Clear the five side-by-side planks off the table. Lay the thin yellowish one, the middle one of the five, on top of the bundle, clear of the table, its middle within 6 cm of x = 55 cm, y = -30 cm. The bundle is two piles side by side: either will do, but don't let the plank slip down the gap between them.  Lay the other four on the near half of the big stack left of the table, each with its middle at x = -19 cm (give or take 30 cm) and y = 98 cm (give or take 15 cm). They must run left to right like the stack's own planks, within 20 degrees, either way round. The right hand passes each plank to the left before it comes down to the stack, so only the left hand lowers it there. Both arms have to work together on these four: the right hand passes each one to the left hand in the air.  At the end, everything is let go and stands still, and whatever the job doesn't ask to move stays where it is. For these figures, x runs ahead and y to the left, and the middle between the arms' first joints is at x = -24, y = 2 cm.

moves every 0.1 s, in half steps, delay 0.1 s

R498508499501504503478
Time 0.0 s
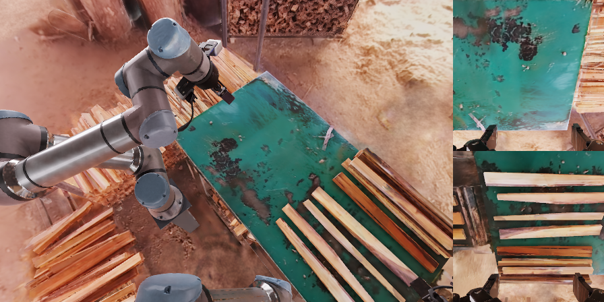C566 R615645227540587528439503579088 L497648372536589529437500578088

R498516499501508505478
R496540495502520513478 L500506504497496501500
R494562491503530518490 L499512506495490501500
R491592488504544528488 L497530517486478501500
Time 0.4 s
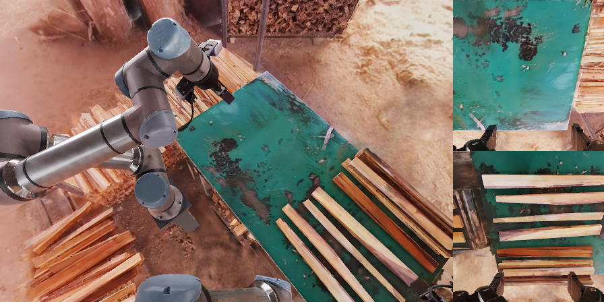C566 R614647227539588526443501582066 L497648372536589529437500577088

R488614486505554534500 L496546526478466501500
R484628483507562539500 L491566537470450503500
R484638483506568544500 L491582546462438505500
R484642481508570545500 L489594552457430504500
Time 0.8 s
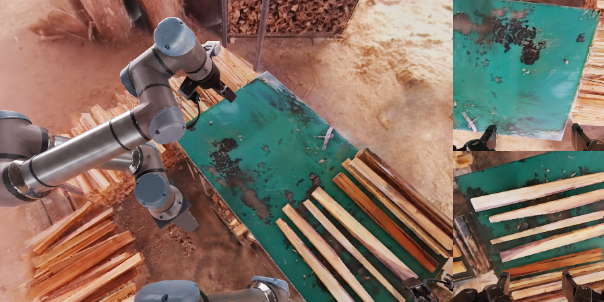C566 R613661225531593521464492593066 L496654375531592526425506566088

R484644481507572546500 L489600557453426504500
R483644482507572546500 L488602558453422504500
R481644481507572546500 L490602559450422505500
R481644481507570546500 L490602559450420505500
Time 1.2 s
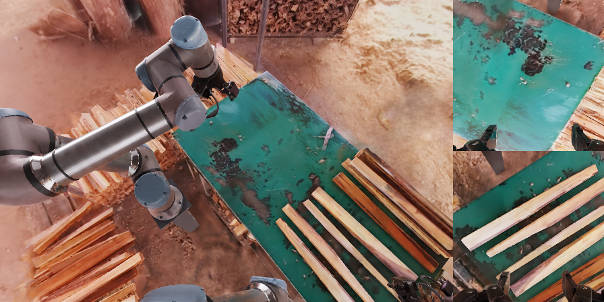C566 R611678223518597516495484599066 L495666382522596515409515538088

R481646481506570544500 L490602559450420505500
R481644481506570544500 L490602559452420506500
R481644481506572544500 L490602559452420506500
R482644484507572546500 L490602559453420504500
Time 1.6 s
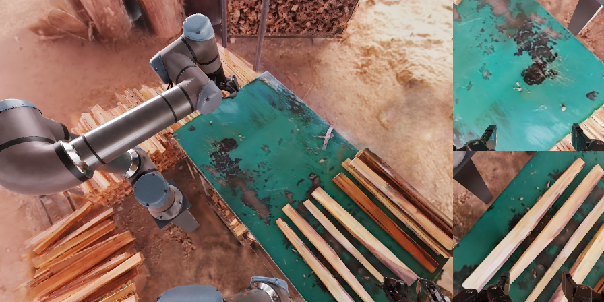C566 R609696221504599516527484595066 L493679389517599501401517502088

R482644484507572546500 L491602560453420504500
R482644484507572546500 L491600560453422504500
R482644484507572546500 L491600560451422503500
R482632487507566542500 L492594556455426505500
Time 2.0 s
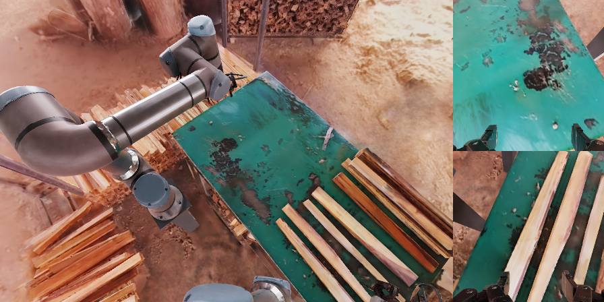C566 R607713219491598519557489582066 L492691396517598487406512467088

R484622488507560539500 L492588551457432504500
R487596490505548531500 L494568541467446504500
R489574491504538524500 L496552533475458503500
R491548495502524515500 L498534522483472501500
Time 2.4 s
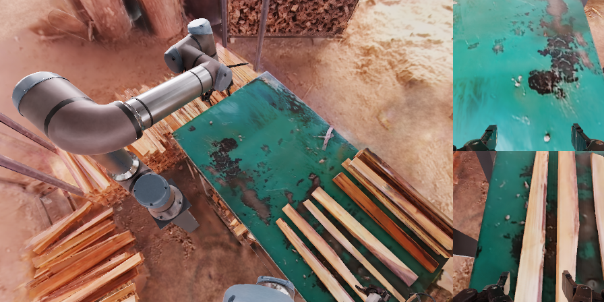C566 R605727217481595525575498566066 L491701401520595476418503442088

R495530497502514508500 L499520513490484501500
R498516499501508505500 L500510507496492500500
R500508500 L501504505
hold
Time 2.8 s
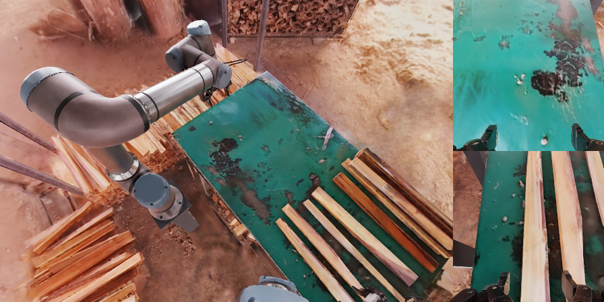C566 R604730217479594527579500561066 L491704403521594474422500437088

hold
hold
hold
hold
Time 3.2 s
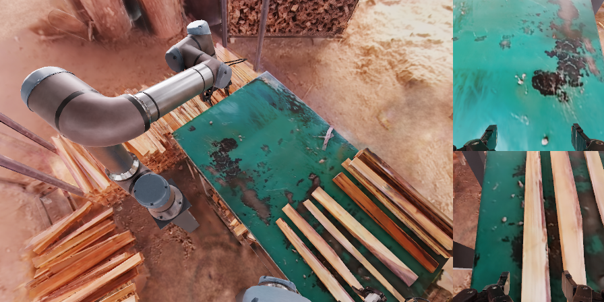C566 R604730217479594527580500560066 L491704403522594474423500437088

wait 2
R500510500
R502520501
R501546503
R498570503
R498578503
R498578503
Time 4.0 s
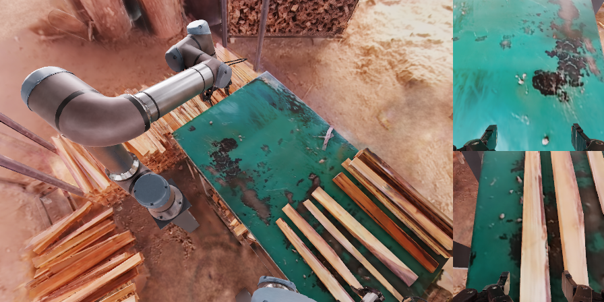C566 R605736217479594527580500560066 L491704403522594474423500437088

R496566502
R496556502
R496542502
R496534502
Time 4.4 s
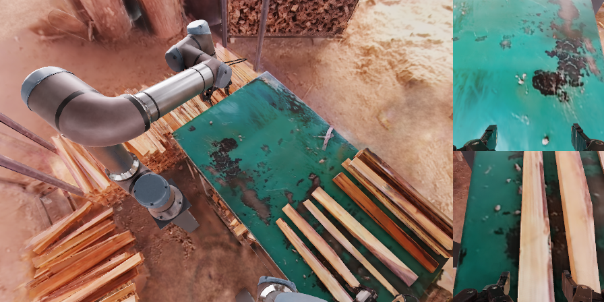C566 R605744217479594527580500560066 L491704403522594474423500437088

R497522501
R497514501
R497508501
R497504501
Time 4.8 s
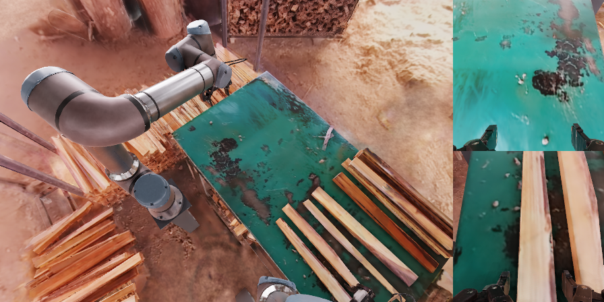C566 R605746217479594527580500560066 L491704403522594474423500437088

R497504501
hold
hold
hold
hold
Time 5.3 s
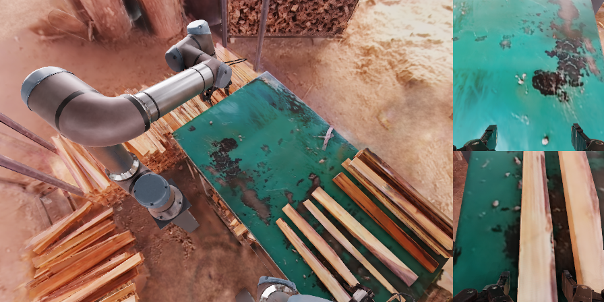C566 R605747217479594527580500560066 L491704403522594474423500437088

hold
R500498500500500500460 L500500500500500500480
R500498500500500500460 L500500500500500500480
R500498500500500500460 L500500500500500500480
hold
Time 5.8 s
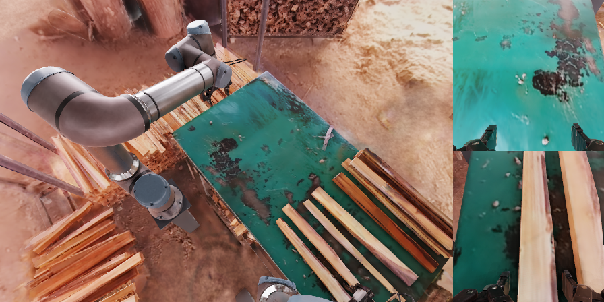C566 R604747218479594528580500560054 L491704403522594474423500437074

R502488501499500497460 L500500500500500500493
R502480501499500497460
R501462503498500499460
R500446504500500500460
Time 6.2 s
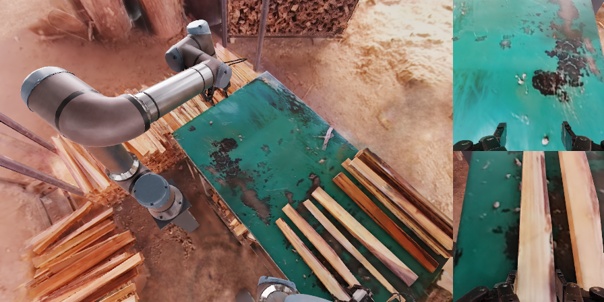C566 R604746218479594527580500561049 L491704403522594474423500437068

R490418520
R481396535
R460392574
R439394608
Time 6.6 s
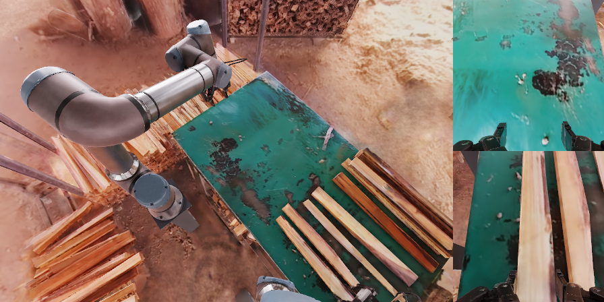C566 R603737220479594527579500561049 L491704403522594474423500437068

R418420647
R401446674
R389468693
R382484702500498500490
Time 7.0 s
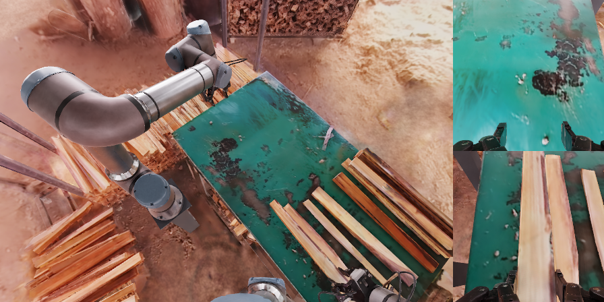C566 R593726239479594527579500561049 L491704403522594474423500437068

R378492707
R376496708
R375498709
R376498710
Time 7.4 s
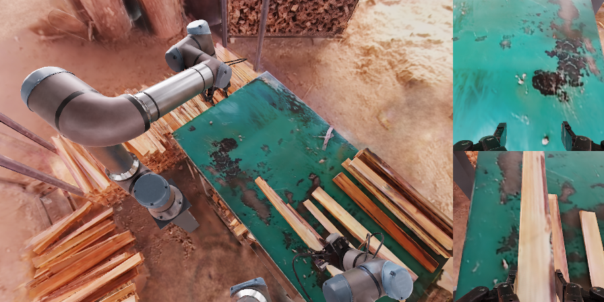C566 R581725260479594527579500561049 L491704403522594474423500437068

R375500712
R375500712500498500490
R374502714
R374502714
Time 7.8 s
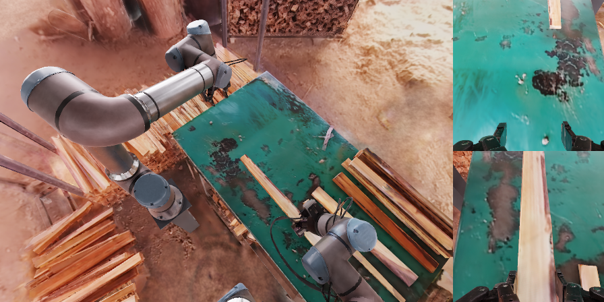C566 R565725289479594527579500562049 L491704403522594474423500437068

R374502714
R374502714
R375502712
R375502712500498500490
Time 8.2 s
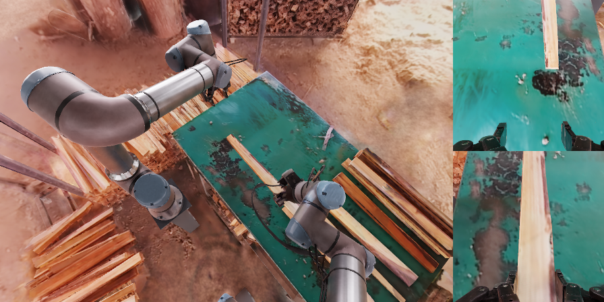C566 R550725314479594526578501562049 L491704403522594474423500437068

R375504712
R375504712
R375504712 L504510493
R375504712 L510518487
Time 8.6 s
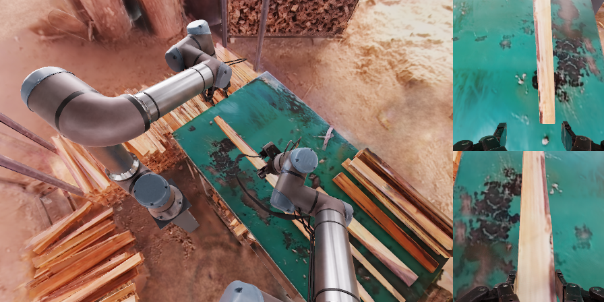C566 R535725340478594526578500563049 L491704403521594474423500437068

R386504695 L524544468
R395504680 L538566453
R416504641500498500490 L549590439
R437504607 L556608431
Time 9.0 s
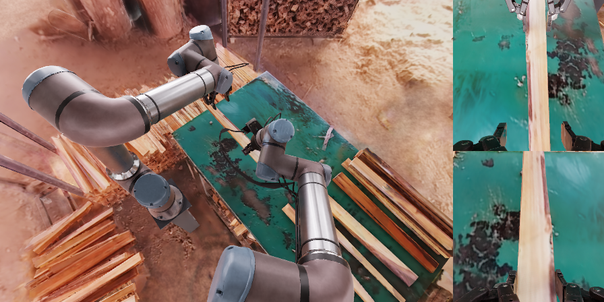C566 R522725363478594526578500563049 L494709399521594474423500437068

R458504568 L550606437
R475504541 L543602444
R486504522 L532582459
R495504511 L524566468
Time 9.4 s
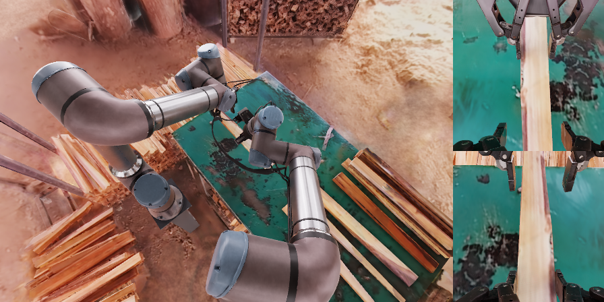C566 R517725371478594526577500564049 L500721392522594474423500437068

R499504506 L517544480
R501504503 L510528487
L506516494
L502510497
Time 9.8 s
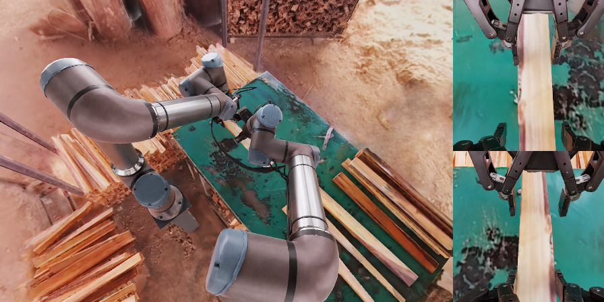C566 R517725372478594526577500564049 L502726390522594474423500437068

L501506498
L501504498
hold
hold
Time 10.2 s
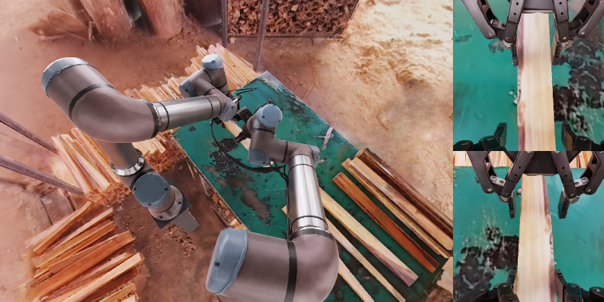C566 R517725372478594526577501564049 L502727389522594474423500437068

hold
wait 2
L499498502500500500460
L499498502500500500460
L499498502500500500460
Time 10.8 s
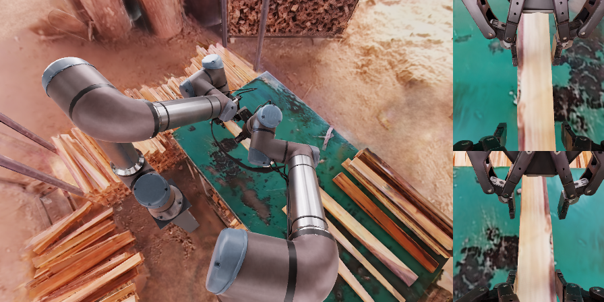C566 R517725372478594526577500564049 L502727389521594474423500437068

hold
L501498503500500500460
L501498503500500500460
L501498503500500500460
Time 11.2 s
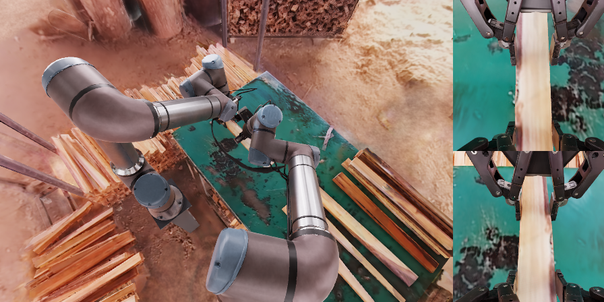C566 R517725372478594526577500564049 L502727389521594473422500437046

L501498503500500500460
hold
hold
hold
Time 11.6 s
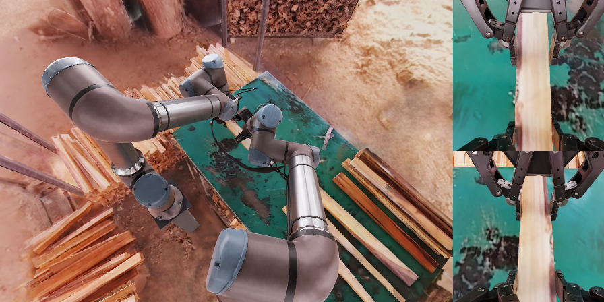C566 R517725372478594526577500564049 L502727389521594473422499437046

R498500499500500500516
R498500499500500500516
R501488494500500500516
R507476488500500500516
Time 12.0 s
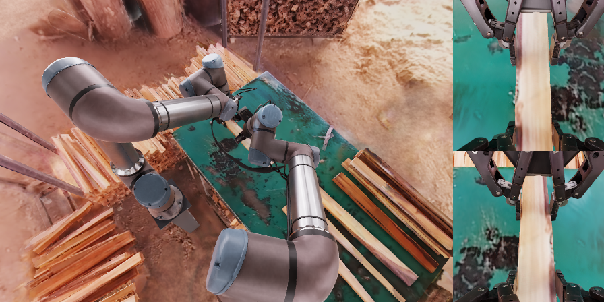C566 R517725372478594526577500564049 L502727389521594473422499437046

R524446465500500500515 L488500504
R541418448 L475502506
R571410407 L438502516
R592410376 L404502526
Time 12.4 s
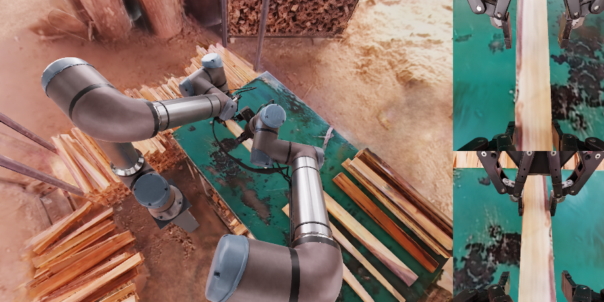C566 R520720368478594526577500564065 L501727390521594473422500437046

R612442343 L361502539
R626472321 L326502551
R633500309 L300500559
R637518302 L285500561
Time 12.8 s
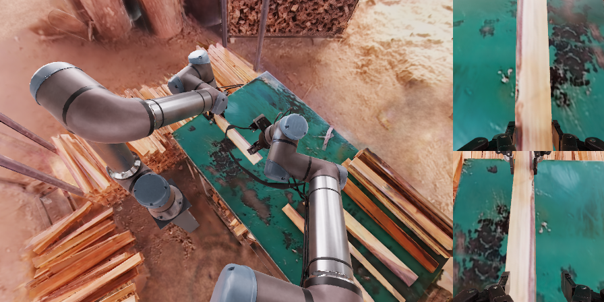C566 R535711348478594526577500564064 L484727396521594473422500437046

R638528301 L277500563
R637534298 L273498565
R637536298 L271500564
R637536298 L270502566
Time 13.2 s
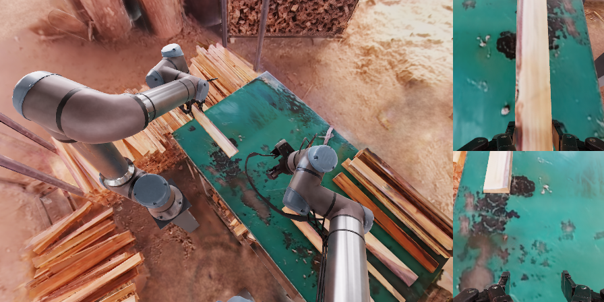C566 R552715324478594526577500564064 L457727404521594474422500437046

R637538295 L270502566
R637538295 L270502566
R637538295 L270502566
R636536297 L270502566
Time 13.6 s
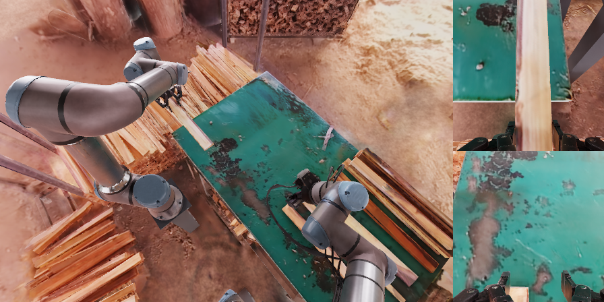C566 R569719299478594526577500564064 L429727413521594474423500437046

R636536297 L270502566
R637536298 L271502564
R637536298 L271508564
R637538298 L271512564
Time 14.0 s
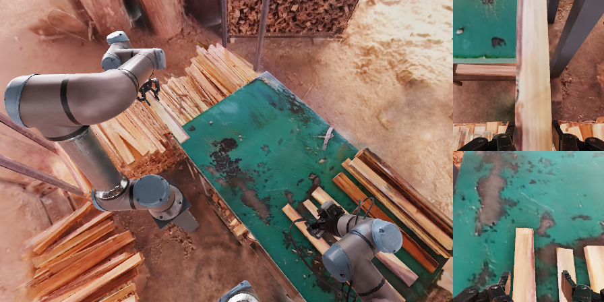C566 R586723275478594526577500564064 L402727421521594474423500437046

R627534311 L270526561
R616532325500502500500 L271538560
R592524361 L278560557
R570520393 L283580553
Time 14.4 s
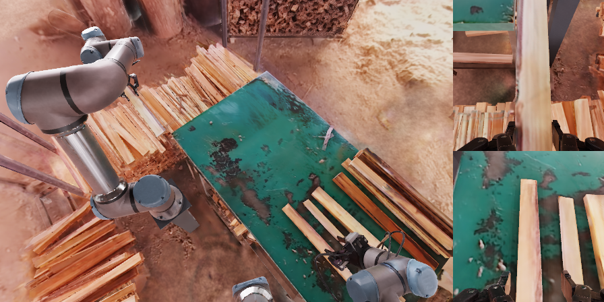C566 R602727253479594527577500563064 L374730429521594474423500437046

R543514430 L297608545
R526510457 L308630538
R514506478 L330658530
R507504488 L347678521
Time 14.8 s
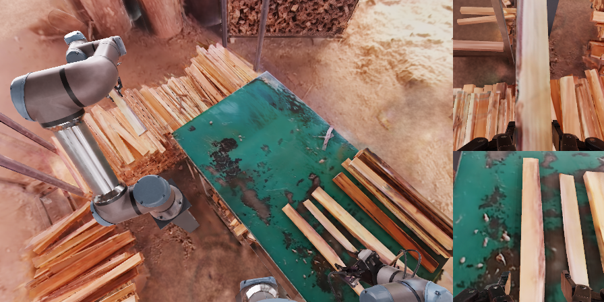C566 R606728245479594527578500563064 L353741435521594473423500437046

R503502495 L373698512
L395710504
L419702498
L440692491
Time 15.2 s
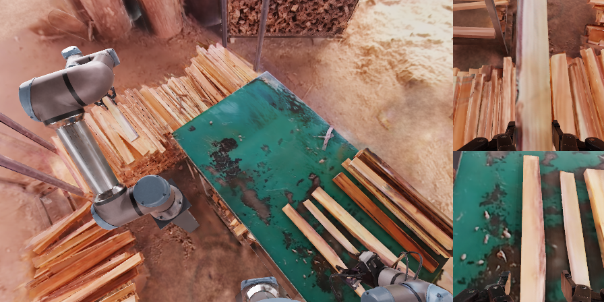C566 R607729244479594527578500563064 L336763437521594473423500437046

L460654492
L475620492
L485578493
L493546496
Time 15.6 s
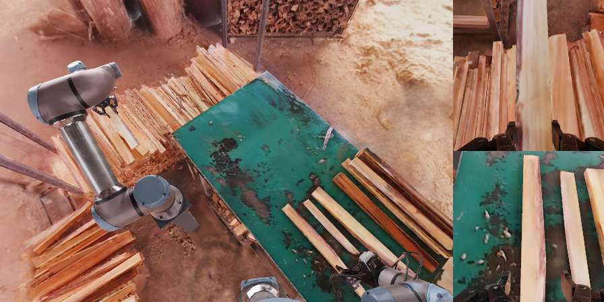C566 R607729244479594527578500563064 L331782436521594473423500437046

L498526496
L499514497
L499506497
hold
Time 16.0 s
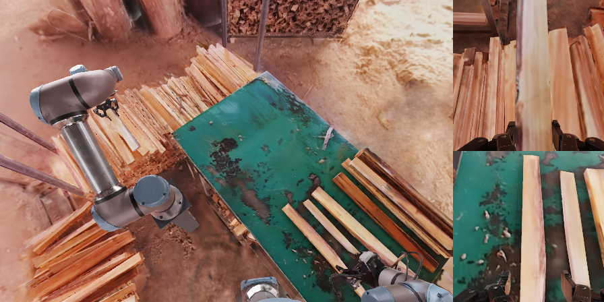C566 R607729244479594527578500563064 L330787436521594473422500437046

hold
hold
hold
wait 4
L501496503
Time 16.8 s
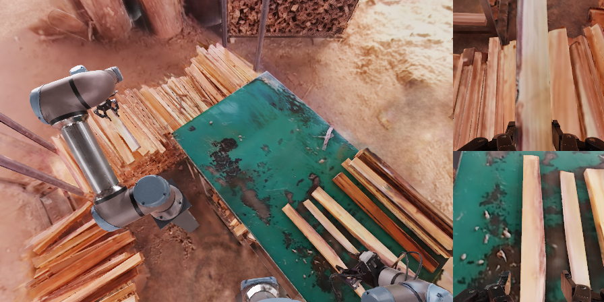C566 R607729244479594527578500563064 L330787435522594473422500437046

hold
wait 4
R500512500 L500514500
R500524500 L500528500
R502550501 L500568500
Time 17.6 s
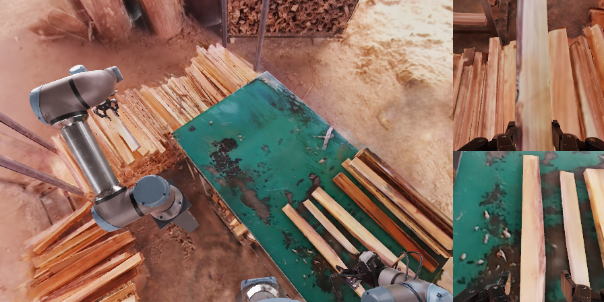C566 R607729244479594527578500563064 L330787435521594473423500437046

R502576501 L501608498
R502584501 L499636497
R499584502 L498654499
R499572502 L499644497
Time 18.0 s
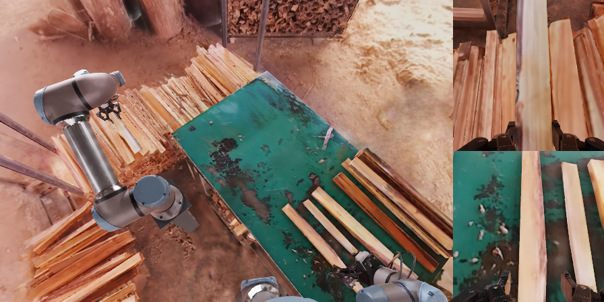C566 R607738245479594527578500563064 L330799436521594473423500437046

R497560501 L499630497
R497546501 L499604497
R497536501 L499582497
R497524501 L499562497
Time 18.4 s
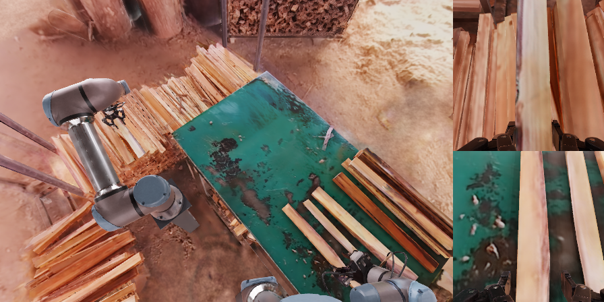C566 R607744245479594527578500563064 L330812436521594473423500437046

R497516501 L499546497
R497510501 L499532497
R498506499 L499522497
L499514497
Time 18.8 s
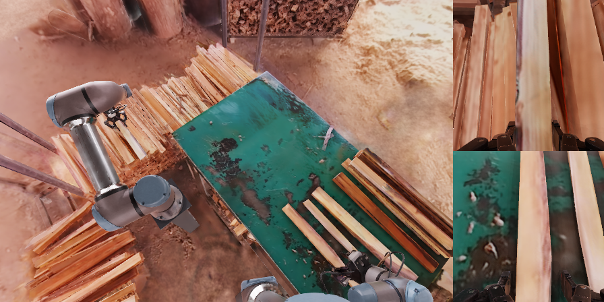C566 R607746245479594527578500563064 L330818436521594473422500437046

L499510497
L499508497
L499504497
hold
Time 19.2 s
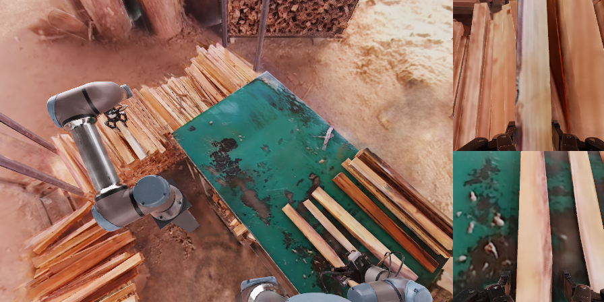C566 R607746245479594527578500563064 L330819435521594473422500437046

hold
hold
hold
R502498501500498500460 L500498500500500500523
R502498501500498500460 L500498500500500500523
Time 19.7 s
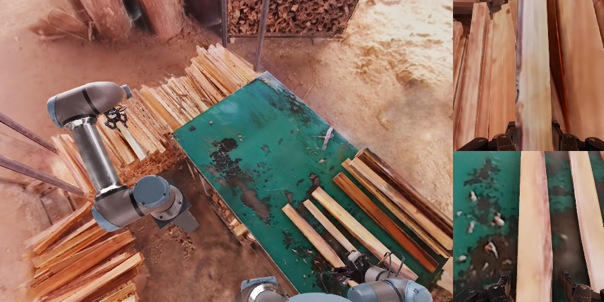C566 R607746245479594527578500563064 L330820435521594473422500437046

R500498500500498500460 L502484501500500500523
L503470499500500500523
R499490502500500500460 L507430500500500500518
R499480502500500500460 L509392501
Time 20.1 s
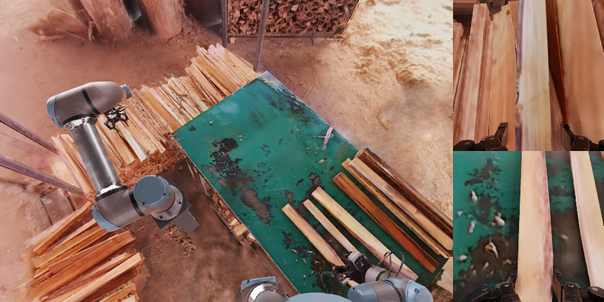C566 R607746245478594527577500563046 L330818435522594473422500437067

R500460504500500500460 L514344499
R499440506500500500460 L519304500
R485412524 L523274500
R473390540 L526256500
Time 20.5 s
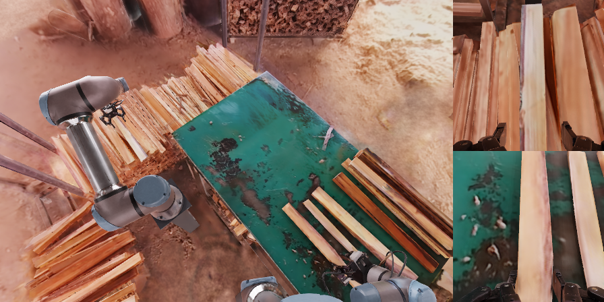C566 R607741245478594526577500564046 L331799435521594473423500437068

R444388581 L529246499
R419394614 L530242497
R392422650 L541240494
R375450674 L549242492
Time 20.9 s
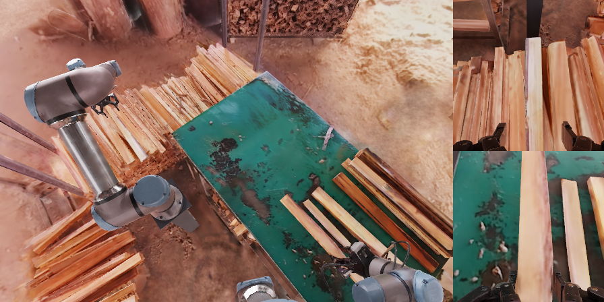C566 R600728255478594526577500564046 L334768435521594473423500437068

R363472690 L571248487
R358484699 L589254481
R353492703 L619270474
R352496705 L641284469
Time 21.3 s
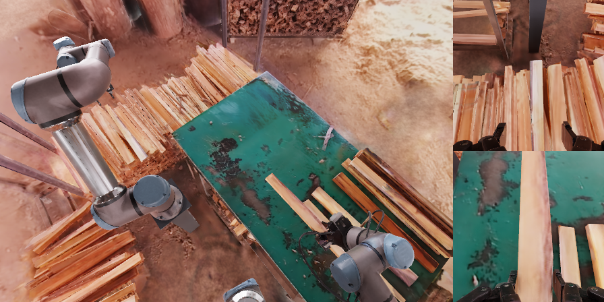C566 R584725278478594526577500564046 L342738433521594473423500437068

R349498705 L671312462
R349500705 L691336455
R349500705 L714368448
R349500705 L728394445
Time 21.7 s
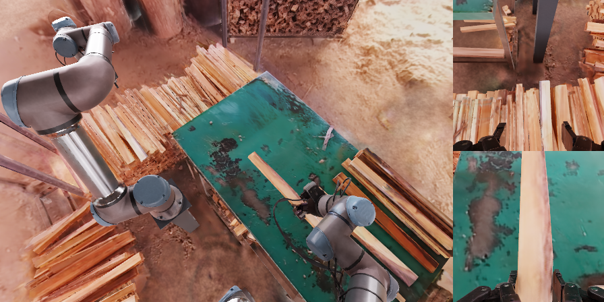C566 R566725303478594526577500564046 L363716429521594473423500437068

R349500705 L740426440
R348500707 L747450437
R348500707 L751472438
R348502707 L752486436
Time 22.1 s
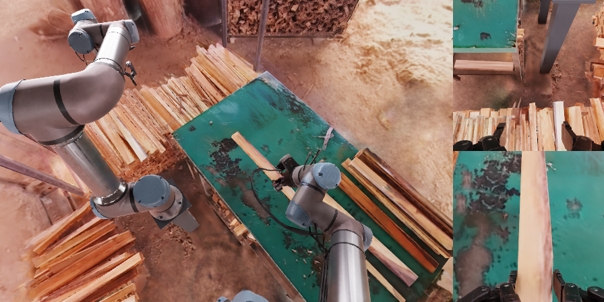C566 R551725325478594526577500564046 L388708423521594473423499437068

R349502705 L754496437
R349502705 L755500435
R360502691 L755502435
R369502676 L755504435
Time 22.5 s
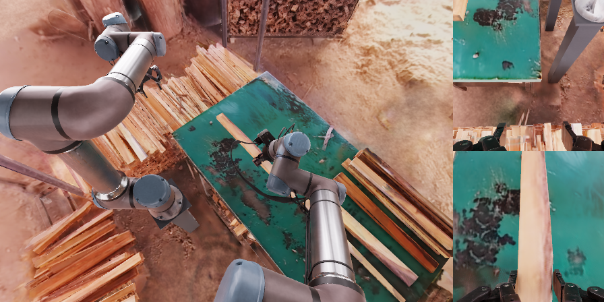C566 R531725353478594526577500564046 L423707415521594473423499437068

R397502638 L753504434
R421502606 L753504434
R448502569 L753504434
R471502541 L756504434
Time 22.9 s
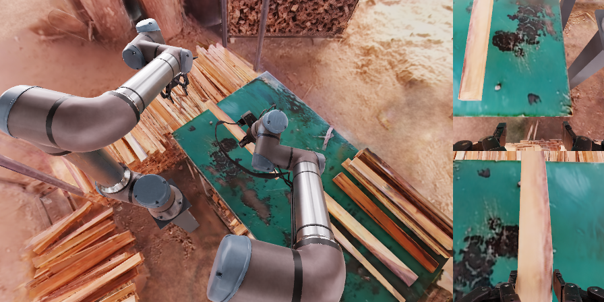C566 R519725369478594526577500564046 L453707408521594473423499437068

R485500521 L751514431
R492500509 L748524428
R497500505 L718552427
L687576427
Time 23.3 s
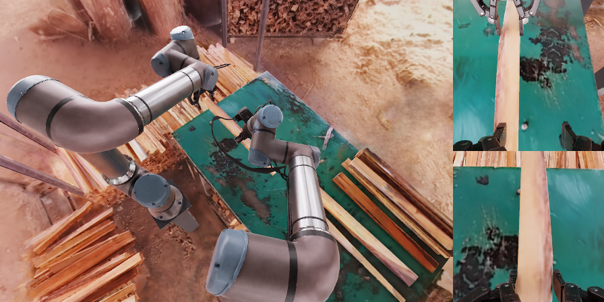C566 R517725371478594526577500564046 L483709400521594474423500437068

L641590434
L603594443
L568582455
L542568465
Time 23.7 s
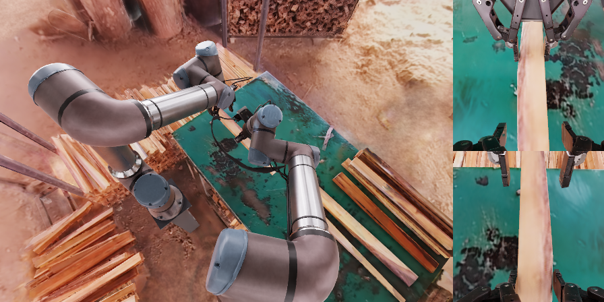C566 R517725372478594526577500564046 L499720393521594474423500437068

L526546476
L514530485
L508516491
L505508496
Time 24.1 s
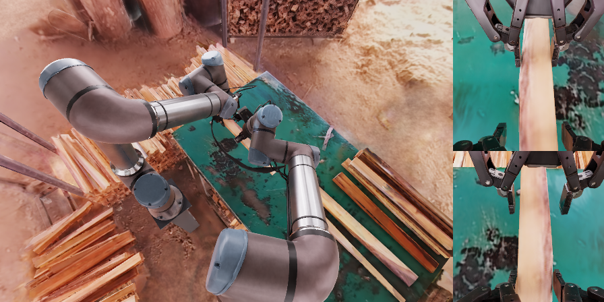C566 R517725372478594526577500564046 L502725390521594474423500437068

L504504498
L504502498
L502502497
hold
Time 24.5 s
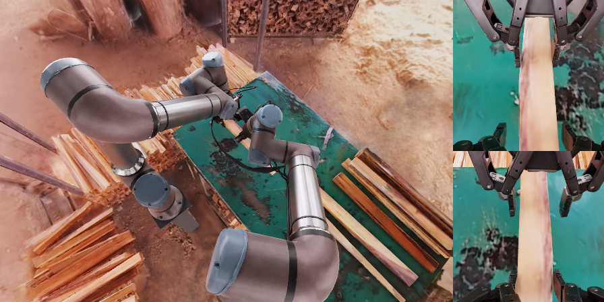C566 R517725372478594526577500564046 L503725390521594473423500437068

hold
hold
hold
hold
L497500501500500500460
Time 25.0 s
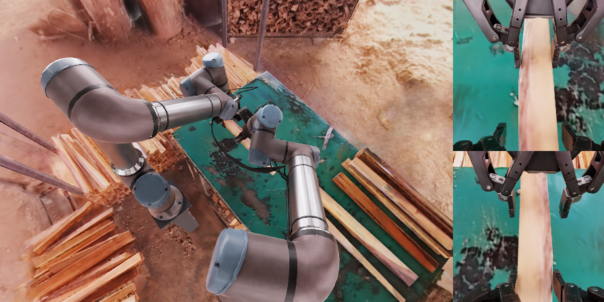C566 R517725372478594526577500564046 L503726389521594473422500437068

L495498497500500500460
L495498497500500500460
L497498498
L497498501501500498460
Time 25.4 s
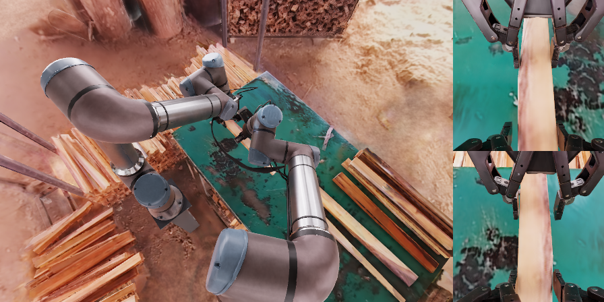C566 R517725372478594526577500563046 L502726389521594473422499437045

L499498502501500498460
L499498502501500498460
L499498502501500498460
hold
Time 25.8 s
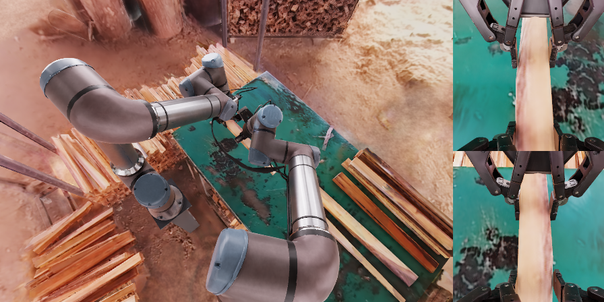C566 R517725372478594526577500564046 L502726389522594473422500437045

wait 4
R498502499500500500533
R498502499500500500533
R504490493500500500533
R508476486500500500533
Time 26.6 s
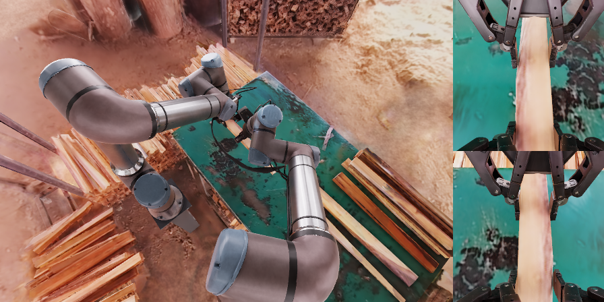C566 R517725372478594527577500564047 L502725389522594473422500437045

R527446467500500500531 L489500507
R549418450500500500513 L475500510
R585410418 L440500529
R615410392 L409500545
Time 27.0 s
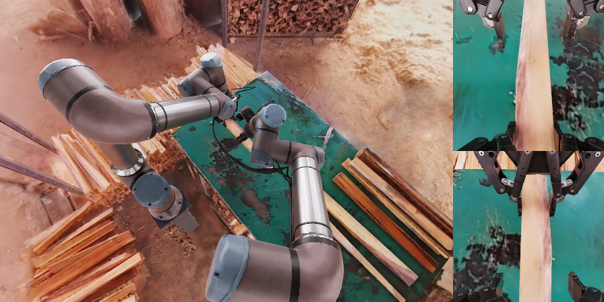C566 R520718367478594526577500564078 L500725390522594474422501437045

R645442370 L367498569
R666472355 L334500584
R677500348 L311500595
R685518343 L295502602
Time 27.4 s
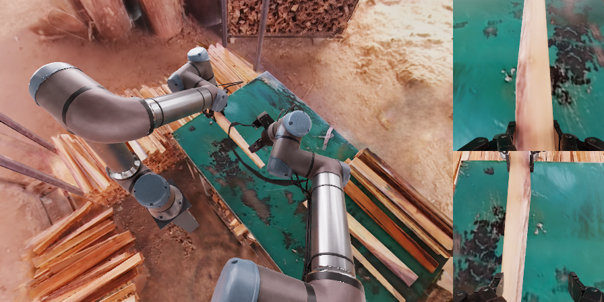C566 R538711352478594526577501564078 L484725399522594474422501437045

R688528341501498498500 L287502604
R690532339 L283502606
R690534339 L281502605
R690534339 L280502607
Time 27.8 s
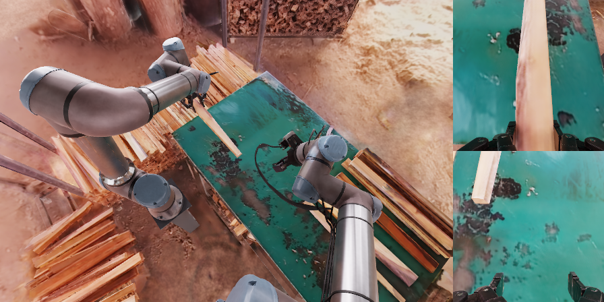C566 R558713335478594526577500564078 L462725410522594474422501437045

R690534339 L280502607
R690536339500498500500 L280504607
R690536339 L280504607
R690536339 L280504607
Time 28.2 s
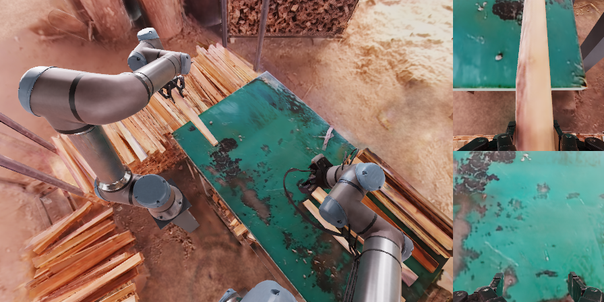C566 R581717316478594526576500565078 L436725424522594474422501437045

R690536339 L281504605
R690534339 L279506604
R690534339 L279516604
R689538336498498499500 L279524604
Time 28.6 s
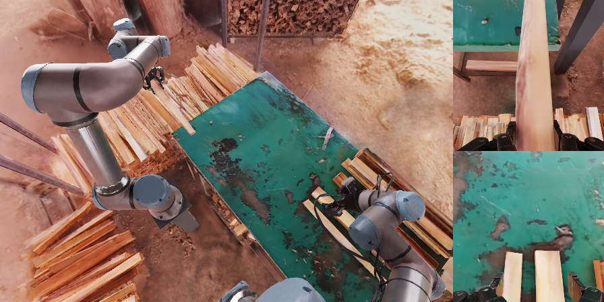C566 R604721298478594527576500565078 L409725437522594474422501437045

R691538337 L283544602
R691536337 L288562598
R677534348 L297590591
R663532360 L305614585
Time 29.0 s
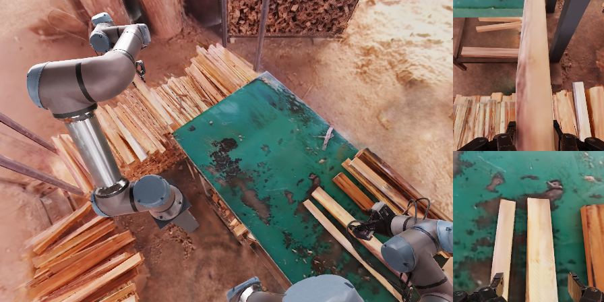C566 R629726276478594526575500566078 L380730452522594474422501437045

R629526389 L324644573
R600522413 L339668564496500500490
R566516442 L367692550
R541510464 L385710538
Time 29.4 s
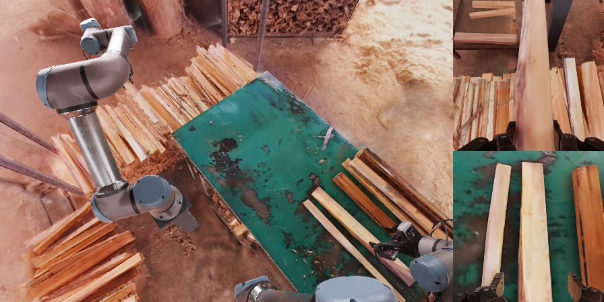C566 R644728264478594526575500566078 L359747461522594474422500437045

R522508479 L413726524
R512506488 L431736514
R507504493 L451742503
R505504496 L467744496
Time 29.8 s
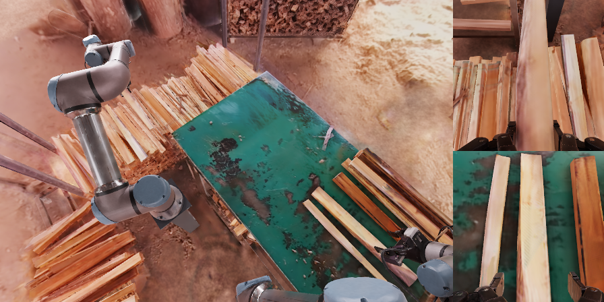C566 R646729262478594526575500566078 L349774464522594473422500437045

R504504498 L476728493
L485710491
L490668489
L494630491
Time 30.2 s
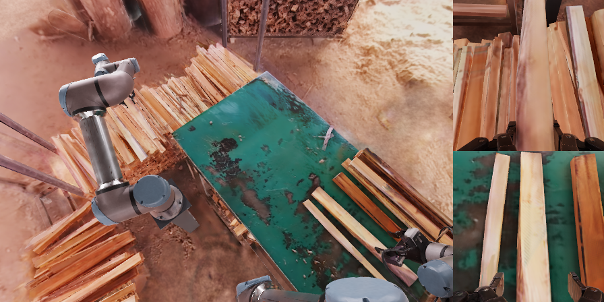C566 R647729261478594526575500566078 L346800464522594473422500437045

L497586493
L499552495
L500530496
L500518496
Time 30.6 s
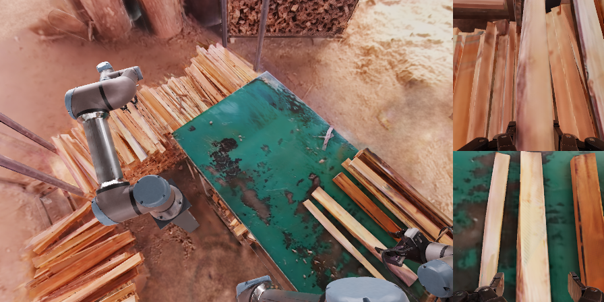C566 R647729261478594526575500566078 L346809463522594473422500437045

L500510496
L500508496
L502506497
L501504498
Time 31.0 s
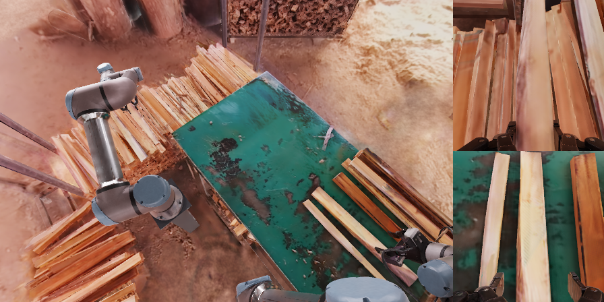C566 R647729261478594526575500566079 L346810463522594473422500437045

hold
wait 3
R498510499500498500500 L500512500
R497522501 L500524500
R496550502 L500556500
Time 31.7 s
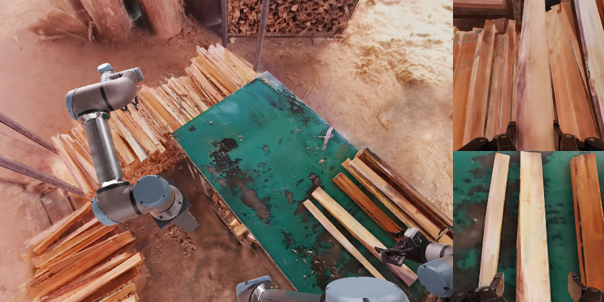C566 R647730261478594526575500566079 L346811463522593472422500437045

R496576502 L500584500
R496586502 L499594502
R496586502 L499596502
R499574502 L499582502
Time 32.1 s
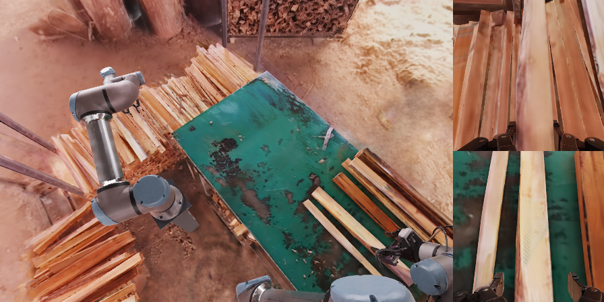C566 R647738262478594526575500566079 L346821463522593472422500437045

R499562502 L500568500
R500548500 L500550500
R500538500 L500538500
R498526499 L499524502
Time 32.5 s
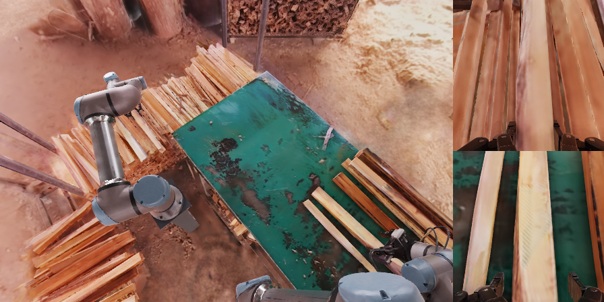C566 R647744262478594526575500566079 L346828462522593472422500437045

R498518499 L499516502
R498512499 L501508503
R498508499 L501504503
R500506500
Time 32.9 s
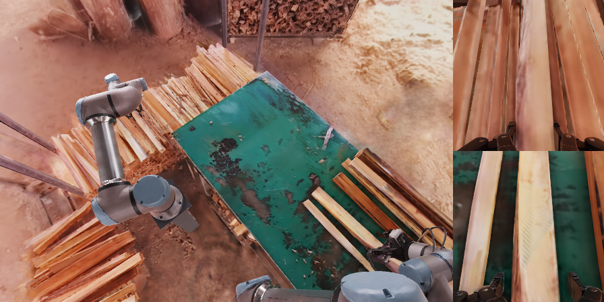C566 R646746262478594526575500566079 L346830463522593472422500437045

R500504500
hold
hold
hold
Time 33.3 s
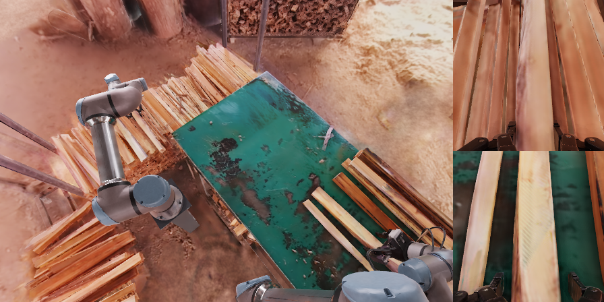C566 R646747262478594526575500566079 L346831463522593472423500437045

hold
hold
R501498498500500500460 L501500498500500500536
R501498498500500500460 L501498498500500500536
R500498500500500500460 L501486498500500500536
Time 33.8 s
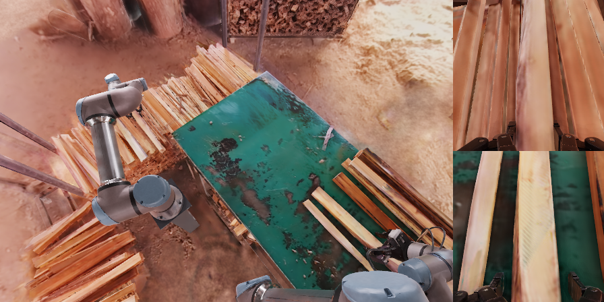C566 R646747262477594525575500566079 L346831463522594472422500437045

L501472498500500500536
R500488500500500500460 L504428500500500500528
R500480500500500500460 L506390501502500501514
R499458502500500500460 L512340500
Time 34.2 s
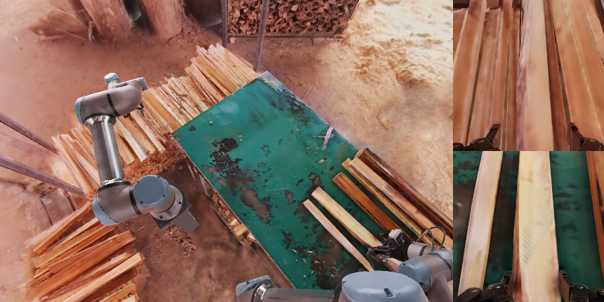C566 R646746262477594525575500566060 L346826462522593472422500437080

R497440505500500500460 L517300499
R482412517 L520270498
R465388530 L520252498
R429386562 L523242497
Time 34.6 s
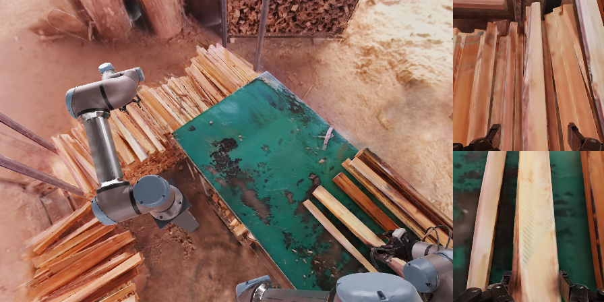C566 R646740262477594525575500566060 L348806463522594473422500437080

R396390589 L524236496
R363418618 L530236493
R337446637 L535236489
R321470648502502501490 L551240482
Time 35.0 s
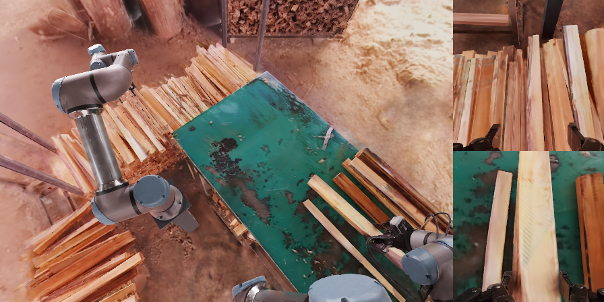C566 R633726274477594525575500567060 L351771462522594473422500437080

R312486655 L564242476
R307494659 L587254464
R306498660 L607262455
R303498661 L631284442
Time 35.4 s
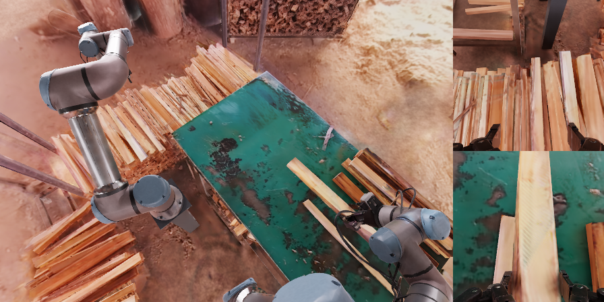C566 R610725293477594526575500566060 L359741459522594473422500437080

R303498661500502500490 L654302432
R303498661 L678332419
R303500661 L695356411
R303502661 L710388401
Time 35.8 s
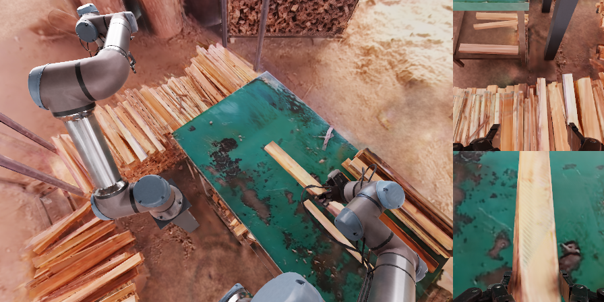C566 R590724310477594526576500566060 L376720453522594473422500437080

R305502662500502500490 L721414396
R305502662 L728442391
R305502662 L732462389
R305502662500502500490 L734480385
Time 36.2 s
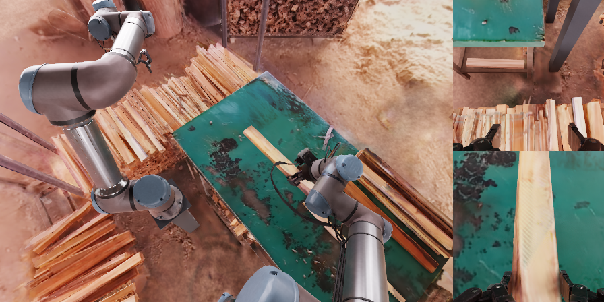C566 R564724332478594526576500565060 L406708439522594473422499437080

R303502661 L734492385
R303502661 L734500385
R303502661500502500490 L734504385
R317502651 L737504384
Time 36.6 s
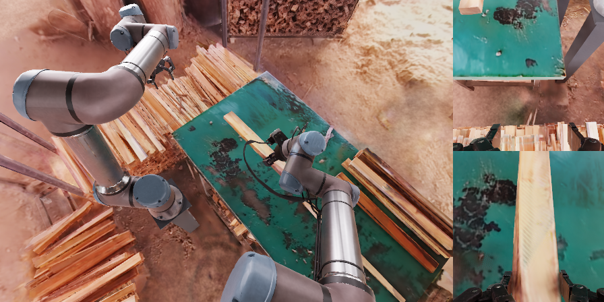C566 R544724349478594526576500565060 L431707428522594473422499437080

R330502640 L737506384
R365502610 L737506384
R395502584 L737506384
R432502554 L732516384
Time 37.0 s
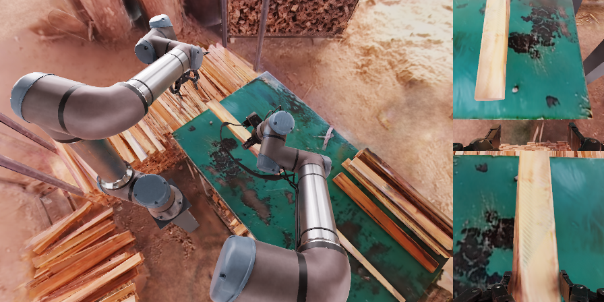C566 R524724366478594526577500564060 L460708414521594473422499437080

R458502531 L729524382
R478502517 L702552389
R489502507 L677576395
R493502503 L631588411
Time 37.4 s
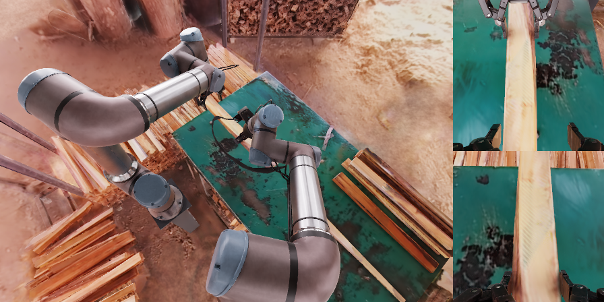C566 R518724371478594526577500564060 L487711401521594473422499437080

R496504502 L595592429
L563582447
L539568463
L523548477
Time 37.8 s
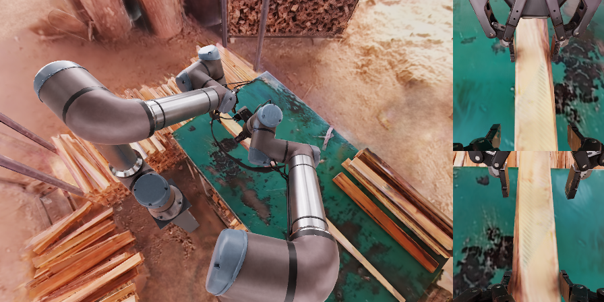C566 R517725372478594526577500564060 L501723391522594473422500437080

L513530487
L507516493
L502508497
L501504498
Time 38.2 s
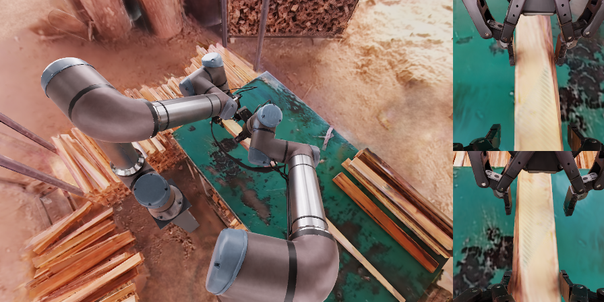C566 R517725372478594526577500564060 L502726390522594473422500437080

hold
hold
hold
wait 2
L497498498502500501460
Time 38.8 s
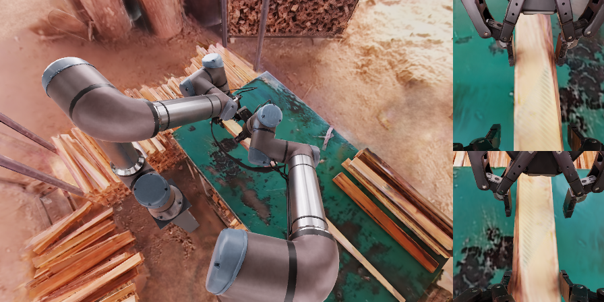C566 R517725372478594526577500564060 L502727389522594473422500437080

L493498496502500501460
L493498496502500501460
L495498497
L497498498501500498460
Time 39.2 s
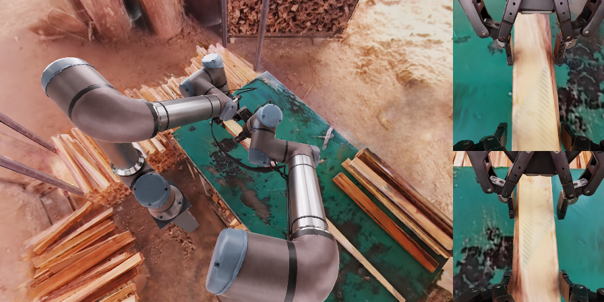C566 R517725372478594526577500564060 L502727389521594473423499437060

L498498499501500498460
L500498500501500498460
L500498500501500498460
hold
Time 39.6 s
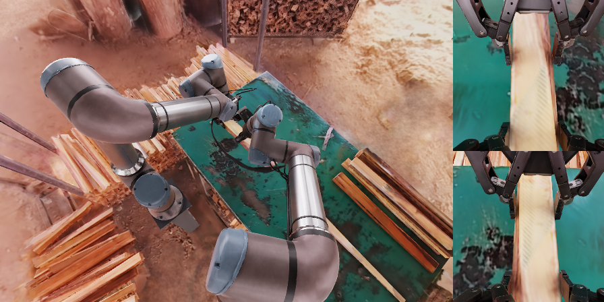C566 R517725372478594526577500564060 L502727389521594473423500437060

hold
hold
hold
hold
R500498500500502500514
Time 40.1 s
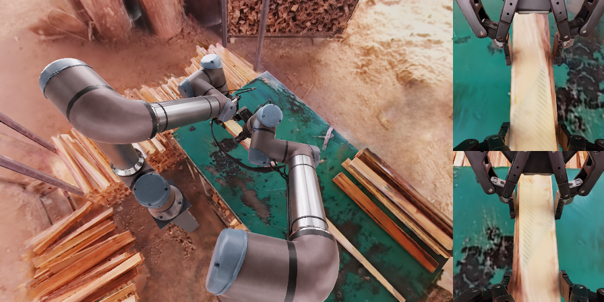C566 R517725372478594526577500564060 L502726389522594474423500437060

R500498500500502500512
R503488495500502500512
R509476489500502500512
R527446472500500500512 L486500503
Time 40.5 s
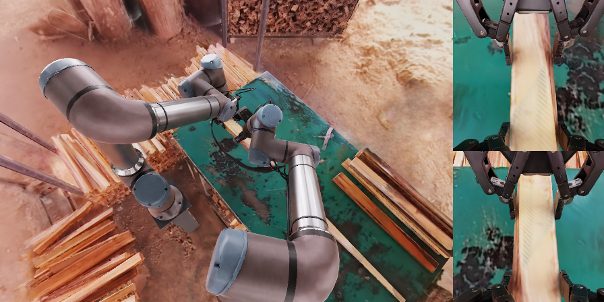C566 R517724371478594526577500564073 L502726389522594473422501437060

R544424454 L473500507
R583412429 L431500517
R614410410501500498500 L396500525
R649438394 L349500537
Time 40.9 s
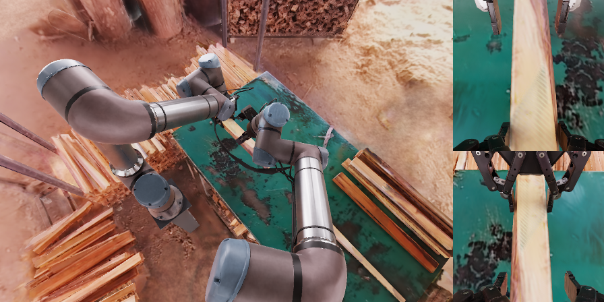C566 R524715366478594526577500564071 L497726390522594473423501437060

R672466383 L313500545
R689494379502500497500 L288502551
R697512377 L273502554
R703522375 L263502554
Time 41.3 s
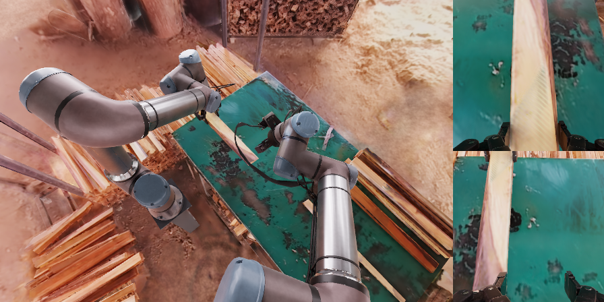C566 R545711352479594527577499563071 L475726396522594473423500437060

R704526376502498497500 L261500558
R705530375 L259500557
R705532375502498497500 L257502556497500501490
R705532375 L257500556
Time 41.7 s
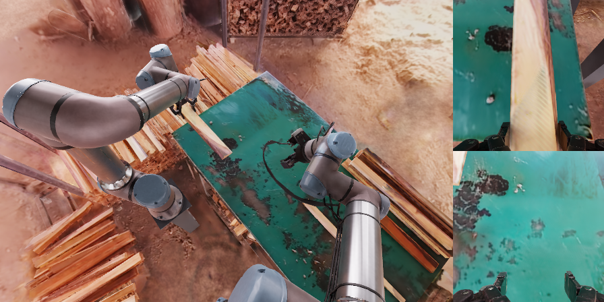C566 R566713339480594528577498564071 L450726402522594474423501437060

R705532375502500497500 L257500556
R705532375 L255500556
R705532375502500497500 L255502556
R705532375 L255502556
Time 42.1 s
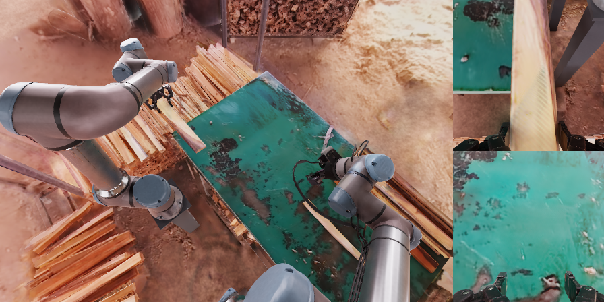C566 R591717325481594529577496564072 L421726409522594473423500437060

R705532375502498497500 L255502556
R705536375 L256504555
R707534376 L256504555
R707534376502500497500 L256512555498500499490
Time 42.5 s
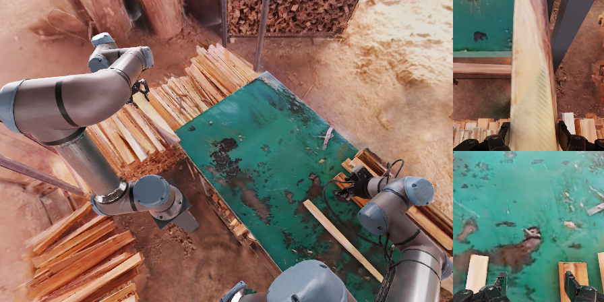C566 R619720308482594530577494564072 L388726417522594473423500437060

R707534376 L257520553
R705534375 L259540550
R705534375504500498500 L261556546
R690532384 L271582541
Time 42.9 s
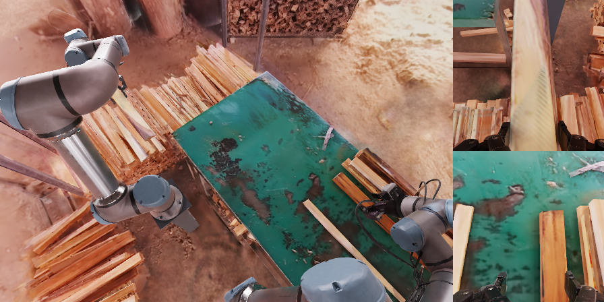C566 R641723296484594530577493564072 L363728424523594473423500437060

R673530393 L279604536
R636524415 L297634529
R605520435 L313658522
R568514457 L337684513
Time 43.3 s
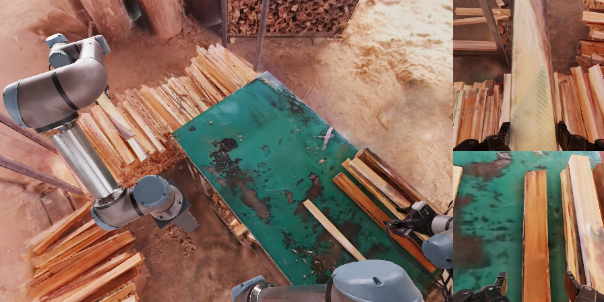C566 R664727282484593532577491563072 L334741429523593473423501437060

R540510473 L358702507
R521508485 L383718499
R511506490 L405730491498500499490
R506506494 L430720488
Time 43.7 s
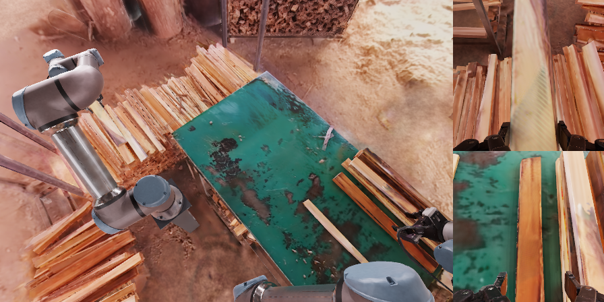C566 R668727279484593532577491563072 L319762430523593473423501437060

R502506497 L448708485
R502506497 L464666485
R501504498 L478630486
L486584489
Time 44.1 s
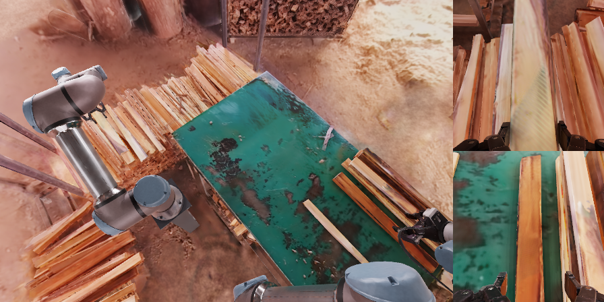C566 R669728279484593532577491564072 L312786429524593472423501437060

L491552492
L494530494
L497516498
L497510498
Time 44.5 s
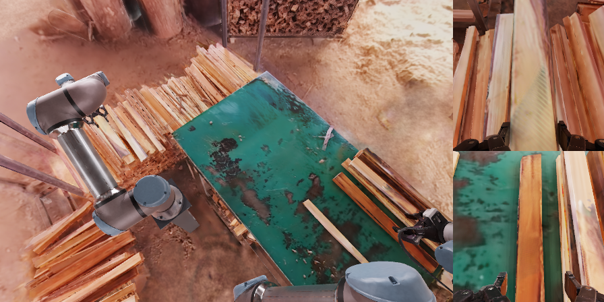C566 R669728279484594532577492564072 L311794428524593472423501436060

L497506498
L498504499
hold
hold
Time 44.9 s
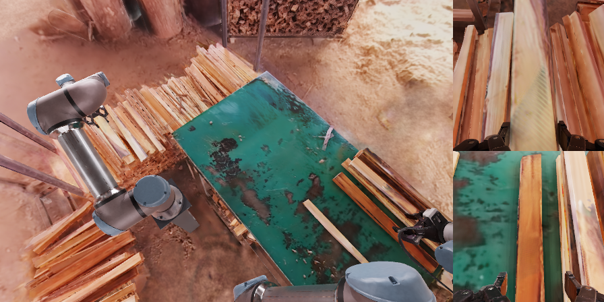C566 R669728279484594532577492564072 L311795428523593472423500437060

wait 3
R501510498500498500494 L500512500
R502522497500498500494 L500526500
R503550495500498500494 L500558500
R502578492 L500584500
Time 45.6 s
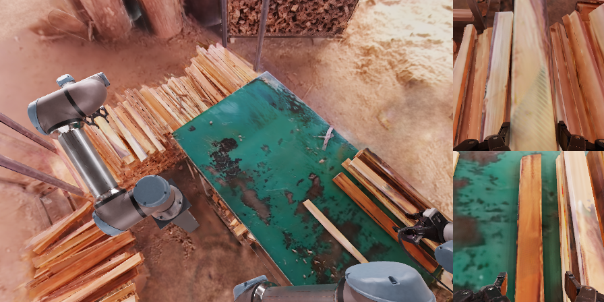C566 R669729279484594532576491564068 L311797428524593472423500437060

R502586492 L500594500
R501588494 L500596500
R500576496 L500582500
R499564497 L500568500
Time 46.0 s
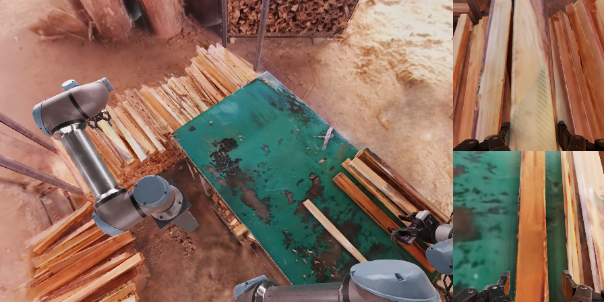C566 R669737278484593532576491564065 L311807428524593472423500437060

R499550497 L500552500
R499540497 L500538500
R499528497 L499526502
R499518497 L499516502
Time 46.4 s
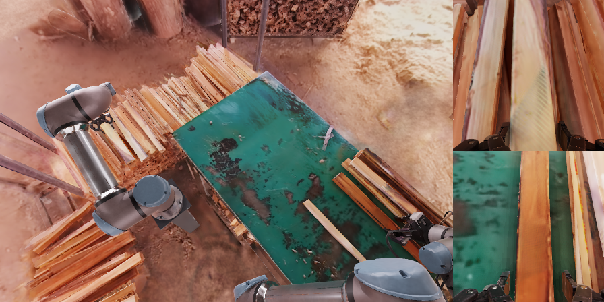C566 R669743278484593532576491564065 L311813428524593472423500437060

R499512497 L499508502
R499508497 L500504500
R499506497
R499506497
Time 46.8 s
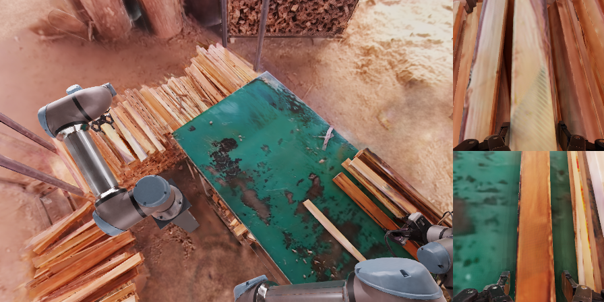C566 R669745278484593532576491564065 L311815428523593472423500437060

R499506497
R499504497
hold
hold
hold
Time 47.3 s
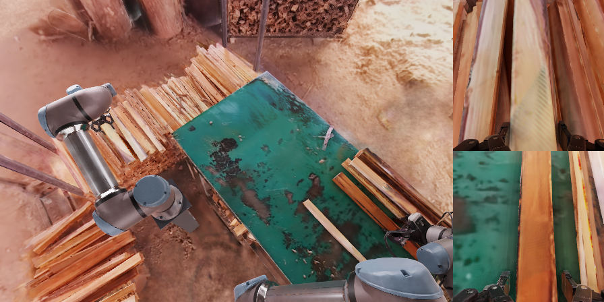C566 R669746278484594531576492564065 L311815428523593472423500437060

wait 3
R500498500501500498460 L499498502500500500514
R500498500501500498460 L499498502500500500514
R500498500501500498460 L501484503500500500514
L502472501500500500514
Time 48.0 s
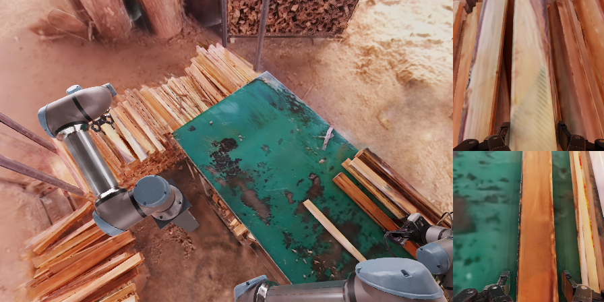C566 R669746278484594532576491564054 L311815427524593472423500437062

R498488499500500500460 L505432503500500500511
R495480497500500500460 L508394502
R487462494500500500460 L514346499
R479450492500500500460 L519306500
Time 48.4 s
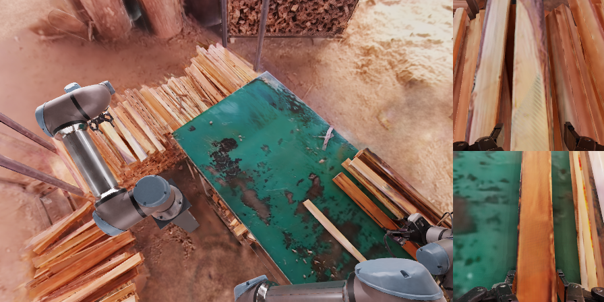C566 R669744278484594532576491564052 L311807427524593472423500436073

R459424494 L523276500
R440404494 L526258500
R403396516 L529248499
R369396537 L532242498
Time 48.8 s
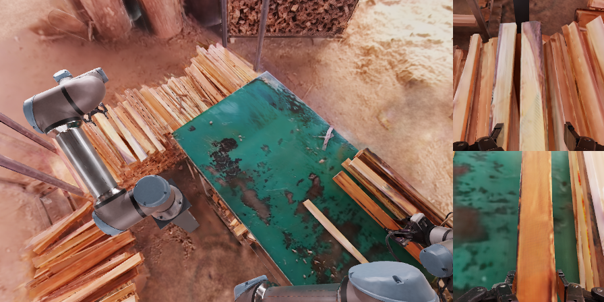C566 R664735277484594532576491564052 L314780427524593472423500436073

R340420571 L543242496
R320444596 L554244493
R306466614 L576252488
R302482625 L597260484
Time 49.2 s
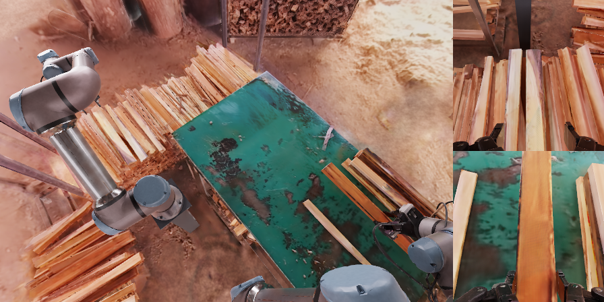C566 R644725286484594532576491564052 L319749427524593472423500436073

R299492630 L626278478
R299496633 L649294474
R298498635 L679324468
R297500636 L701348466
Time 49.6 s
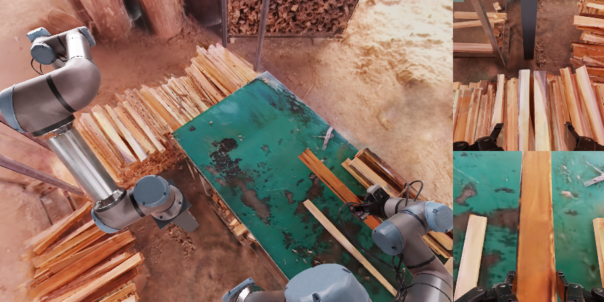C566 R620724302484594532576491564052 L334723425524593472423500436073

R297500636 L721382461
R296500635 L734408458501500503500
R296500635 L745440455
R296500635 L750462456
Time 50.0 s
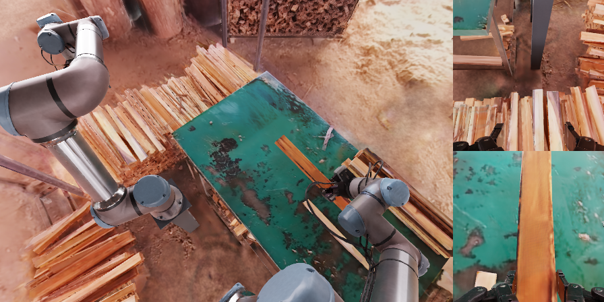C566 R596724318484594532576491564052 L361709420523593472423500436073

R296502635 L753480453
R297504636499502502490 L753492453
R299502637 L756500453
R297502636 L756504453
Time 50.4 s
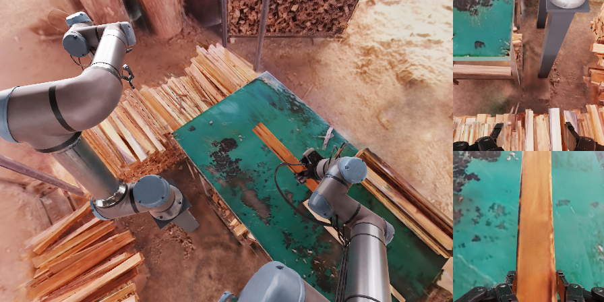C566 R575724332484594532576491564052 L388706416523593472423500436073

R297502636 L756506453
R297502636 L755506452502500501500
R297502636 L755506452
R297502636 L755506452
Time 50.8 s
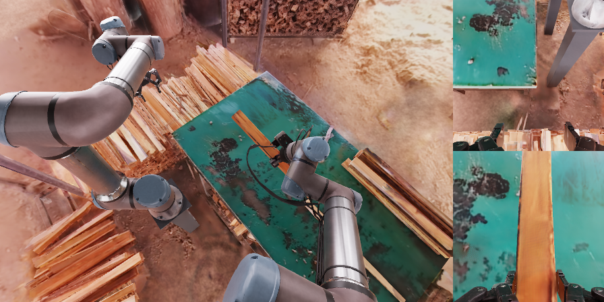C566 R548724351484594532577492564052 L422707410522593472423499436073

R312502627 L755506452
R326504616 L756504450
R362504592 L756504450
R395504569 L757504451502500501500
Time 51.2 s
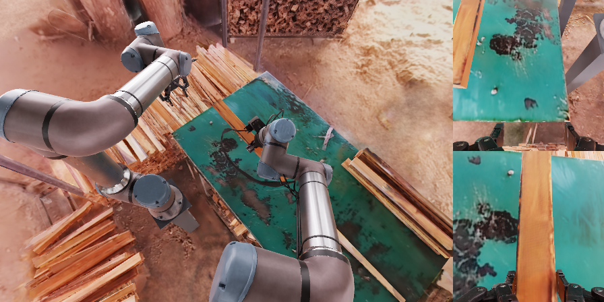C566 R528724364484593532577491564052 L449707405522594473423499436073

R432504545 L752516448
R460504527 L747526445
R479504515 L717554440
R489504507 L688580437
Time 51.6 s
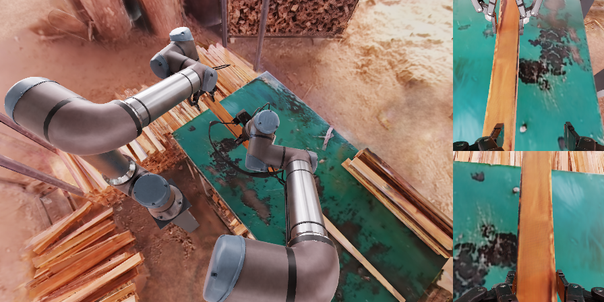C566 R518724371484593532577491564052 L483709399522594473423500436073

R495504504 L640592443
R497504501 L602596448
L565582458
L543568468
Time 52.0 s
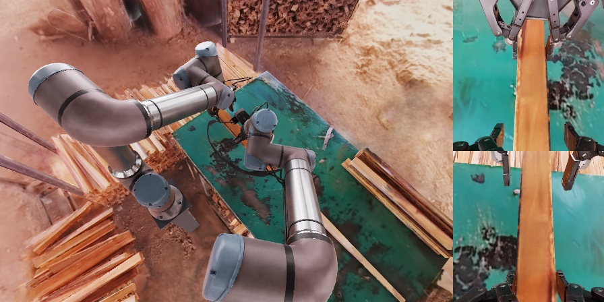C566 R517724372484594532577492564052 L498719393522594473423500436073

L525546478
L513530487
L507516493
L503510495
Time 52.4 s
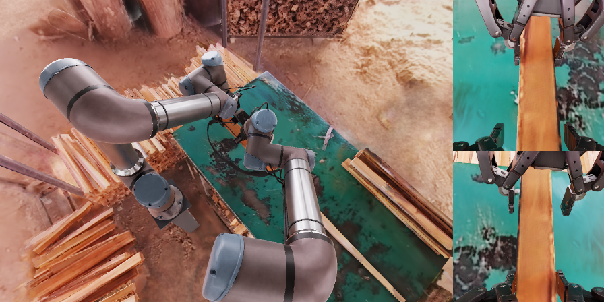C566 R517725372484594531577492564052 L502725390522594473423500436073

L502506497
L501504498
hold
hold
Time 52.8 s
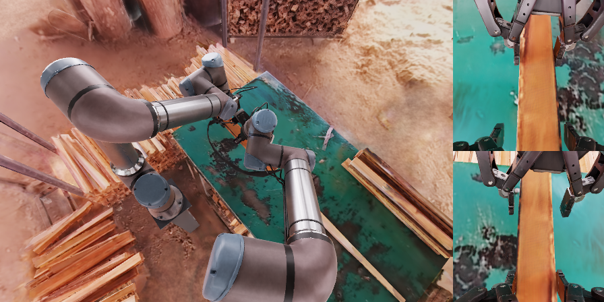C566 R517725371484594531577492564052 L502726390522594473423500436073

hold
R499496502
R499496502
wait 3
L498498499500500500460
L496498495500500500460
L496498495500500500460
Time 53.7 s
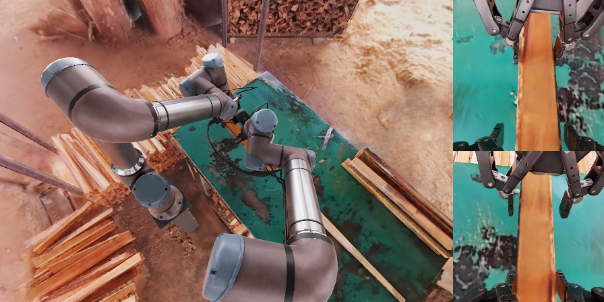C566 R517724372484594532577492564052 L502726390522594473423499436073

L496498495
L497498498501500498460
L498498499501500498460
L500498500501500498460
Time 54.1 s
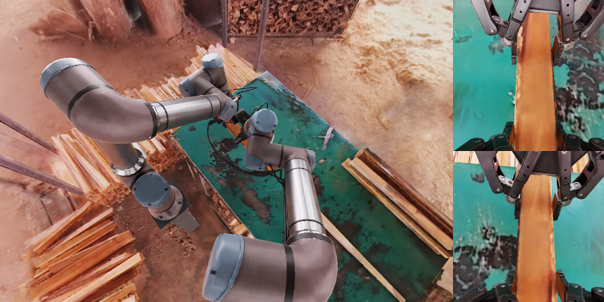C566 R517724371484594531577492564052 L502726389521594473423499436051

L500498500501502498460
hold
hold
R502502501500502500514
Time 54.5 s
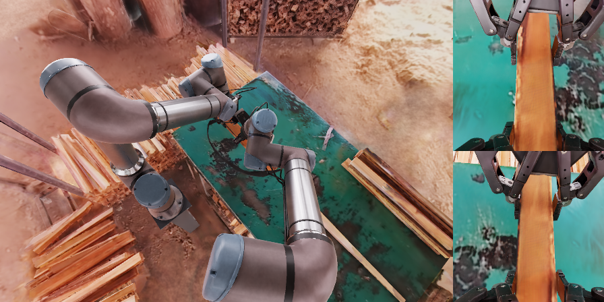C566 R517724371484594531577492564052 L502726389522594473423500437051

R502502501500502500512
R506490494501502498512
R511478490501502498512
R529446468499500497512 L490500508
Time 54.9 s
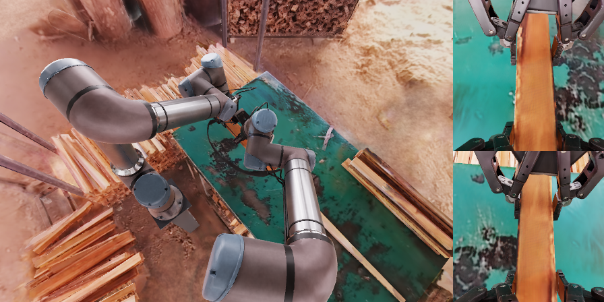C566 R517724372484593532577491563065 L502726389522594473422500437051

R544420447 L480500518
R576412413495500497500 L447500545
R603414385492500498500 L420500570
R627446357489500495500 L383500604501498503490
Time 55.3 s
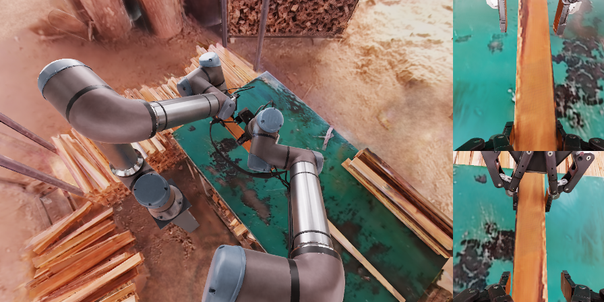C566 R522716366485594531577491563063 L499726391522594473422501437051

R645476340487500494500 L354500629
R654504329485500493500 L334500645
R659522323485502493500 L321500655
R663532321484502492500 L314502658501500503490
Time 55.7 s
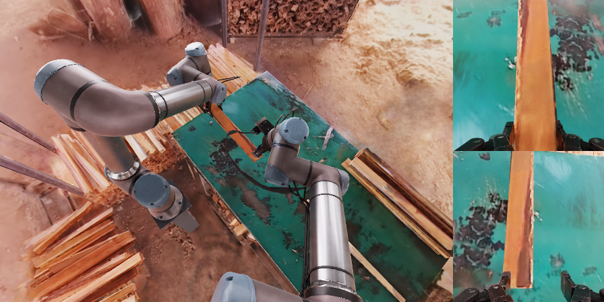C566 R539711348487595527577492564063 L484725405522594474423500437051

R664538319484502492500 L310502661
R664540319484502492500 L308502661
R664540319484500492500 L308502661502500501490
R664542319483500494500 L306502660
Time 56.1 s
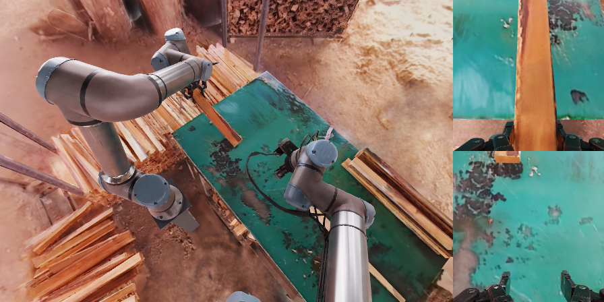C566 R561715325491597520577494564063 L459725427521594474422500437051

R663542318483500494500 L306502660
R663542318483500494500 L306506660501500503490
R663540318484500492500 L305508662
R663540318484500492500 L306518660502500504490
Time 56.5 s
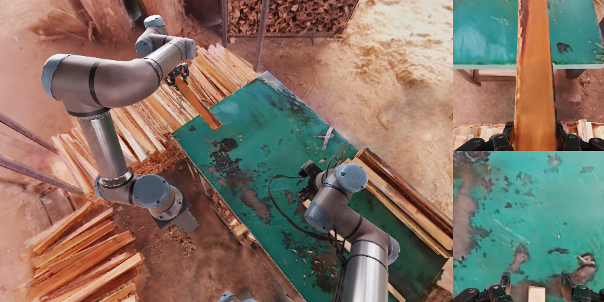C566 R581720303494599514577496564063 L436725447521595475422500437051

R663540318484500492500 L307528659
R663540318483502494500 L312550655
R663540318483502494500 L314570651
R651538330483502494500 L325602641
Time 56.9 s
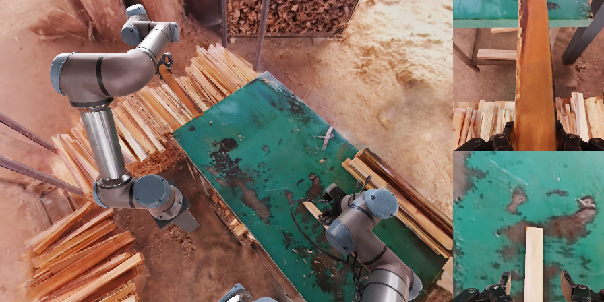C566 R602724282497600507577498564063 L414729466520595476422500437051

R638534343485500493500 L334626633
R608528376489500495500 L353658614
R583524403490500496500 L369682600
R551518435494500499500 L393706580
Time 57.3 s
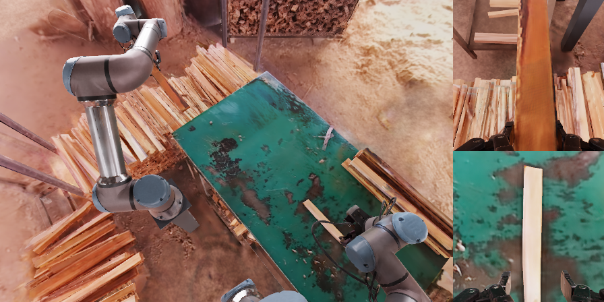C566 R616727267500600502577499564063 L397742480520595476422500437051

R529512459 L413722562
R514510478 L435736545
R506508487 L452744529
R501506494 L467748515
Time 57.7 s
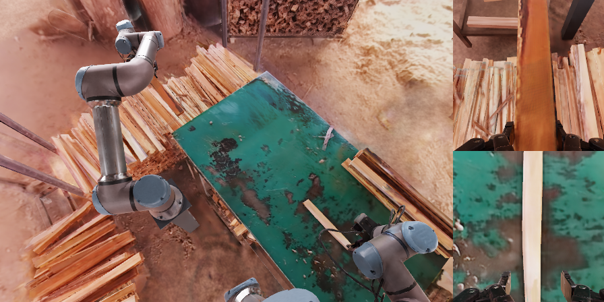C566 R621728261500600501577499564063 L385771489520595476422500437051

R500506496 L478750505
R499504497 L486734501
R499504497 L490716496
L493672496
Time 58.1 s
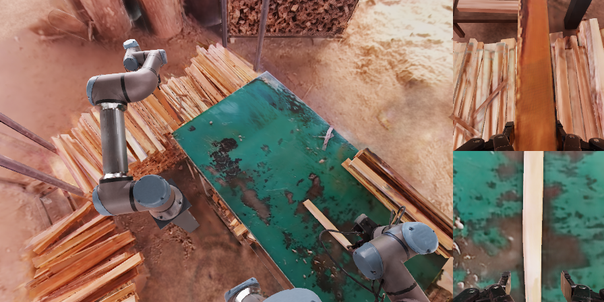C566 R621729260500600500577500564063 L383796490520595476422500437051

L493634496
L495588497
L495554497
L497530498
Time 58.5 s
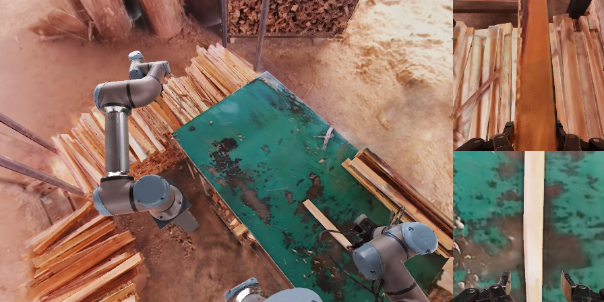C566 R621729260500600500577500564063 L382814490520595476422500437051

L497518498
L497510498
L498508499
L498506499
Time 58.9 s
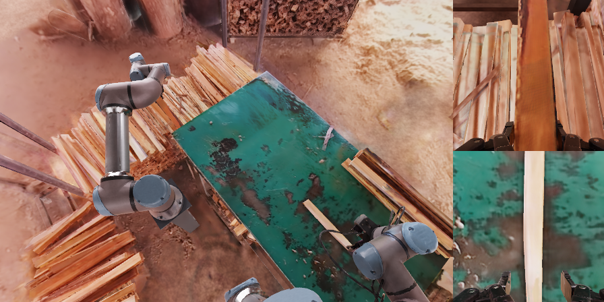C566 R621729260500600500577500564063 L382816490520595476422500437051

hold
hold
hold
hold
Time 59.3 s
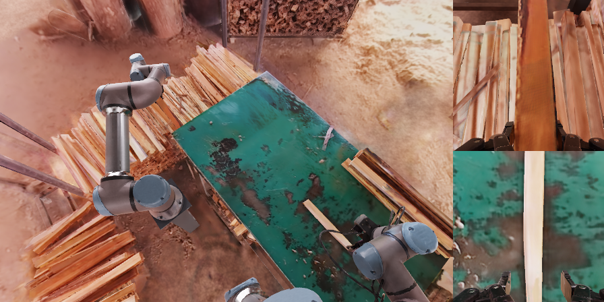C566 R621729260500600500577500564063 L382816489520595476422500437051

hold
R499510502500500500489 L500510500
R499522502500500500489 L500524500
R499550502500500500489 L500556500
R497576501 L500584500
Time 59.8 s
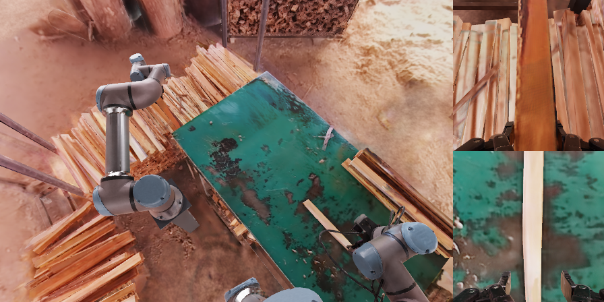C566 R621730260500600500577500564060 L382818489520595476422500437051

R497584501 L500594500
R498586499 L500596500
R497574498 L500582500
R497562498 L500568500
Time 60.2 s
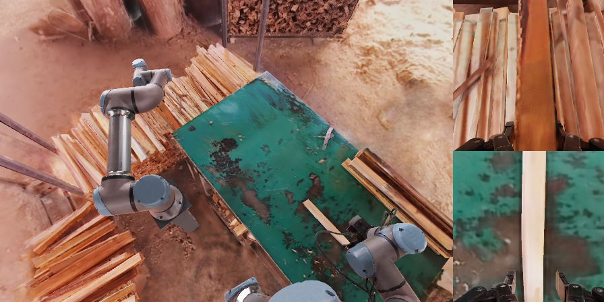C566 R621740260500600500577500564052 L382829490520595476423500437051

R497548498 L500550500
R498538499 L500538500
R498526499 L500524500
R498518499 L500516500
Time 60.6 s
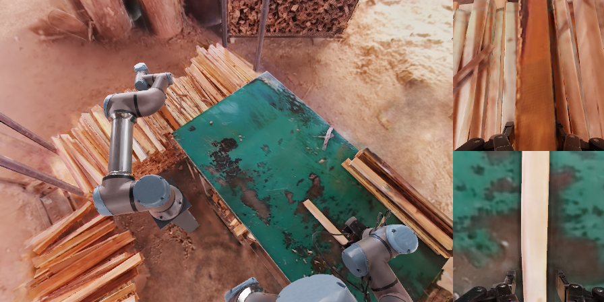C566 R621745260500600500577500564052 L382835490520595476423500437051

R498510499 L500508500
R498506499 L501504498
R498504499
R498504499
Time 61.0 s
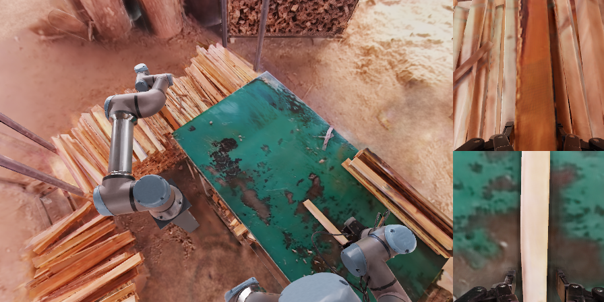C566 R621746260500600500577500564052 L382836490520595476423500437051

R498504499
hold
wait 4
L501498503
R500500500500500500460 L501496503502500501514
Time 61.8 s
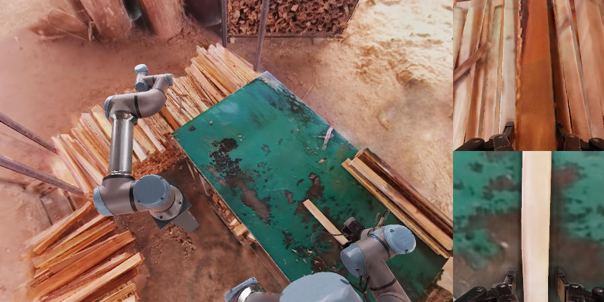C566 R621747260500600500577500564052 L382837489520595476422500437051

R500502500500500500460 L501496503502500501514
R500500500500500500460 L501482503502500501514
L501468503502500501514
R500500500500500500460 L499426502500500500511
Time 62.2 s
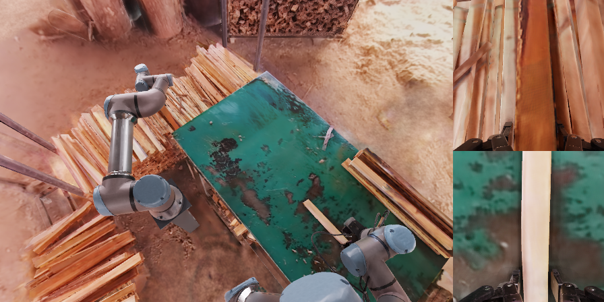C566 R621747260500600500577500564031 L382835489519595476423500437065

R500500500500500500470 L500390500
R500492500500500500470 L497342493
R502482501500500500470 L495306485
R505462503 L490282470
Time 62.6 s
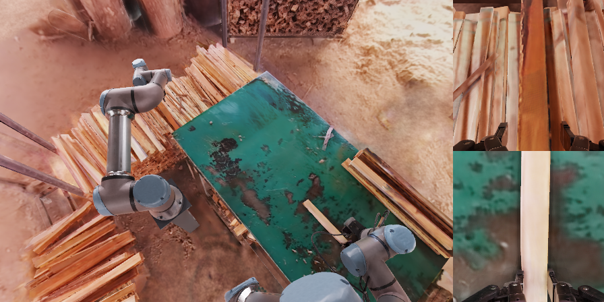C566 R621747260500600500577500564031 L382821490519595476422500437065

R510442506 L484268457
R519408514 L475264438
R525380520 L470266423
R553360544 L461272403497500498500
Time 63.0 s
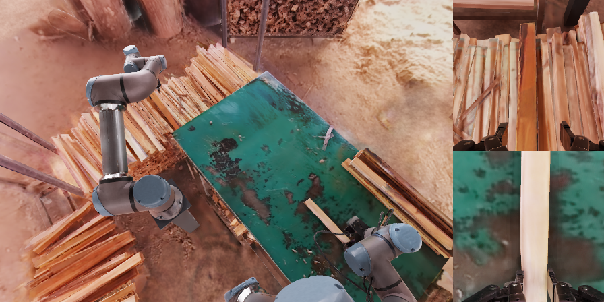C566 R622741261500600500577500564031 L380796486520595476422500437065

R576346563 L454280387
R612366592 L447290372
R640390616 L443298360495500497500
R662430634 L443318362
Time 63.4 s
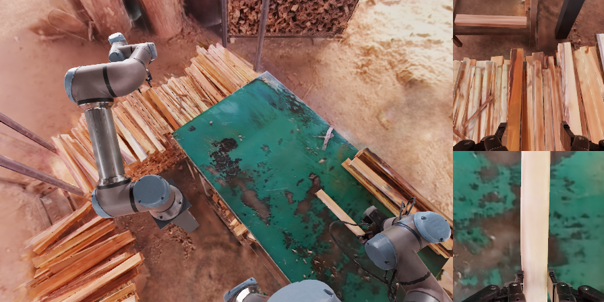C566 R633722269500600500577500564031 L374766472520595475422500437065

R676458645 L446336366
R669478641 L456372391
R658490632 L465402415
R626496605 L478438444
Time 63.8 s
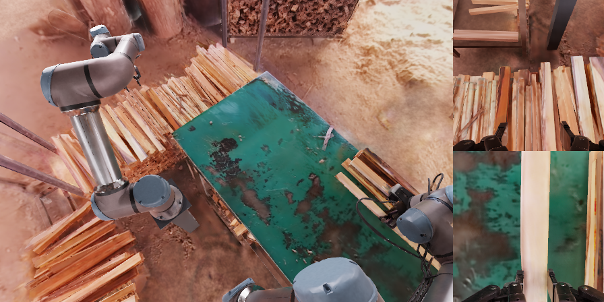C566 R651717284500600500577500564031 L369748458521594474422500437065

R596498580 L486464466
R562500552 L493482481
R537500532 L495492490
R520500517 L497498493
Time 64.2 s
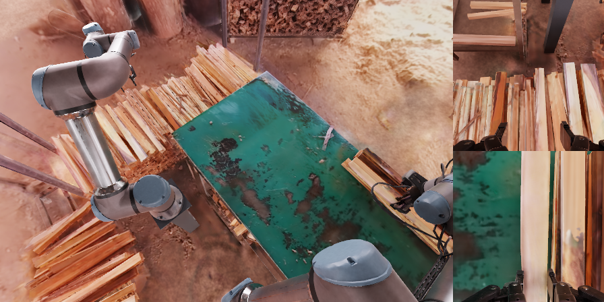C566 R664717295500600500577500564031 L367742453521594474422500437065

R509500508 L498500496
R504498505
hold
hold
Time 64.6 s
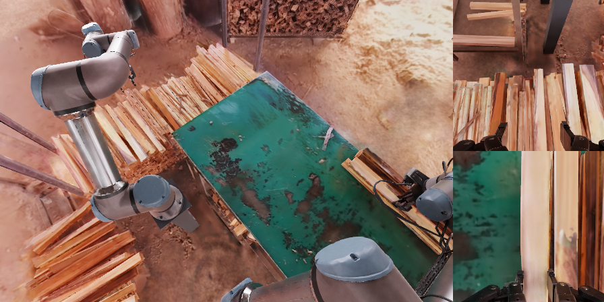C566 R665717296500600500577500564031 L367742452521594474422500437065

hold
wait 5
R509504508
R518506516
R544516536
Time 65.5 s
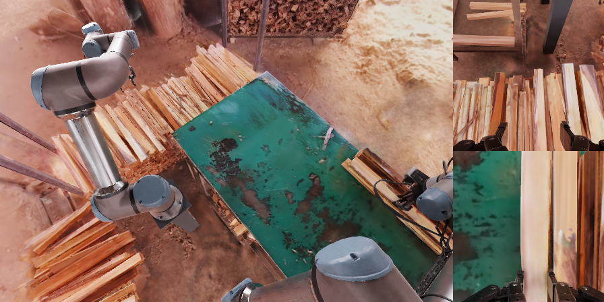C566 R666717297500600500577500564031 L367742453521594474422500437065

R564526553
R564542553
R558554547
R540556534
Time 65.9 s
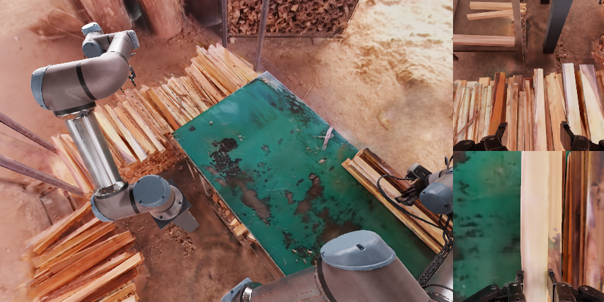C566 R673721303500600500577500564031 L366742453521594474422500437065

R527554521
R515544514
R507536507
R504524505
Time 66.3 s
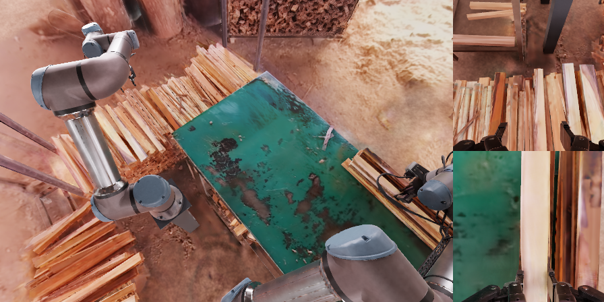C566 R676727305500600500577500564031 L367742453521594474422500437065

R503516502
R500512500
R500508500
R500504500
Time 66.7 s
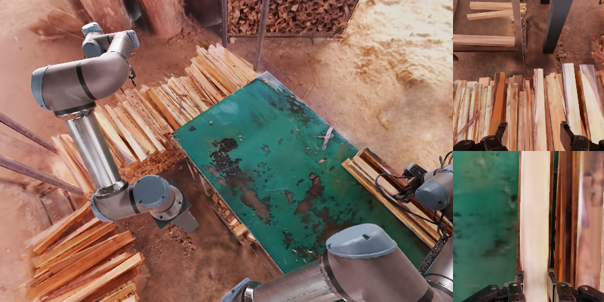C566 R676728305500600500577500564031 L367742453521594474422500437065

hold
hold
hold
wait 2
R500500500500500500522
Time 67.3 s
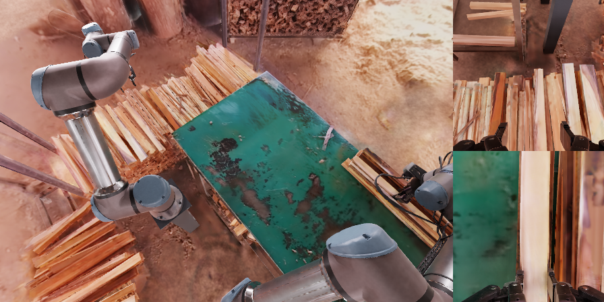C566 R676729305500600500577500564031 L367742453521594474422500437065

R500498500500500500522
R500486500500500500522
R498474499500500500522
R494438494500500500521
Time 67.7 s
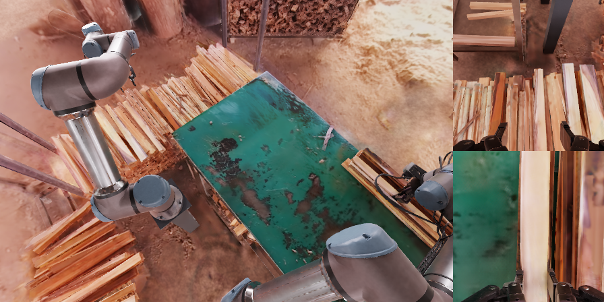C566 R676729305500600500577500564041 L367742453521594474422500437065

R489404491
R471362475
R452336459
R437340445
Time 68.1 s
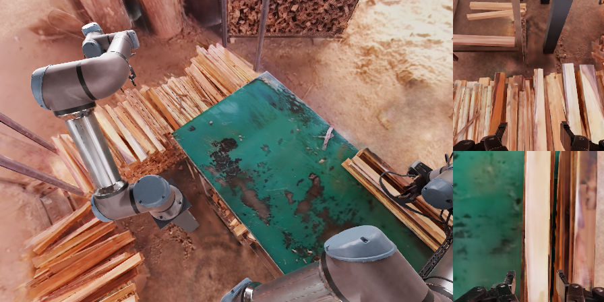C566 R673717304499600500577501564053 L367742453521594474422500437065

R426350436
R432386442
R441414450
R460446466
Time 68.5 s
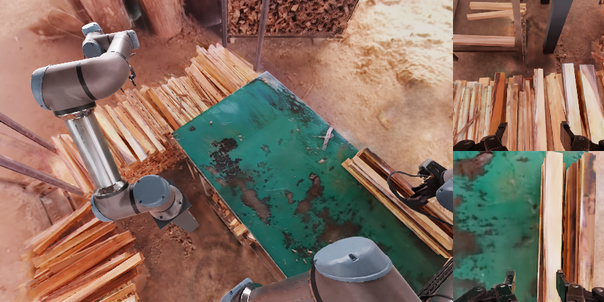C566 R666702298500600500577500564053 L367742453521594474422500437065

R476468478
R487482487
R494490494
R498492496
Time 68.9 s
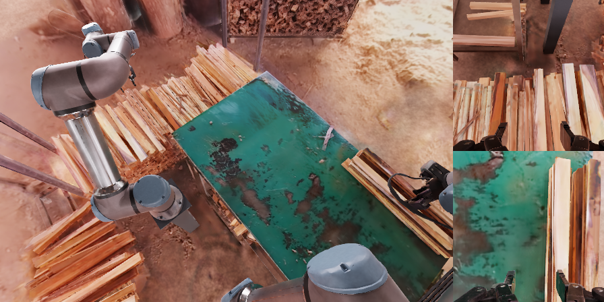C566 R663697294500600500577500564053 L367742453521594474422500437065

R498494499
hold
hold
hold
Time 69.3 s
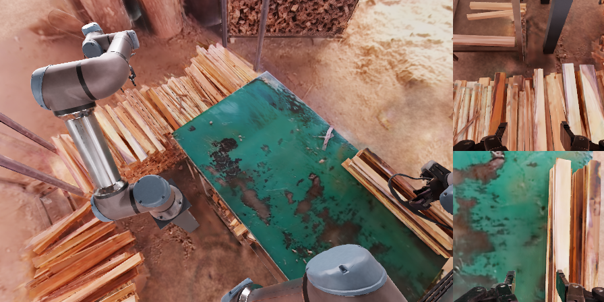C566 R662696294500600500577500564053 L367742453521594474422500437065

hold
hold
hold
hold
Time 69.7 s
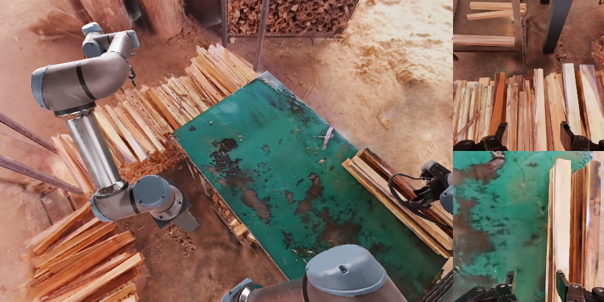C566 R662696294500600500577500564053 L367742453521594474422500437065

hold
hold
hold
hold
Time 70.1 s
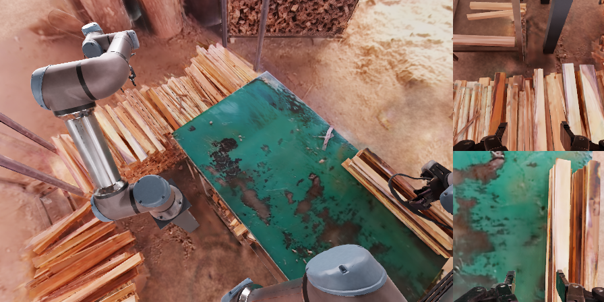C566 R662696294500600500577500564053 L367742453521594474422500437065

hold
hold
hold
hold
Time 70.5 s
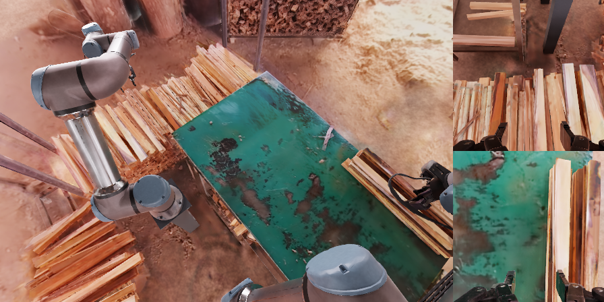C566 R662696294500600500577500564053 L367742453521594474422500437065

done
